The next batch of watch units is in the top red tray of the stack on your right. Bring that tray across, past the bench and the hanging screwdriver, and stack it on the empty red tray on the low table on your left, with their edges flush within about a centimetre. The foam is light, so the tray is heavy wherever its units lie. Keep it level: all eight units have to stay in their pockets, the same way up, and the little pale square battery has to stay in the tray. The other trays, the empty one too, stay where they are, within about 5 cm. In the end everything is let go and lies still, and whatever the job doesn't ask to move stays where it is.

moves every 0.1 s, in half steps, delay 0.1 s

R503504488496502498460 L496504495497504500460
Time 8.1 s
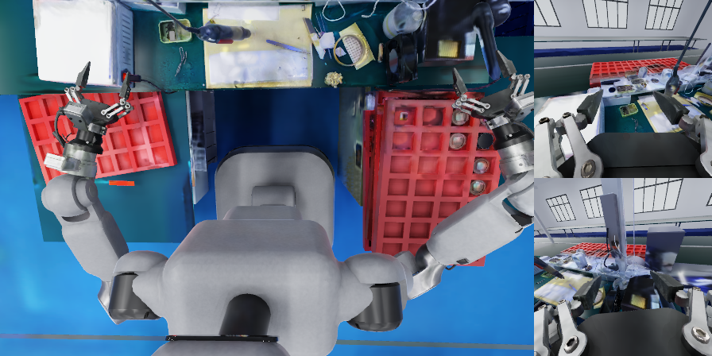C604 R601680276463528589592500538089e585699140 L404679273525526593597502474089e394690118

R506508475492504496460 L493508490494506502460
R512514449484508495462 L480522480486510505462e447442482
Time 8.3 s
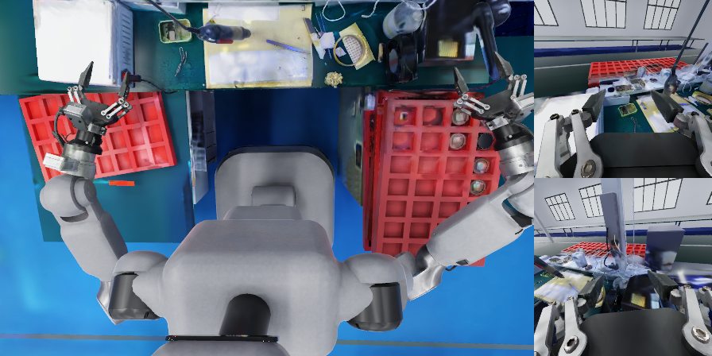C604 R601681274465531588593500537062e585698138 L403680272527528592596502472062e392687118

R515520429477510492480e509454421 L477530470482516506480e430420477
R518522417474512489492e511436404 L463544460477522510492
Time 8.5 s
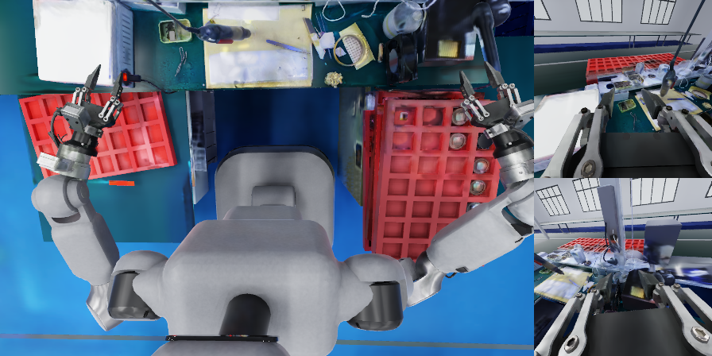C604 R603682268468538587594502534045e585694131 L402682269532534588594502465044e386681116

R519528411472512489500 L457550452474528512500
R520526410472512489500 L447552449471528514500e427400502
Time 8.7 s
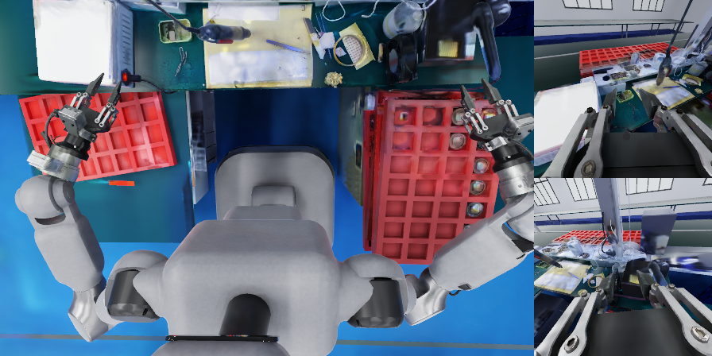C604 R604684260473546585596502529043e587685121 L399687264540543581589501455042e379672115

R519532406467512490500e525336379 L446552448470528517500e429396508
R520534400464512489500e513322393 L449554448472528519500
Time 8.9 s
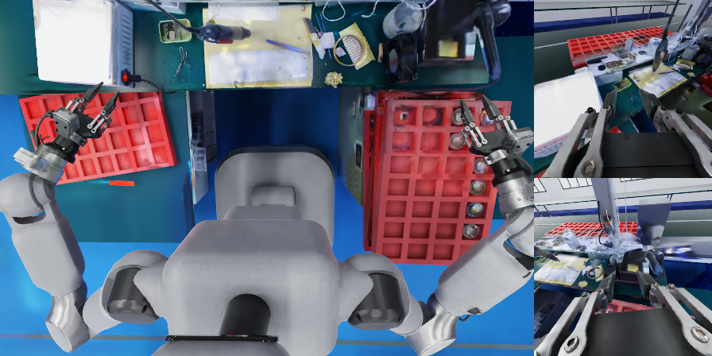C604 R606686253477552582597502526043e589675112 L396691260544551574585501448042e373665116

R523538393462512489500 L449554448474528519500
R524536385460514490500 L451552447476530521500
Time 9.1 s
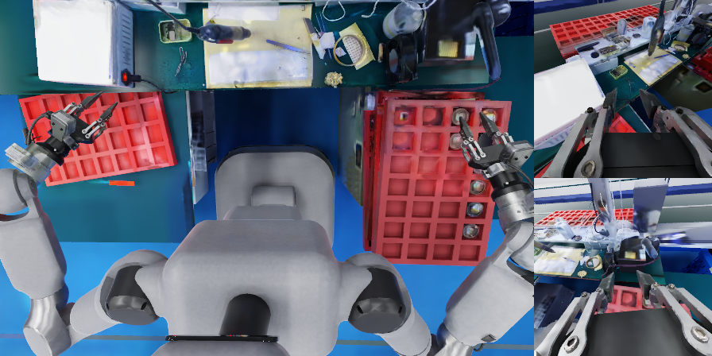C604 R608690241484565574598501520043e589654100 L390698253549563560577501436042e367655119

R526536378458516491500e473312443 L451552447476530521500e460436533
R529538371457518492500e465308464 L452552449477528522500e465442534
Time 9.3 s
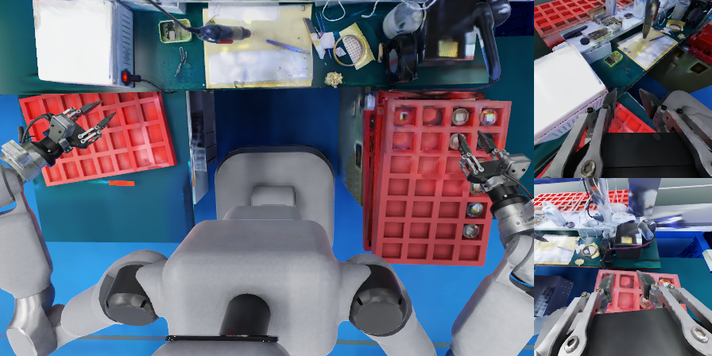C604 R610692233488572568599502516043e588642095 L387702249550570551571501429042e363651121

R529538368455518493500 L453554447478528524500
R527544372462516496500 L456550448479530526500
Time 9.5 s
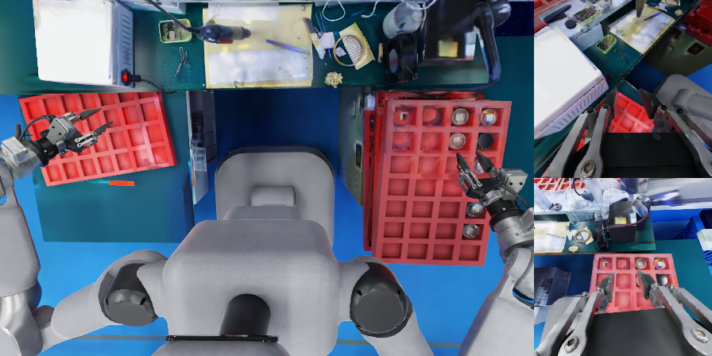C604 R613697217495584555600501507043e583621092 L381709242548580537560501420042e359644125

R525548379470514497500 L456548448480532527500
R515566409499510498500e430476473 L457548449483532528500
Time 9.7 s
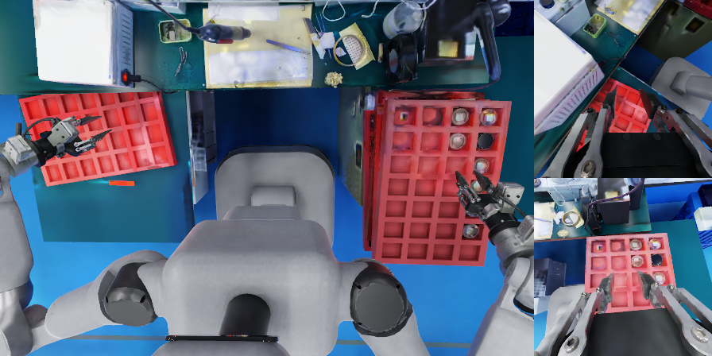C604 R616700208498588548600501504043e580614091 L377713237544585528553501415042e358642127

R506580438523506500500e417526462 L459550448486530528500
R497590450534506505500 L461548447488530527500e491462512
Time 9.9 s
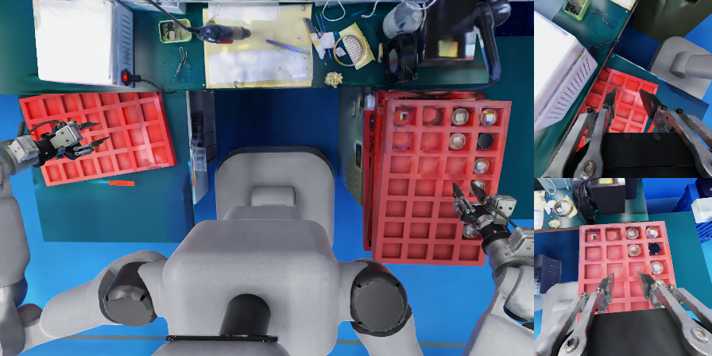C604 R617709199500585552600498502043e571615087 L371720231535592517541501409042e356638130

R496586465539506506500 L466546448488532527500e493460510
R497584470539506506500 L469540456491526524500
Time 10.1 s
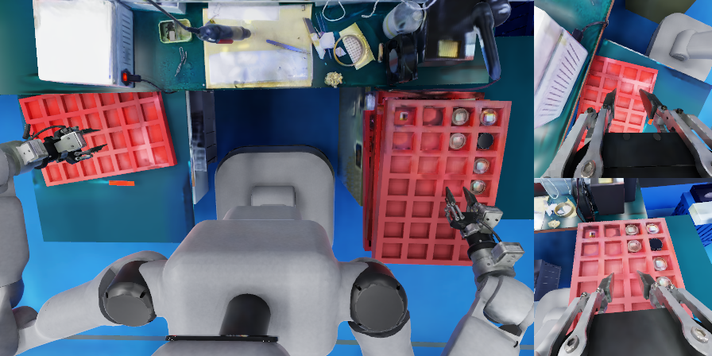C604 R617714197500579561600499502043e565620084 L368723227529595511533501406042e356636131

R498582471536504505500 L478532464494522519500
R500562477525504504500 L486522475497516512500
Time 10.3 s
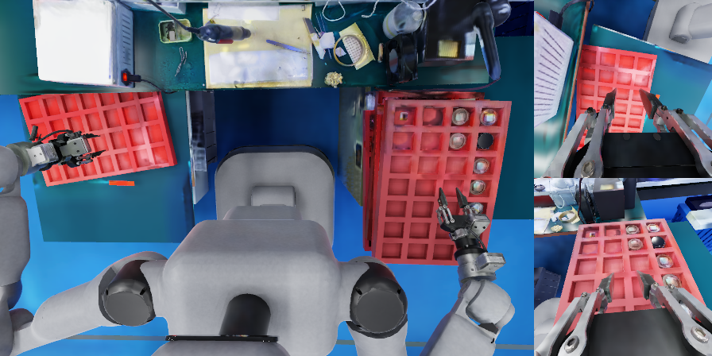C604 R617724194499567574600499502043e559630082 L364728222520598505522501403042e355633131

R502544483517504502500e508512501 L495516484496510508500
R500520493508502501500e518488504 L498508491e498484504
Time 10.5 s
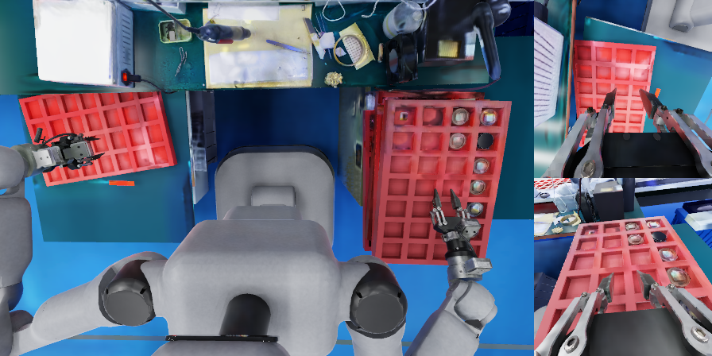C604 R617727193500561579600500500043e558633082 L363729220517599503519500402042e355632131

R497514490 L503502498e498486504
R500502497
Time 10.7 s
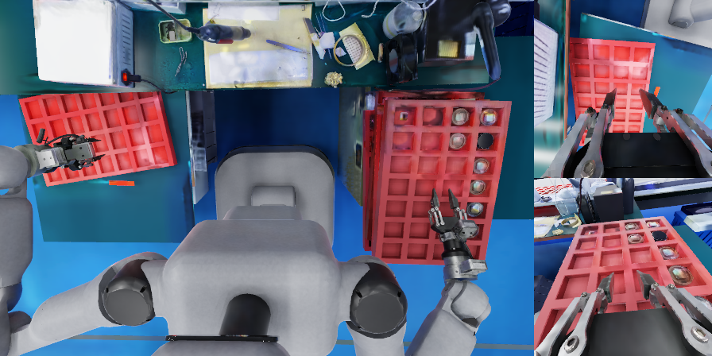C604 R617729192500561579600501500043e559632082 L363730219516599502518499402042e355631131

hold
hold
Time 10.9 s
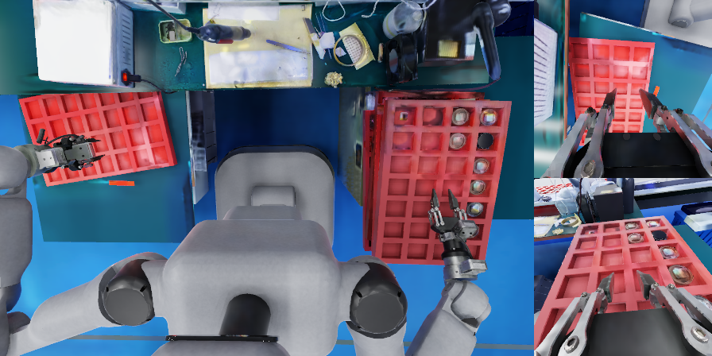C604 R617729192500562579600501500043e559632082 L363730220517599502518499402042e355631131

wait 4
R501504504
R500508507
R499510508e529480506
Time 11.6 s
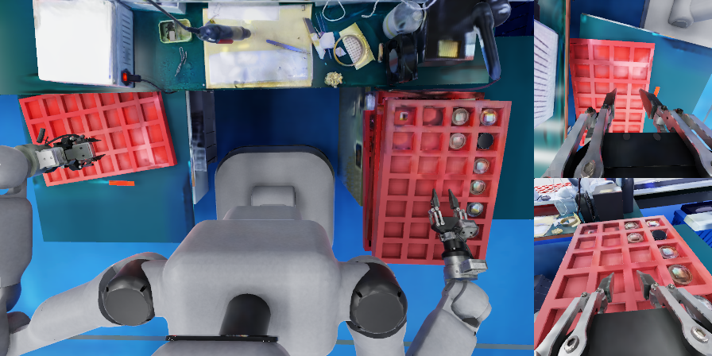C604 R617730192500562579600501500043e561632083 L363730220517599502518499402042e355631131

R500512510e536474508
R495514506
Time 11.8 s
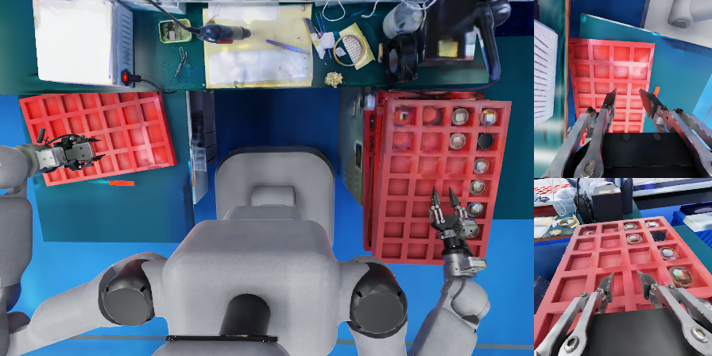C604 R617731194500561579600501499043e563631083 L363730220517599502518499402042e355631131

R498512507
R499512506500502500500e522488506
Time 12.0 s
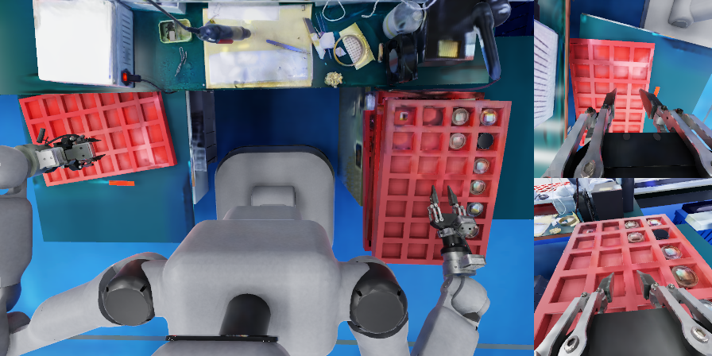C604 R617732194500562579600501500043e566629084 L363730220517599502518499402042e355631131

R500514507e526484508
R494514505
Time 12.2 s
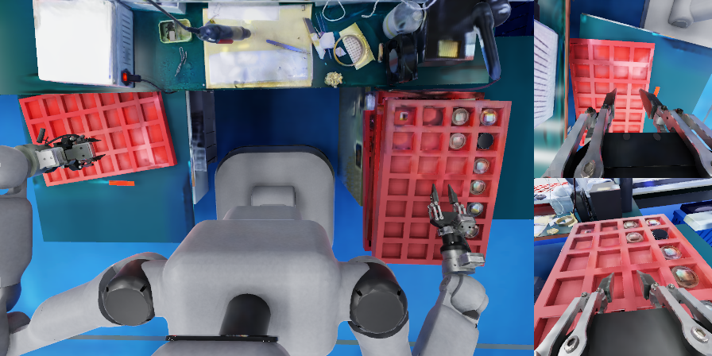C604 R617733195501562579600501498043e568629084 L363730220517599502518499402042e355631131

R497514502
R498514501
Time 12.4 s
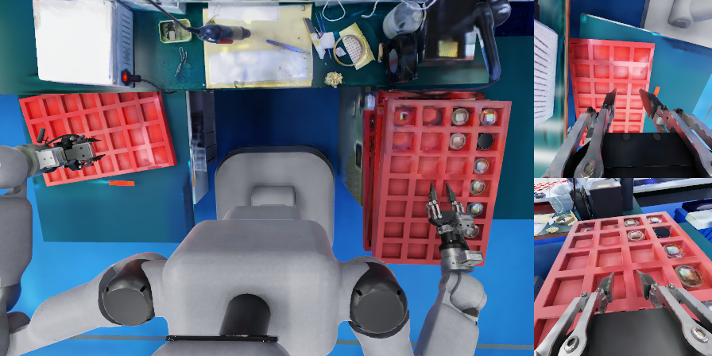C604 R617734195501562578600501499043e569629085 L363730220517599502518499402042e355631131

R500514503e518496507
R500514503e520494507
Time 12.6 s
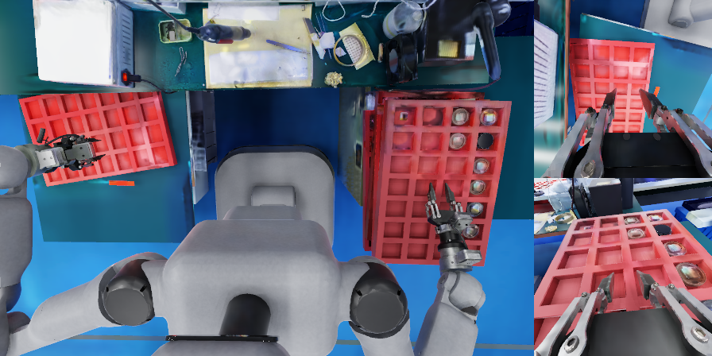C604 R617735195501562579600501498043e570629085 L363730220517599502518499402042e355631131

R499516498
R500514497
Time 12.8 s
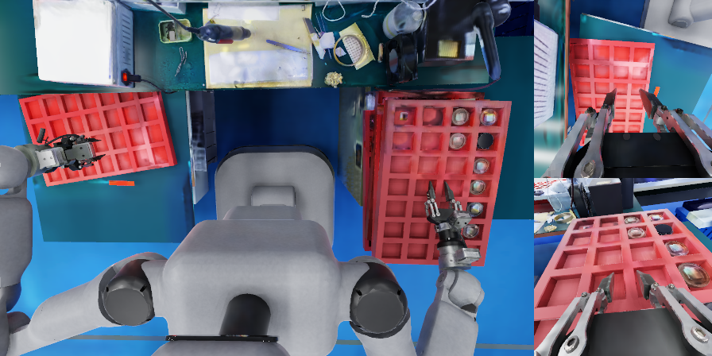C604 R617737195501562579600501499043e572628086 L363730220517599502518499402042e355631131

R500508500
hold
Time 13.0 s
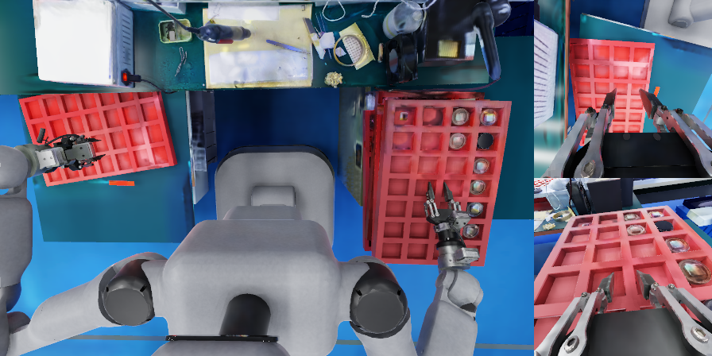C604 R617738195501562578600501498043e572629086 L363730220517599502518499402042e355631131

hold
hold
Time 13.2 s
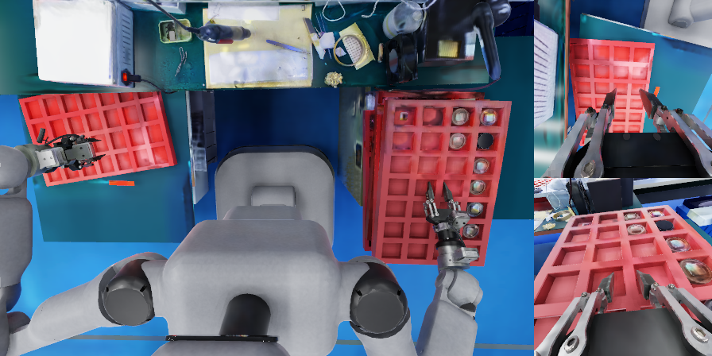C604 R617738195501562578600501498043e572629086 L363730220517599502518499402042e355631131

R500500503502500499460
R498500501500500500460
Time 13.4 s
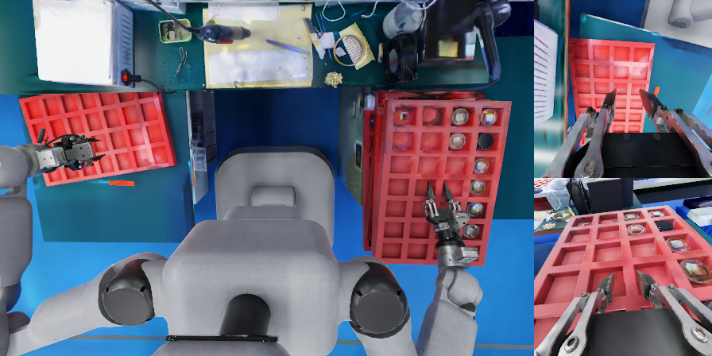C604 R617738195501562579600501499038e572629086 L363730220517599502518499402042e355631131

R500500500500500500467
R500500500500500500483
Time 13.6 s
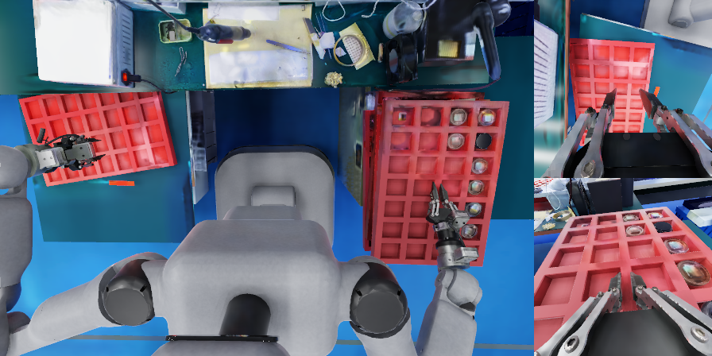C604 R617738196501562579600501499018e572629086 L363730220517599502518499402042e355631131

R500500500500500500483
R500500500500500500483
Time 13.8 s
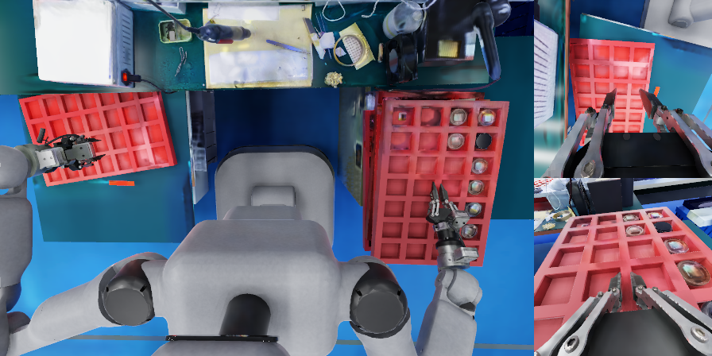C604 R617738196501562579600501499018e572629086 L363730220517599502518499402042e355631131

R500492500
R500484500
R500470500
R501458502
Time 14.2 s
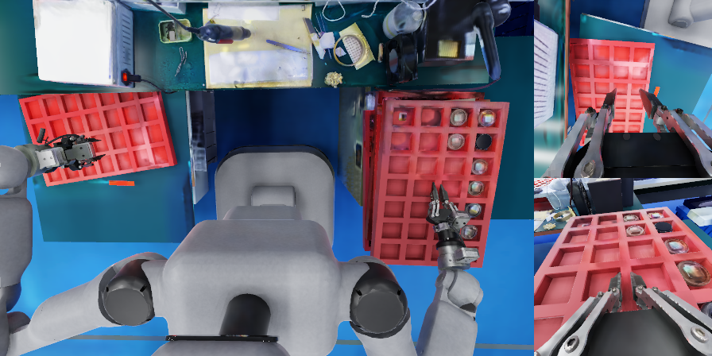C604 R617737195501562578600501498018e572628086 L363730220517599502518499402042e355631131

R502460503
R502470503
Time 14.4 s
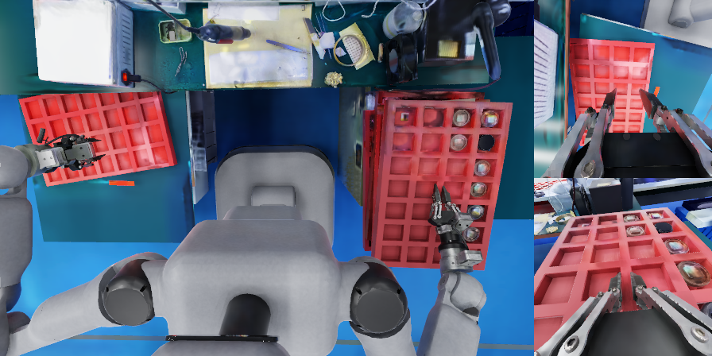C604 R617733195501562578600501498018e571625085 L363730220517599502518499402042e355631131

R500482503
R500490503
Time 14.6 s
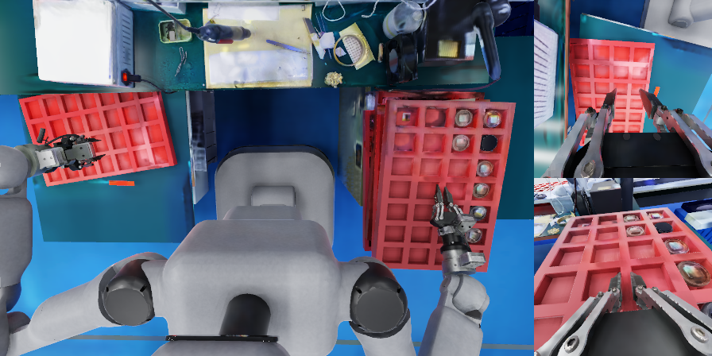C604 R617731195501562578600501498018e570624085 L363730220517599502518499402042e355631131

R500494503
R501494502
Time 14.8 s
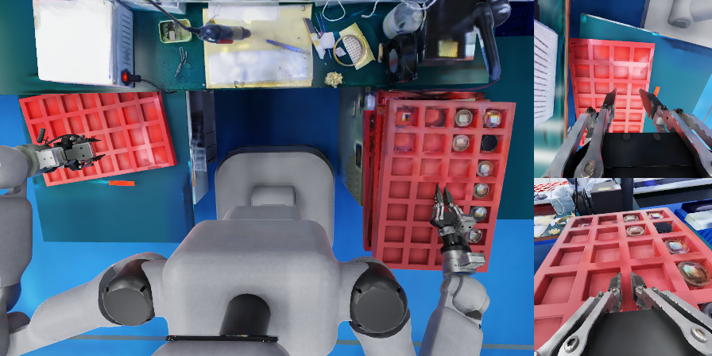C604 R617731195501562578600501499018e570623085 L363730220517599502518499402042e355631131

R502494503
R502494503
R500496503
R500496503
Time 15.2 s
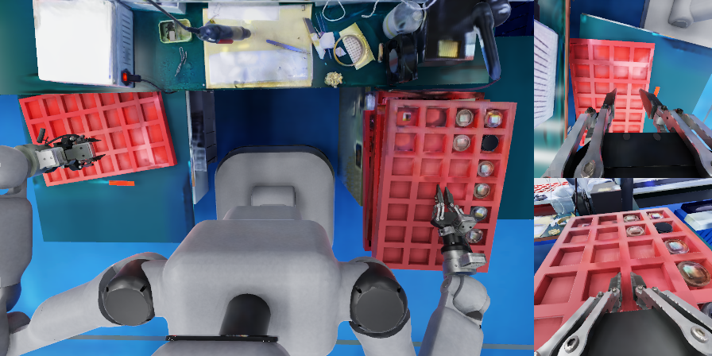C604 R617731195501562578600501499018e570623085 L363730220517599502518499402042e355631131

hold
hold
hold
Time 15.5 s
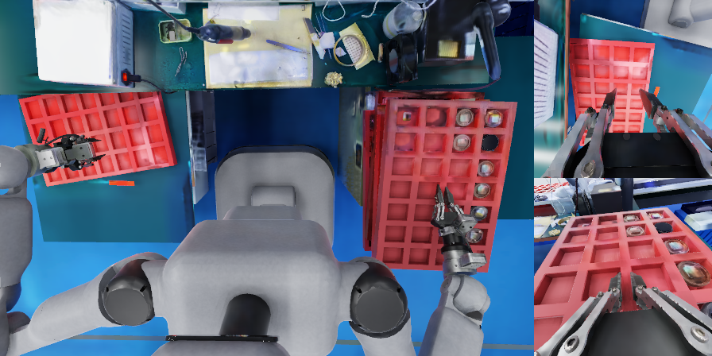C604 R617730195501562579600501499018e570623085 L363730220517599502518499402042e355631131

hold
R496500495500496500490
R494500492500492500490
R491502482499484498490
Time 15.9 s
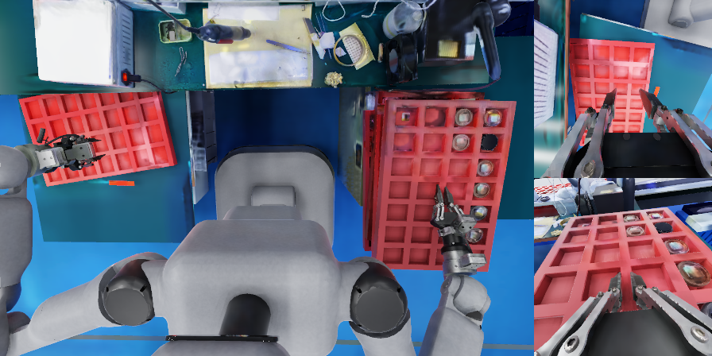C604 R616730195498561579600501501018e570623085 L363730220517599502518499402042e355631131

R486504475499476498490
R482504466499468498490
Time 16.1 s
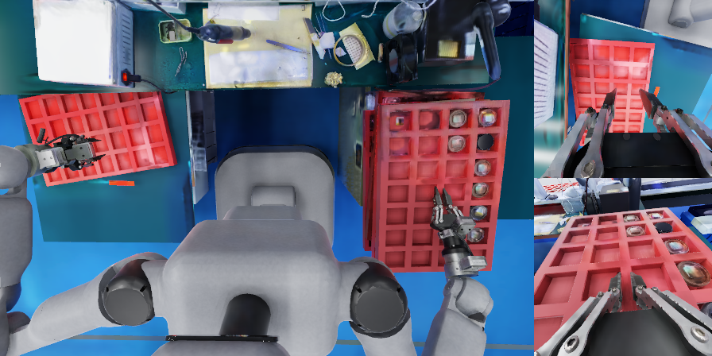C604 R614730193492561579599501510018e572622086 L363730220517599502518499402042e355631131

R482504459499462498490 Le500484503
R481506454499460498490e520516507 Le500484503
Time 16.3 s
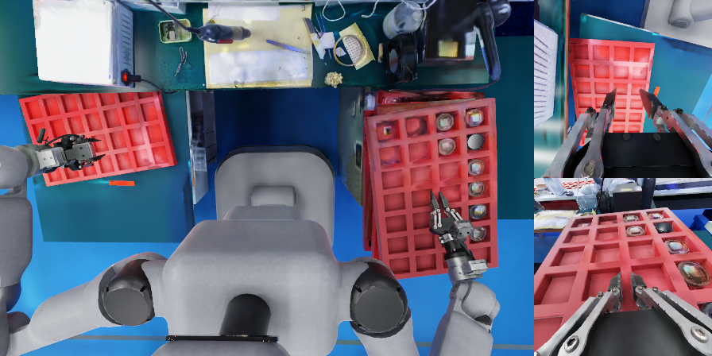C604 R611730190483561578598500521018e574622087 L363730220517599503518500402042e355630131

R481506454499460498490e515526504
R478504467502460499490
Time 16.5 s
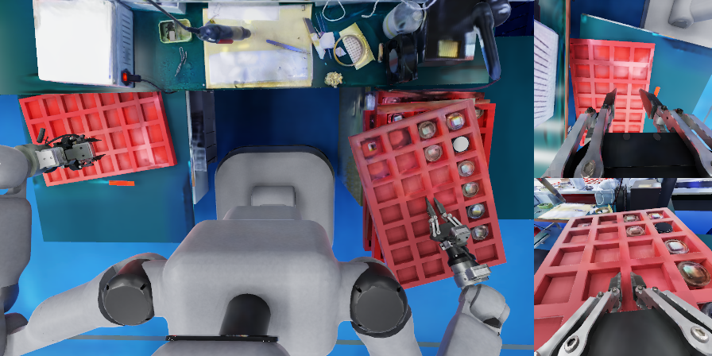C604 R607730184469561573592500539018e577623088 L363730220517599503518500402042e355629132

R472502476500458497490
R460504493499458498490e524532512
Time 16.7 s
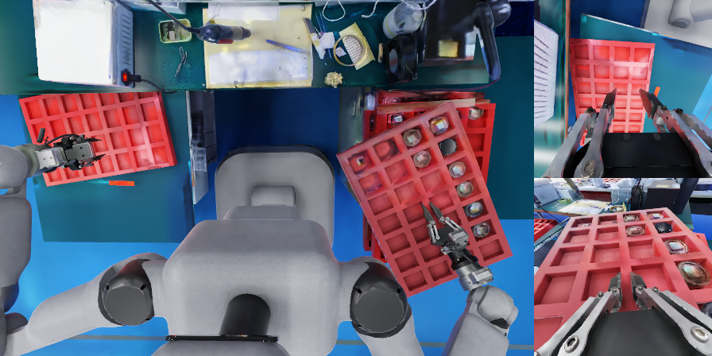C604 R604730181458561568585499553018e579625089 L363730220517599502518499402042e355629132

R452502509500458500490e523540510
R444498529503460500490
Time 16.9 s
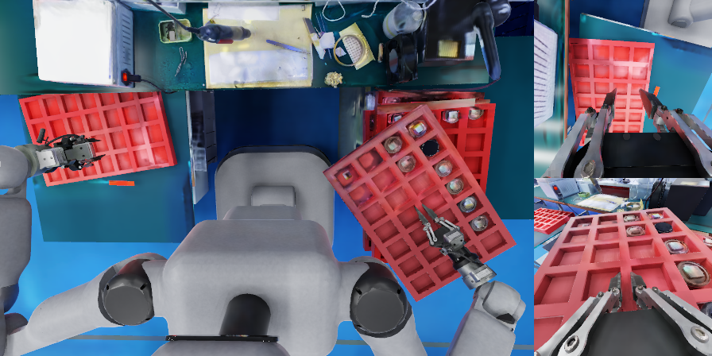C604 R600730180451562561578500562018e581627090 L363730219516599502518499402042e355629132

R436498538502458499490
R418500541500456500490
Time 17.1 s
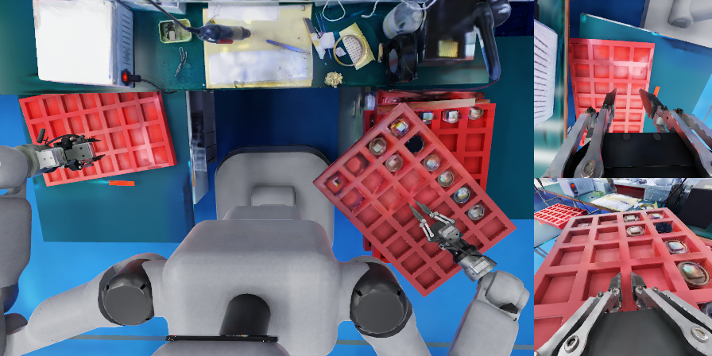C604 R592730183441562552566500575018e586629093 L363730219517599502518499402042e355629132

R406498545501456502490
R393498550501460502490
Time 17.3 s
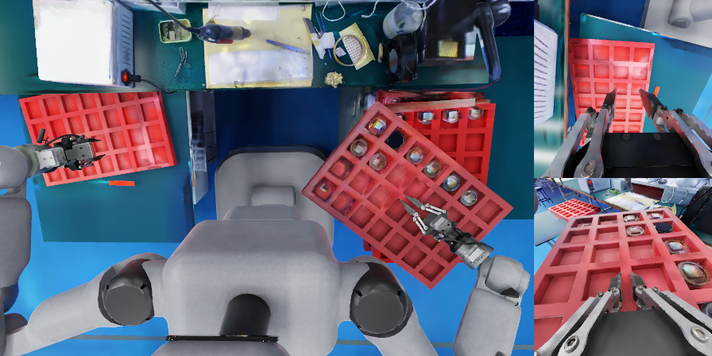C604 R584730187434562542553499585018e591630096 L363730220517599502518499402042e355629132

R382498553500464503490
R376496555500468503490
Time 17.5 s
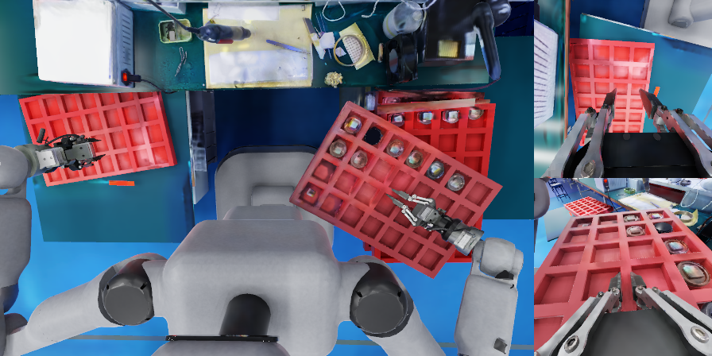C604 R576731191430562535545500589018e594632098 L363730220517599502518499402042e355629132

R375496553501470502490e543540541
R373496547502472503490e541544542
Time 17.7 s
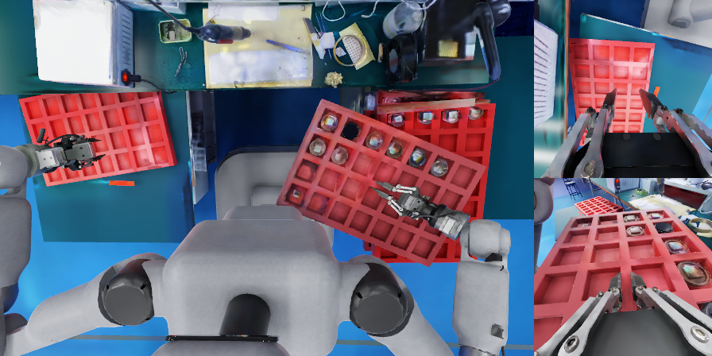C604 R561731197426563525533500595018e600635103 L363730220517599502518499402042e355629132

R372494546502474503490
R370496537501476502490
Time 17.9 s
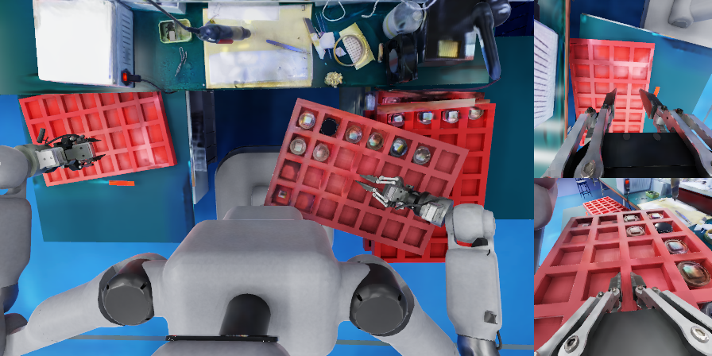C604 R549731202424562519525500597018e604639108 L363730220517599502518499402042e355629132

R367494529501478502490
R368494524502480503490
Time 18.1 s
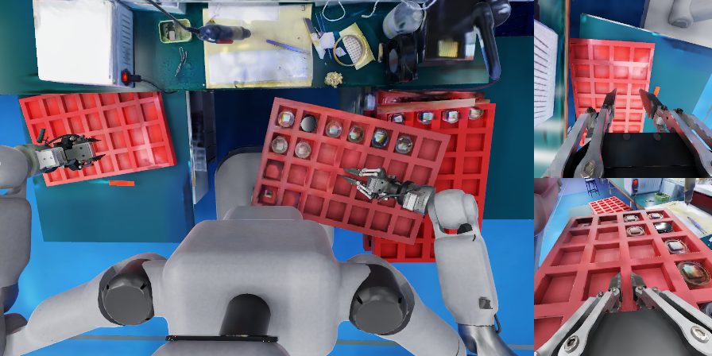C604 R537731205423562514518500598018e609643115 L363730220517599502518499402042e355629132

R371494521502480503490e546552585
R389498515500482503490e539550586
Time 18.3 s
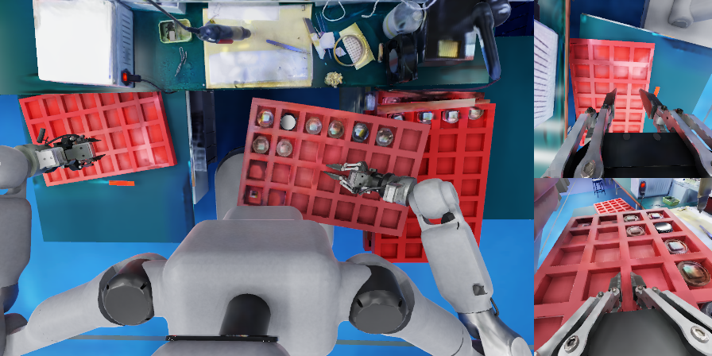C604 R524731207422562509512500599018e614647122 L363730220517599502518499402042e355629132

R404498515501486502490
R426504511500490500490
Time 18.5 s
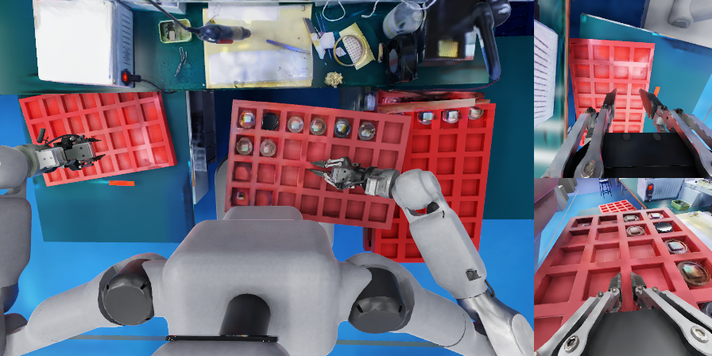C604 R517731209421561507508500600018e616650128 L363730220517599502518499402042e355629132

R438504504501492502490
R446510505501494502490 L506504498
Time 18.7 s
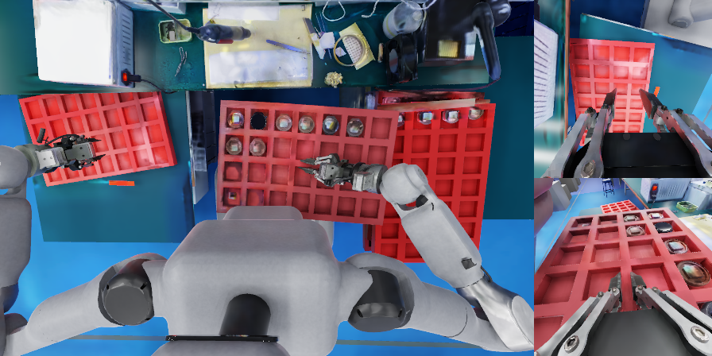C604 R509732210421561504505500600018e619655136 L363730220517599502518499402042e355629132

R448514504500494500490 L513506498
R442520503 L527514492500502500500
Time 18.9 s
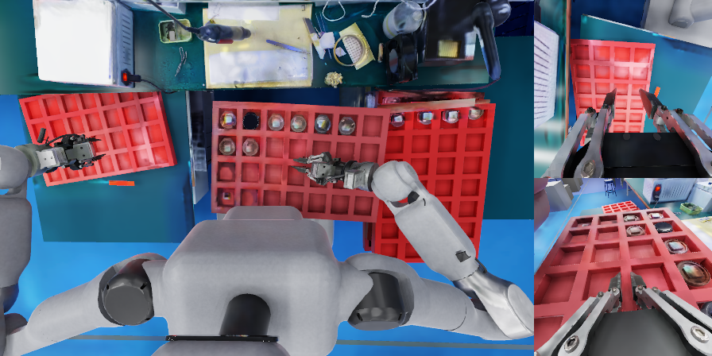C604 R505733210421561503504500600018e619658139 L364730220517599503518500402042e355629132

R438524504500496500490 L537520490
R418534504 L552528483499504498500
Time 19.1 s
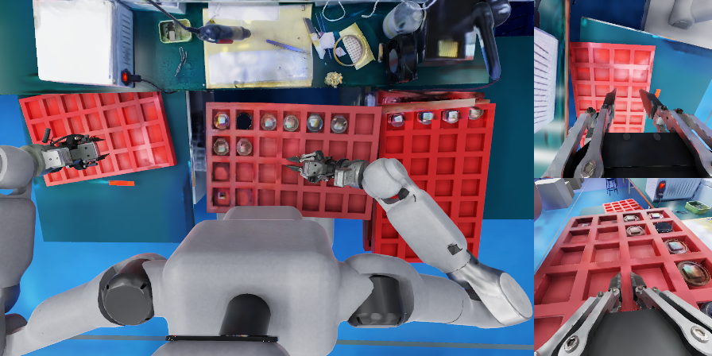C604 R498736210422562502502500600018e616666143 L368732219517599503517500401042e355629132

R402546503501496502490 L564534482499506498500
R388550501 L574538479497508500500
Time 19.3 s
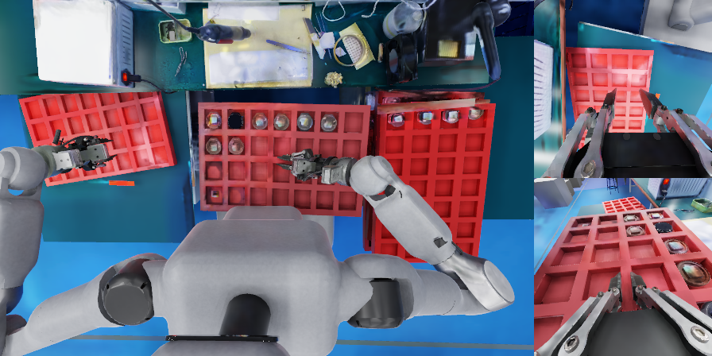C604 R492740210422563502501499600018e613673144 L372734219517598503516501401042e355628132

R383552500 L582540479497508500500
R379554498498496504490 L585540477499508498500
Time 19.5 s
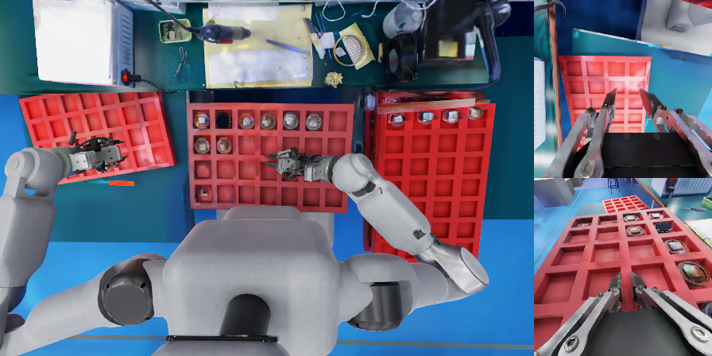C604 R479747211422562501500499600018e603687147 L381739217517599503513500401042e354628134

R379556498 L584540475499508498500e493508520
R380554500 L584540475497508500500e490510530
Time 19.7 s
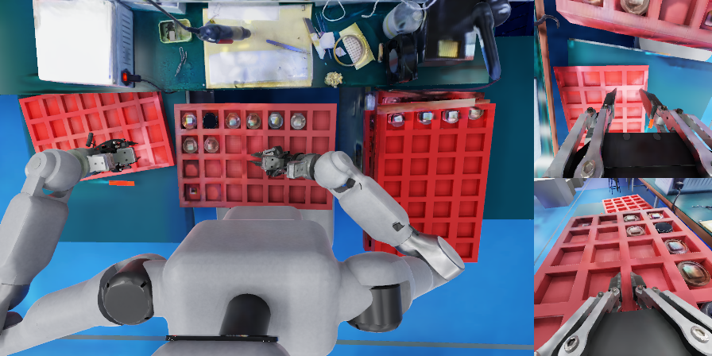C604 R470752211421562500499499600018e597694149 L388742215517598502511500401042e353628136

R380552497498496501490 L583538481500508500500
R378538496 L578536481500508500500
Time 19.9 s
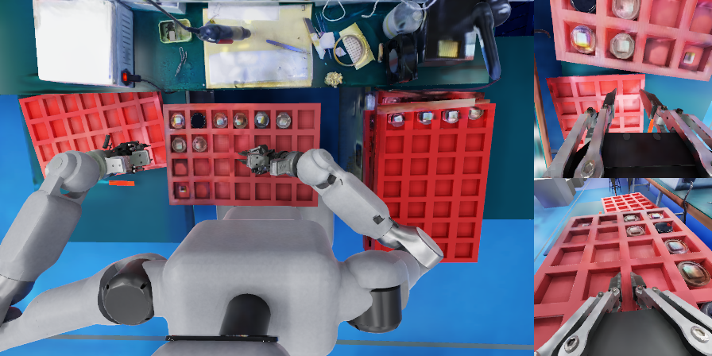C604 R456759210421562499498500600018e585703152 L398747214517599502508501400042e351629141

R377528499e396554521 L573534478499508498500
R392514499e409540515 L559530479497506500500
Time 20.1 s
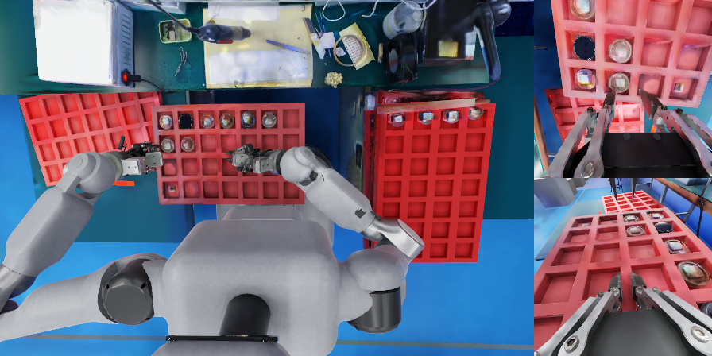C604 R447762211421562499498500600018e578707154 L403750213517599502506501400042e350629145

R408506497 L546524481
R439502498 L530516487497504500500
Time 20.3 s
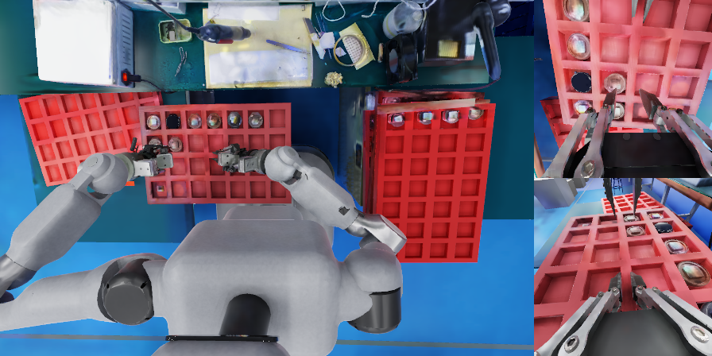C604 R435763210421561498498500600018e568711156 L410753211517599502504501400042e349629152

R457500499 L522510489
R480500500 L509506496
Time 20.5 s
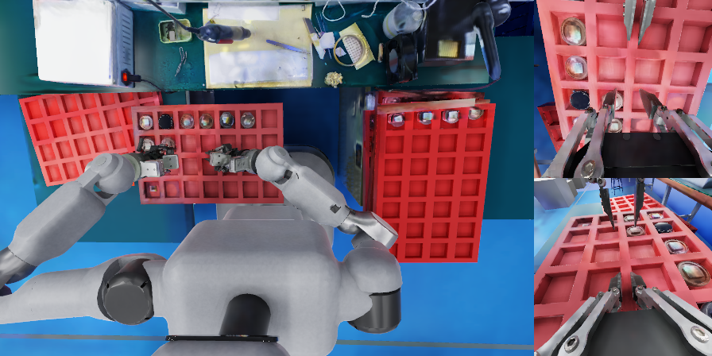C604 R432763210421561498498500600018e565712157 L412754211517598501503500400042e349629155

R491500502 L502504496
L498502497
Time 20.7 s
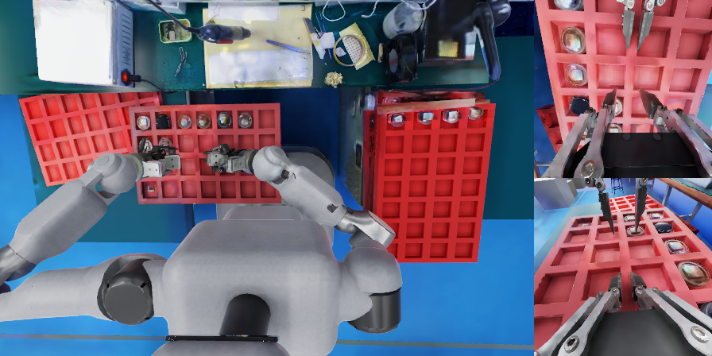C604 R430763210421561498498500600018e563712157 L413754210518598500503500400042e348629156

L498502497
R496498501
R496498501
hold
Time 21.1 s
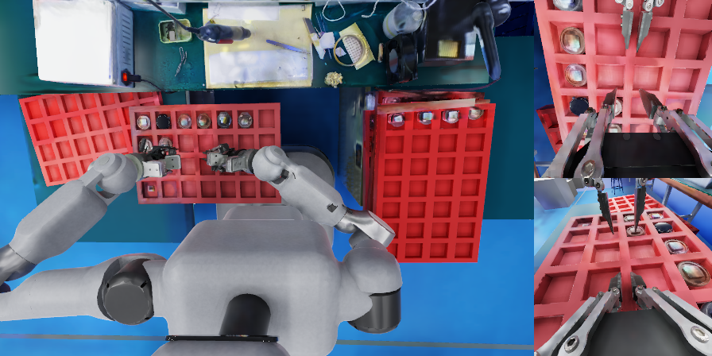C604 R430763210421561498497500600018e563712157 L413754210518598500503500400042e348629156

hold
hold
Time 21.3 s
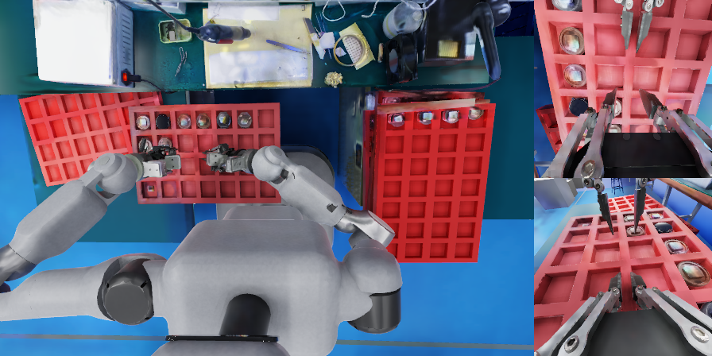C604 R430763210421561498497500600018e563712157 L413754210518598500503500400042e348629157

hold
L502512496
L505524494
L508536491
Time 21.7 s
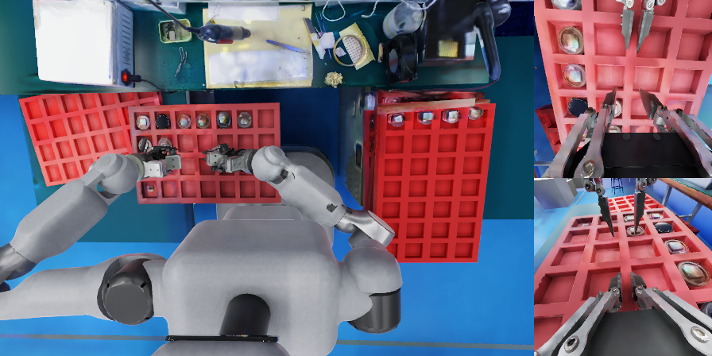C604 R430763210421561498497500600018e563713157 L413757210518598501503500400042e348629159

L507542492
L500536493
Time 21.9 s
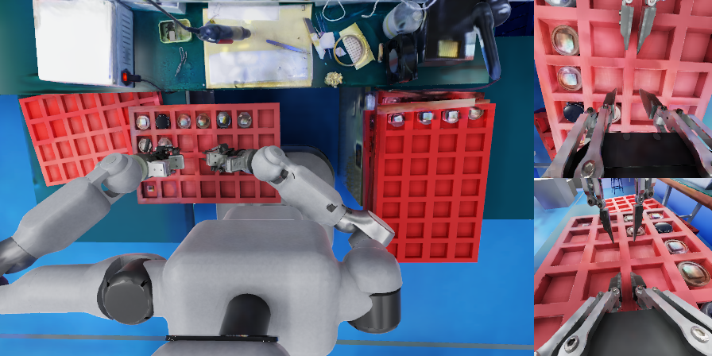C604 R430763210421561498497500600018e563713157 L415761209518598501503500400042e348629163

L496528495
L499516498
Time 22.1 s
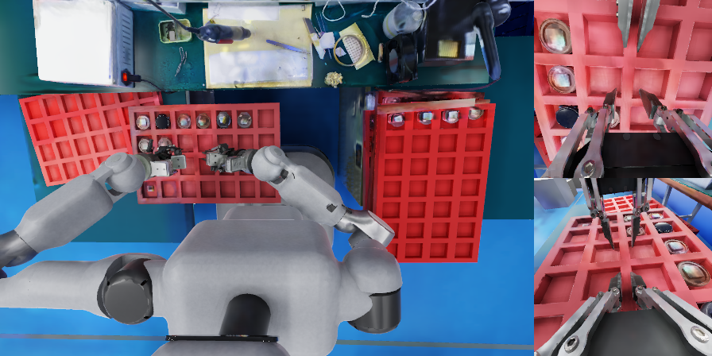C604 R430763210421561498497500600018e563713157 L414764209517599500503500400042e348630166

L502506499
hold
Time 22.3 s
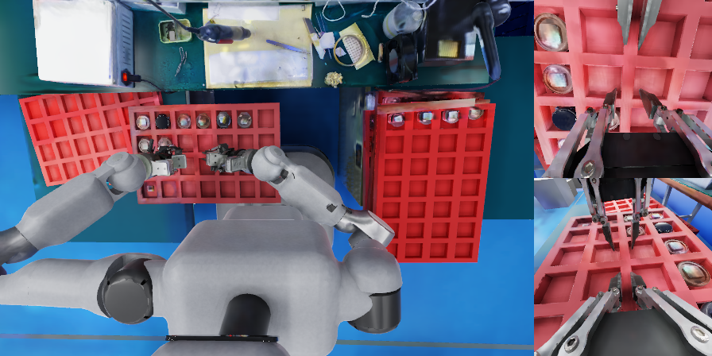C604 R430763210421561498497500600018e563713157 L414765209517599500503500400042e348630168

hold
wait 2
L503498500500500500460
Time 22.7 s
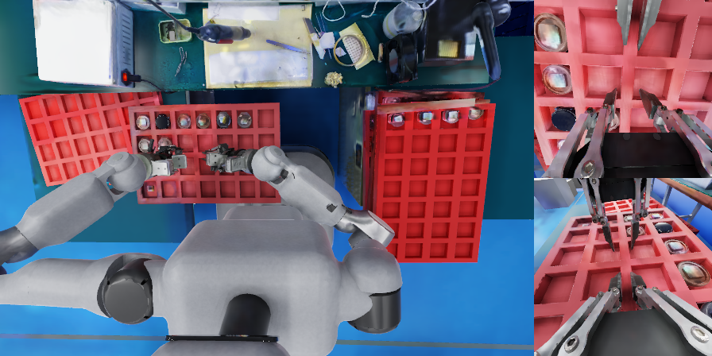C604 R430763210421561498497500600018e563713157 L414765209517599500503500400042e348630168

L500498500501500502460
L500500500501500502468
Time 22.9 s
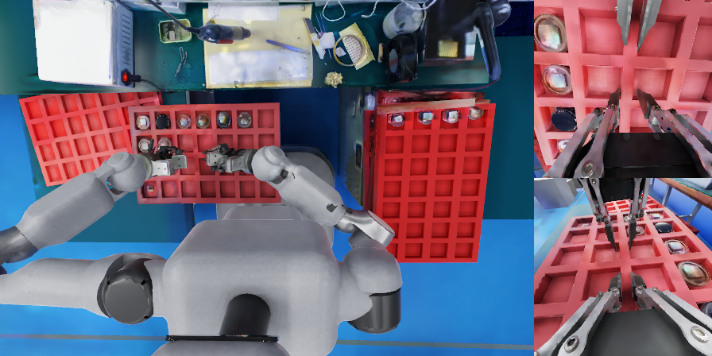C604 R430763210421561498497500600018e563713157 L414765209517599500503500400018e348630168

L503500500502502499483
L500500500500502500483
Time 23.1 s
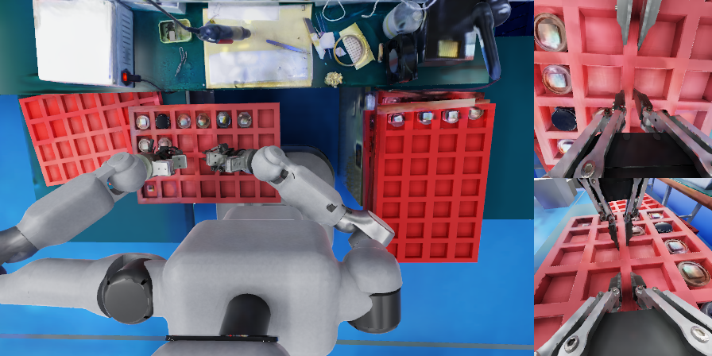C604 R430763210421561498498500600018e563713157 L414765209517599501503500400018e348630168

L500498500500500500483
hold
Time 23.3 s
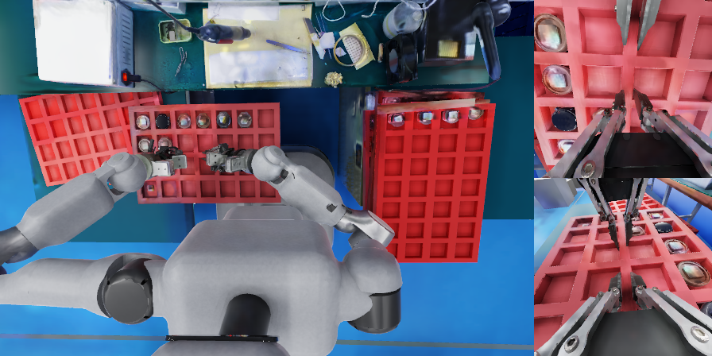C604 R430763210421561498497500600018e563713157 L414765209517599500503500400018e348630168

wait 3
R502500499500500500525
R500500500500500500525
R503500500500500500521
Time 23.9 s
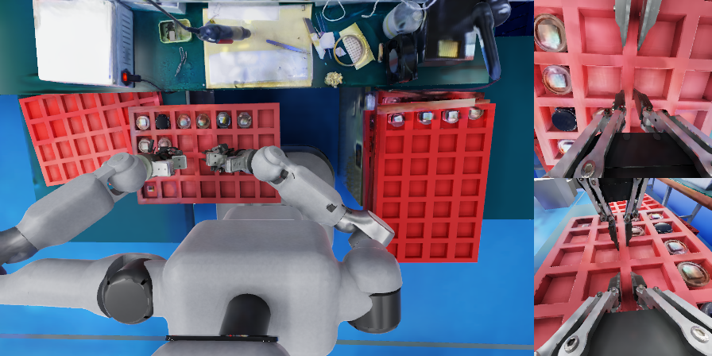C604 R429763210421561498497500600026e563713157 L414765208517599500503500400018e348630167

R504504499500500500508
R503504500
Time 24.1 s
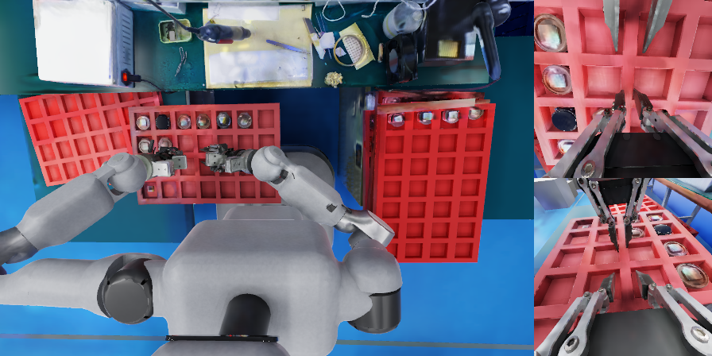C604 R429762210420560498497499600040e563713157 L414765208517599500503500400018e348630167

R504506499
R504506499
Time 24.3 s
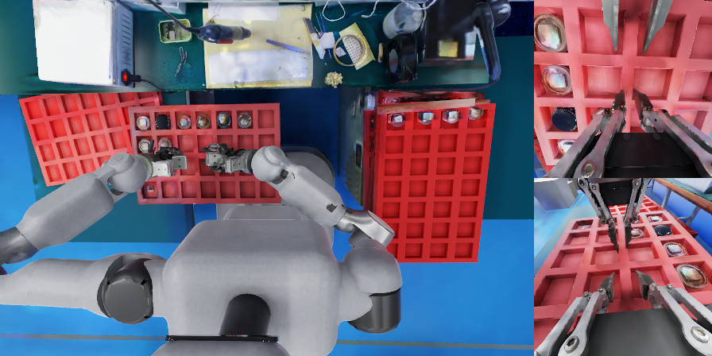C604 R429762210420561498497499600040e563713157 L414765208517599500503500400018e348630167

R503504500
R504490499
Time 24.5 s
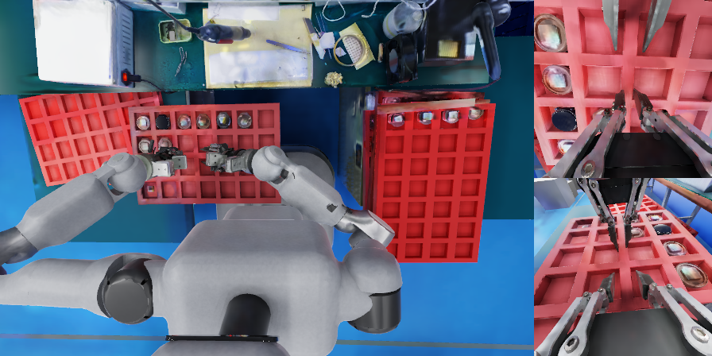C604 R430763210421561498497499600040e563712157 L414765208517599500503500400018e348630167

R507476500
R518448507500498500500
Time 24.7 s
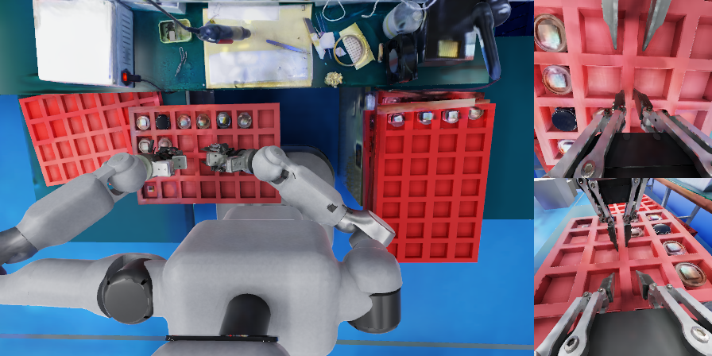C604 R430761211421561498498499600040e564712158 L414765208517599500503500400018e348630167

R527428512500496500500
R534422532502494499500 L488500501
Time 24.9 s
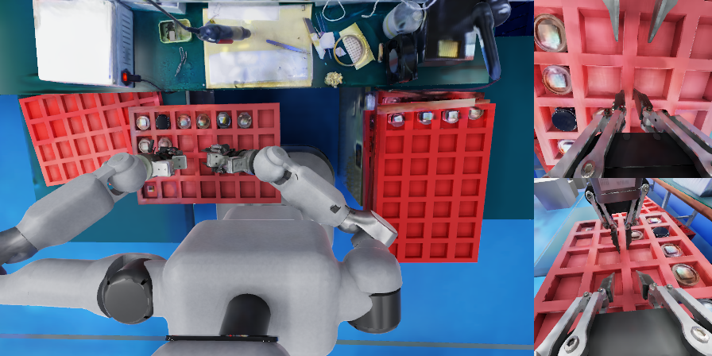C604 R433755211421561496496501600040e566712159 L414765208517599500503500400018e348630167

R538426541502490499500 L476500501
R529444538503492500500 L448502501
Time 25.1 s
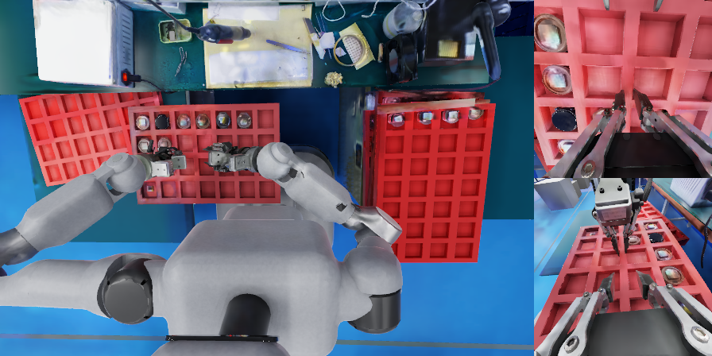C604 R437748213422562493492502600040e568712164 L412764208517598500502500400018e348629164

R521464532 L428502504
R511482512e496502501 L401502504
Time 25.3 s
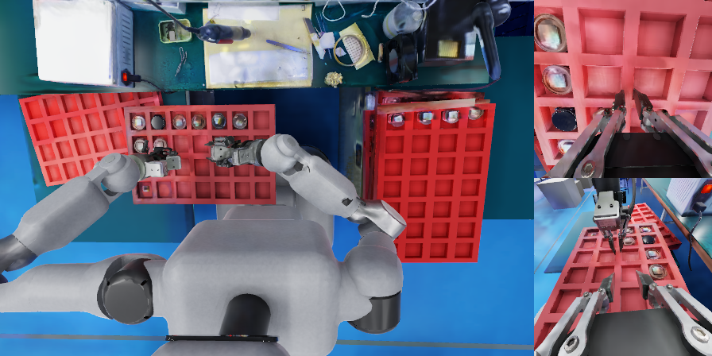C604 R439744217422562493491501600040e570711167 L406764208518598500502500400018e348629159

R504492505e491502492 L386502505
R497496500 L376502505501494502490e516512421
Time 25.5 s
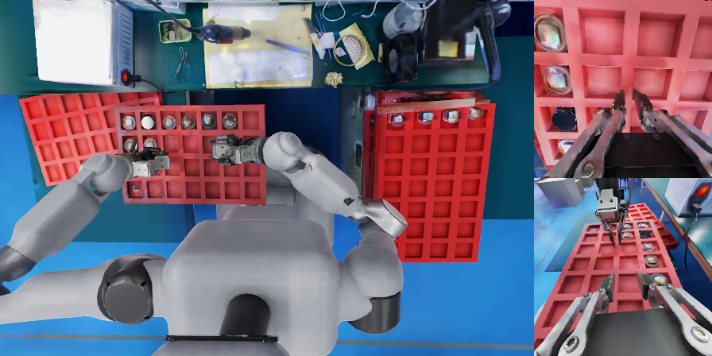C604 R440743218422562493491500600040e569711167 L395764208518598500502500400018e349629151

R496496498 L375502506e515516434
R498498497 L376504505
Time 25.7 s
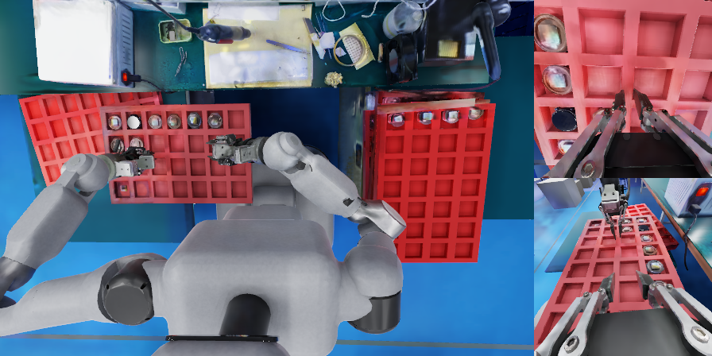C604 R440743218422562493491500600040e569711166 L383764208518598501503500400018e351630144

R498498497 L376502505
L371500504
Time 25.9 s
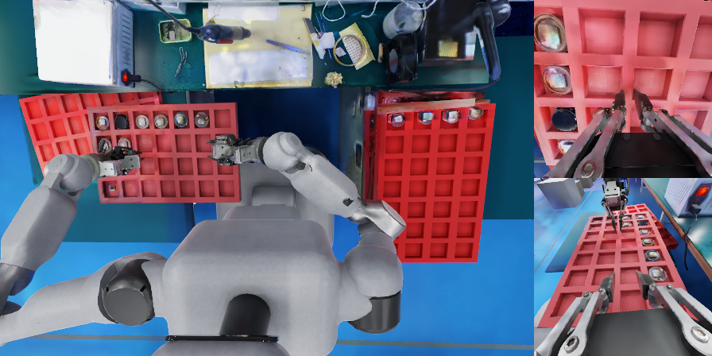C604 R440743217422562493491500600040e569711166 L372765209518598501503500400018e351630141

Re487504490 L371500504
Re486504488 L371502501500496500490
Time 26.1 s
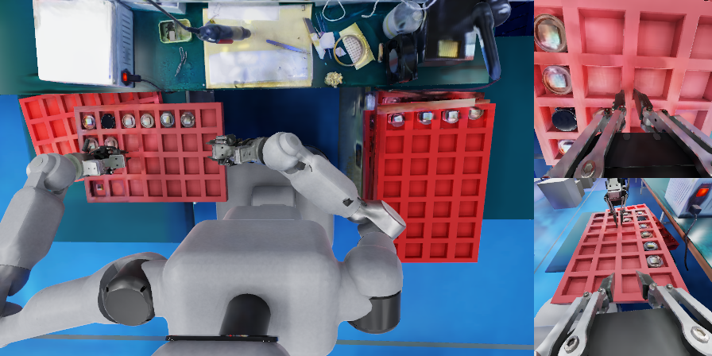C604 R440743217422562493491500600040e568712165 L360765209518598501503501400018e351630141

L371502501
L369500505500494503490
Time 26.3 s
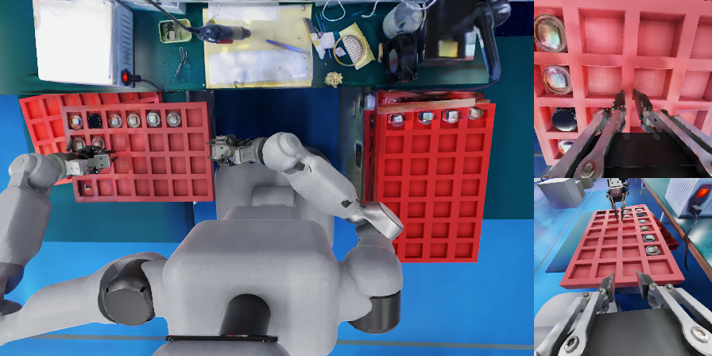C604 R440743217422562493491500600040e568712165 L351765209519598501503501400018e351630143

L372502508498492504490
L382504523500490503490
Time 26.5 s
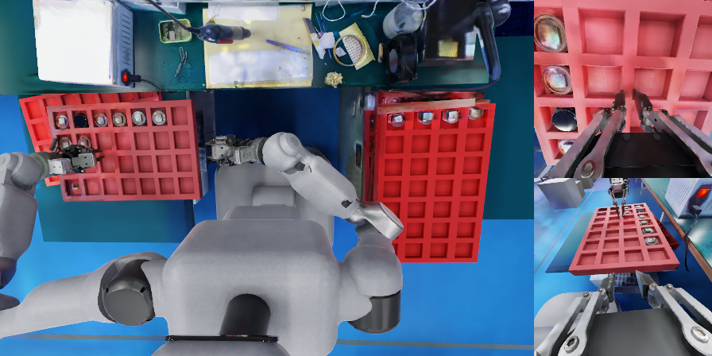C604 R439743217422562493491500600040e568712165 L336765211519598502505501400018e350630149

L390504537500488503490
L409504538497488502490
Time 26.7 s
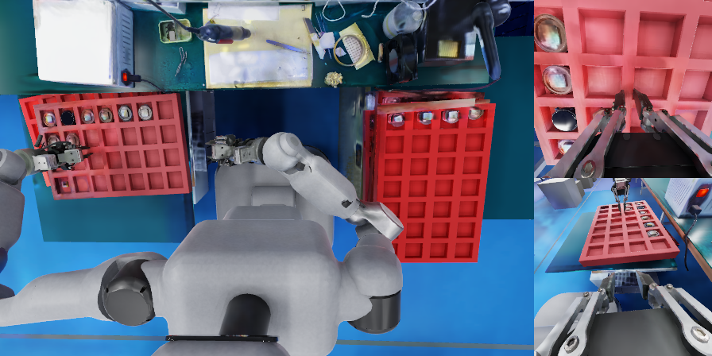C604 R440743217422562493491500600040e568712164 L327765216520598504509502400018e348629157

Re487504490 L423506530497490502490
Re487504490 L442508519498492504490
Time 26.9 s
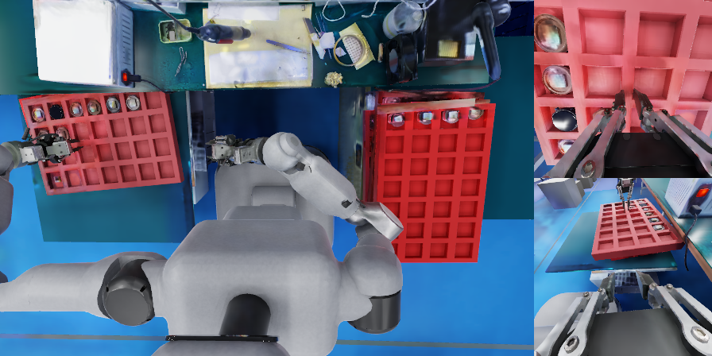C604 R440743217422562493491500600040e567712164 L322765219520598504512501401018e348629165

L452508509496494505490
L468510507
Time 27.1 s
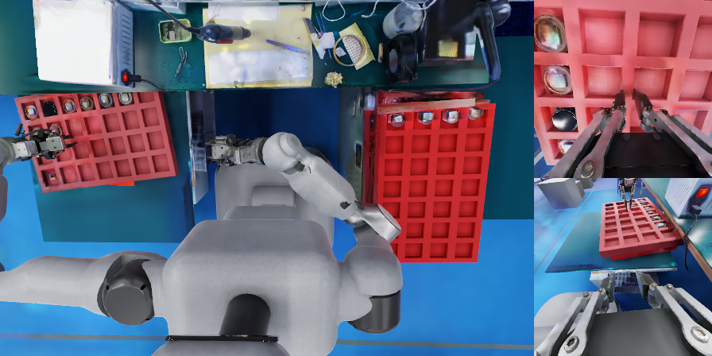C604 R440743217422562493491500600040e566712163 L316766222518598504515501401018e348629173

L473512510498496501490
L478514507
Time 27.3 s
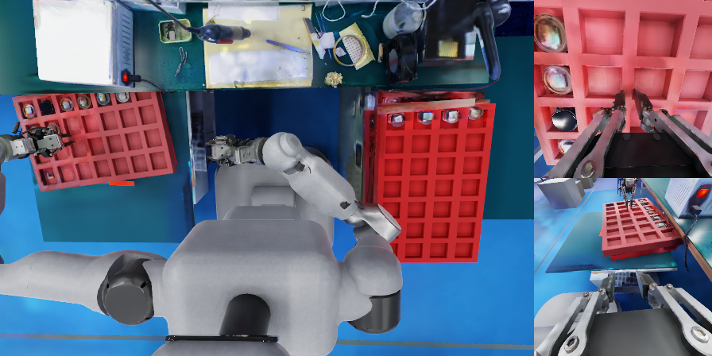C604 R440743217422562493491500600040e566712163 L314767224519598504516501401018e349630177

L480516500
L486510495
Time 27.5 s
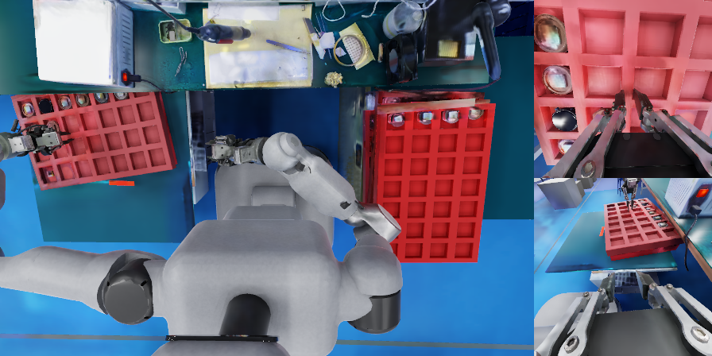C604 R440743217422562493491500600040e566712163 L313769224518598504517501401018e349631180

L492504496
L495500496
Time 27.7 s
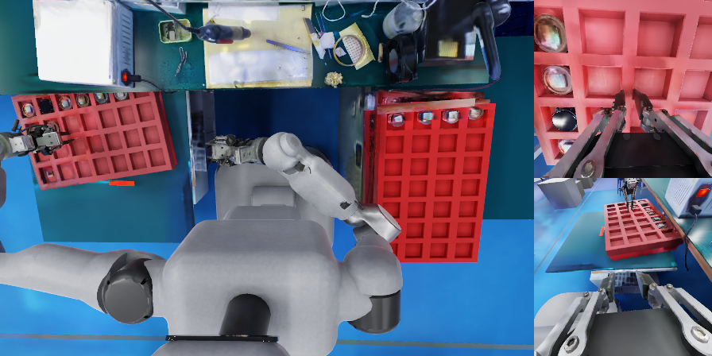C604 R440743217422562493491500600040e566712163 L312769224518598503517500401018e349632181

hold
Le502496509
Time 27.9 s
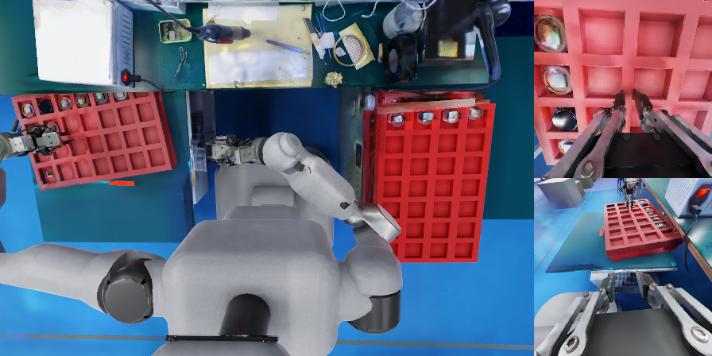C604 R440743217422562493491500600040e566712163 L312769224518598503517500401018e349632181

L494500499
L492500499498498501490
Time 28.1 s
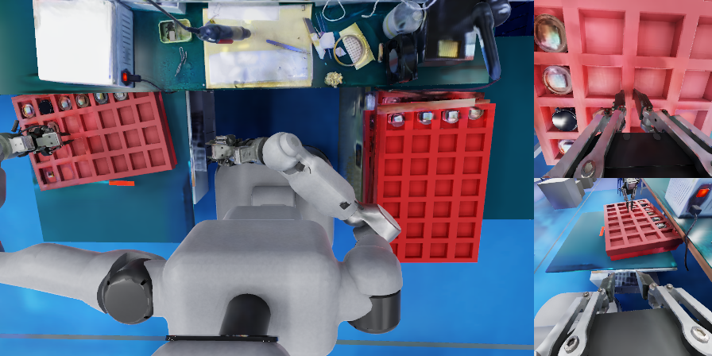C604 R440743217422562493491500600040e566712163 L312769223518598503517500401018e349631182

L493502500
L497504500
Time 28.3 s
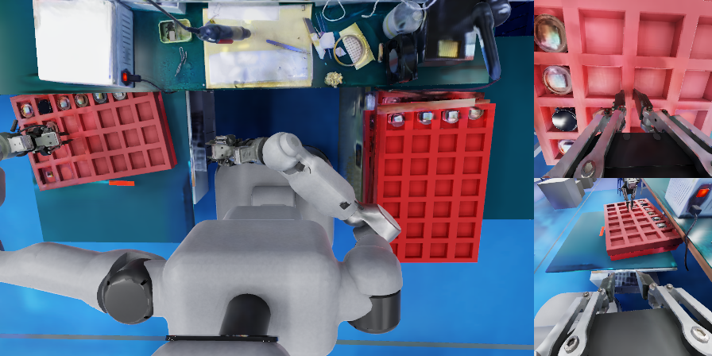C604 R440743217422562493491500600040e566712163 L311769224518598503518500402018e349631182

hold
hold
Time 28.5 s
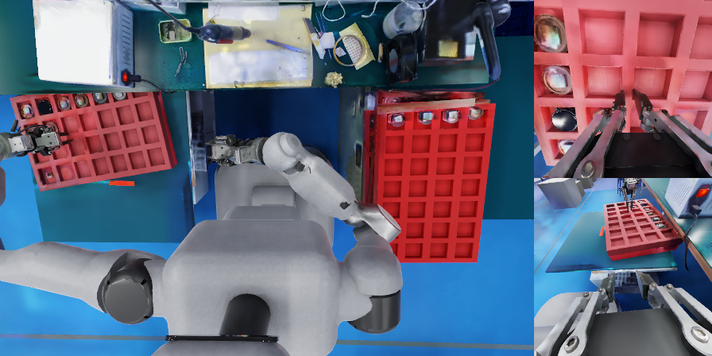C604 R440743217422562493491500600040e566712163 L311770223518598503518500402018e350632183

hold
hold
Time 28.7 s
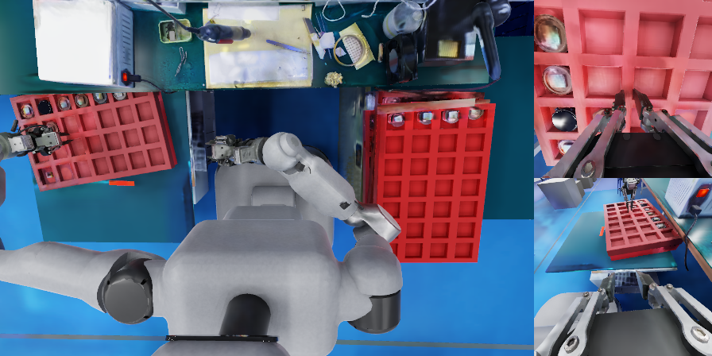C604 R440743217422562493491500600040e566712163 L311770224518598503518500402018e350632183

hold
hold
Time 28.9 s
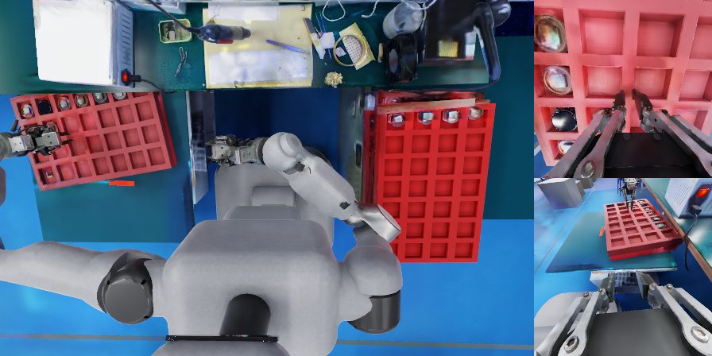C604 R440743217422562493491500600040e566712163 L311770224518598503518500402018e350632183

hold
L500500500501500502525
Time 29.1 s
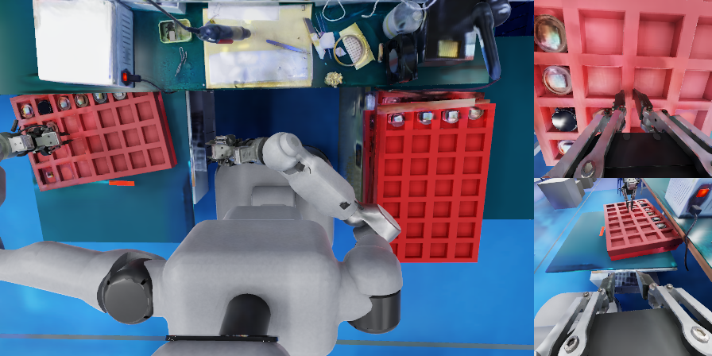C604 R440743217422562493491500600040e566712163 L311770224518598503518500402018e350632183

L500500500501500502525
L500500497500500500521
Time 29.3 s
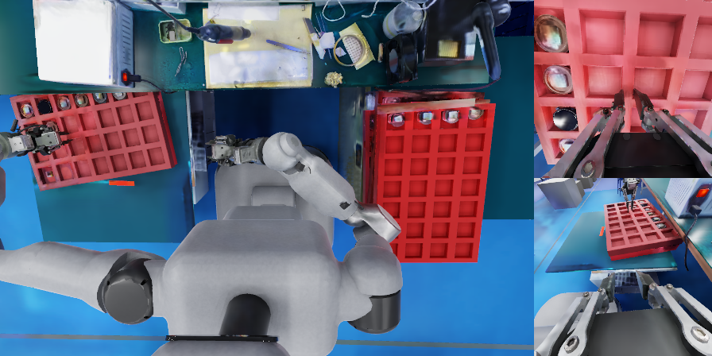C604 R440743217422562493491500600040e566712163 L311770224517598504518501402027e350631183

L502502496499500498508
L500502497
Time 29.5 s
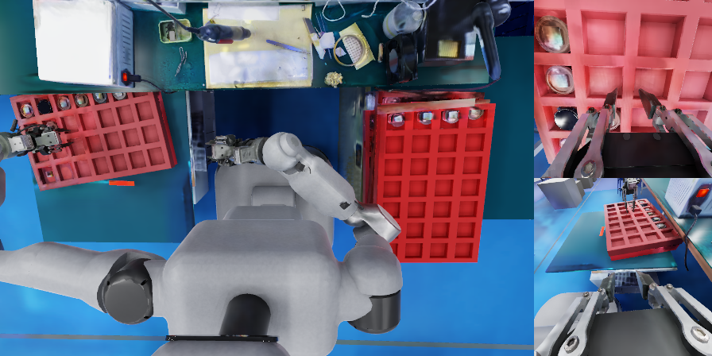C604 R440743217422562493491500600040e566712163 L311770224518598504518501402041e350632183

L498502497
hold
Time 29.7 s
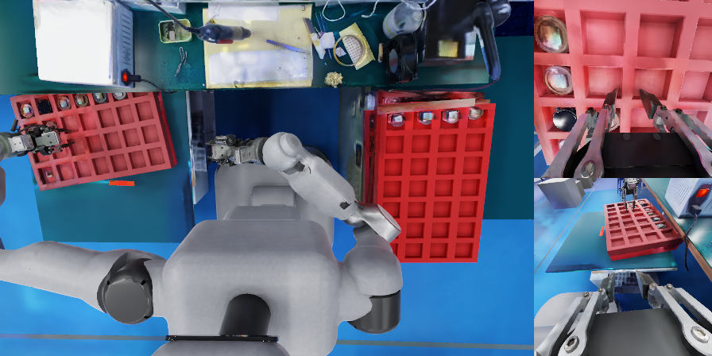C604 R440743217422562493491500600040e566712163 L311770224518598504518500402041e350632183

hold
L502484499
L500470500
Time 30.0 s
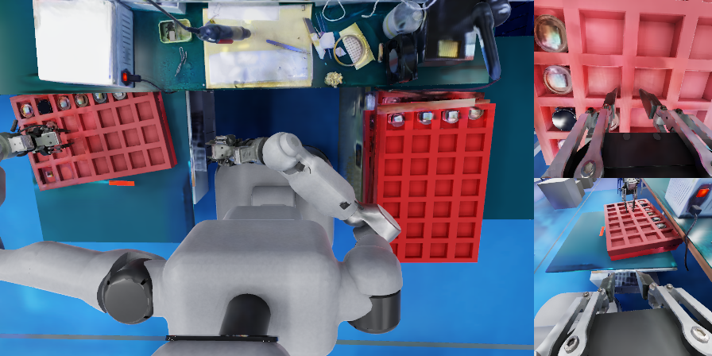C604 R440743217422562493491500600040e566712163 L311769223517598503517500402041e349631182

L494440502
L490416503
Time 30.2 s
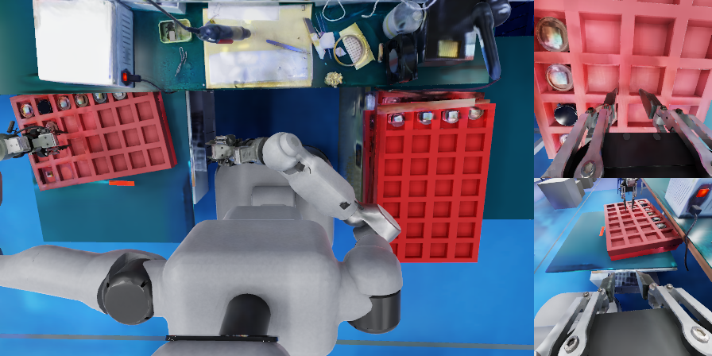C604 R440743217422562493491500600040e566712163 L310764221517598501517498401041e349629176

L484406509
L484406512506498498500
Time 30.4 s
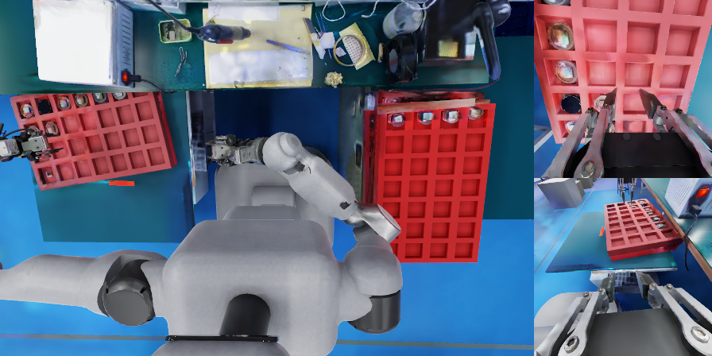C604 R440743217422562493491500600040e566712163 L308757220517599501517498402041e348628170

L485428514506500501500
L490452513
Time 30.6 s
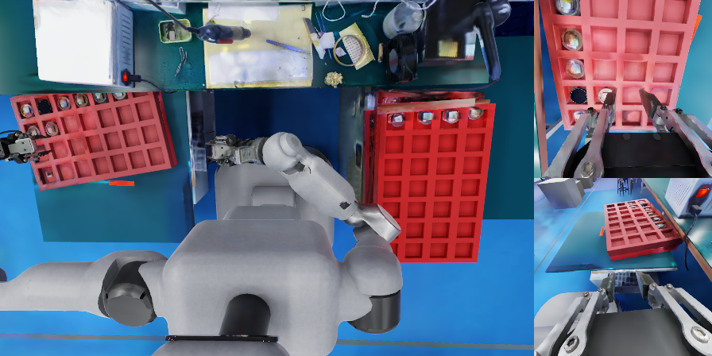C604 R440743217422562493491500600040e566712163 L306746220517599502518499402041e348629162

L500476510
L500492507
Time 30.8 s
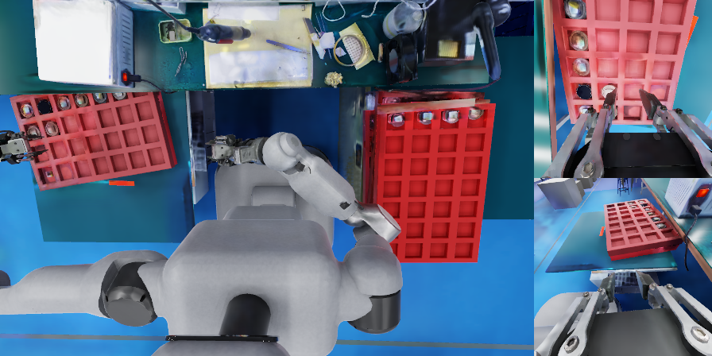C604 R440743217422562493491500600040e566712163 L306744221517599503517500402041e348630160

hold
hold
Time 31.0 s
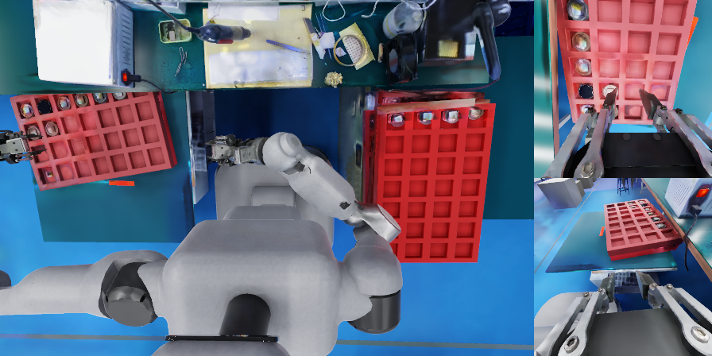C604 R440743217422562493491500600040e566712163 L305744221517599503517500402041e348630159

hold
hold
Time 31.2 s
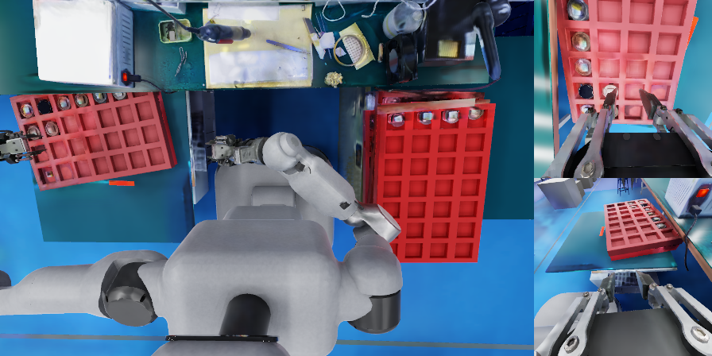C604 R440743217422562493491500600040e566712163 L305744221517599503517500402041e348630159

hold
hold
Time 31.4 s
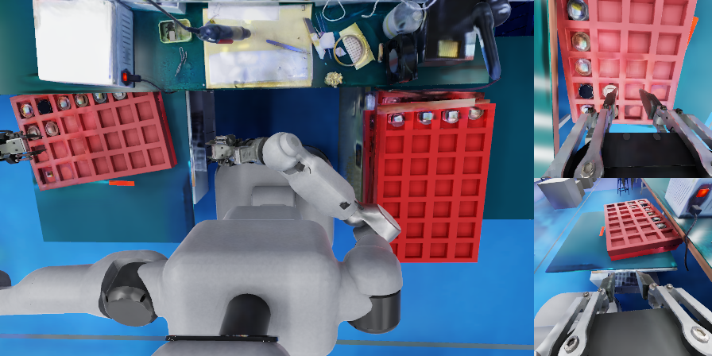C604 R440743217422562493491500600040e566712163 L306744221517599503517500402041e348630159

hold
hold
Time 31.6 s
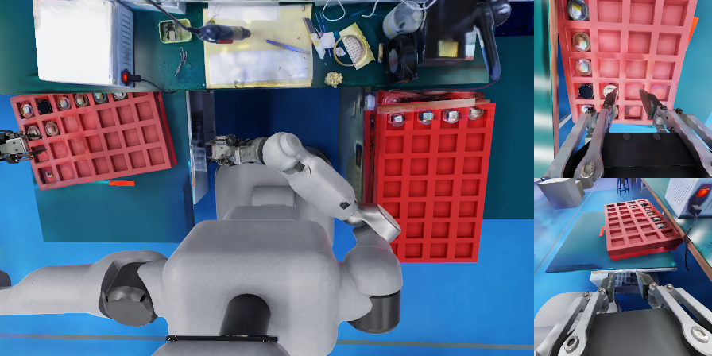C604 R440743217422562493491500600040e566712163 L306744221517599503517500402041e348630159

hold
hold
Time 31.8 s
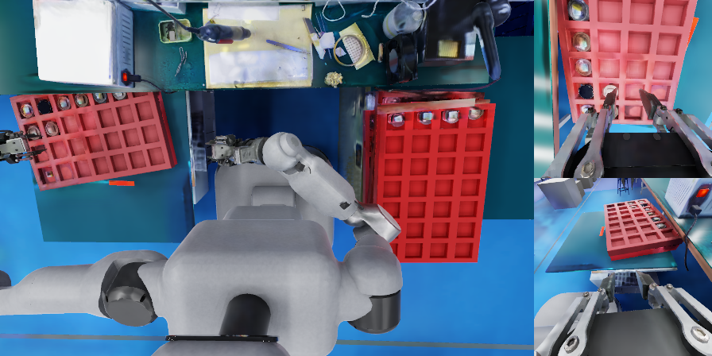C604 R440743217422562493491500600040e566712163 L306744221517599503517500402041e348630159

hold
hold
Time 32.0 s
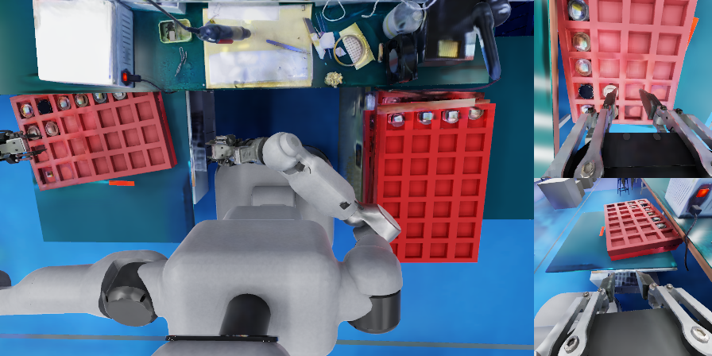C604 R440743217422562493491500600040e566712163 L306744221517599503518500402041e348630159

done
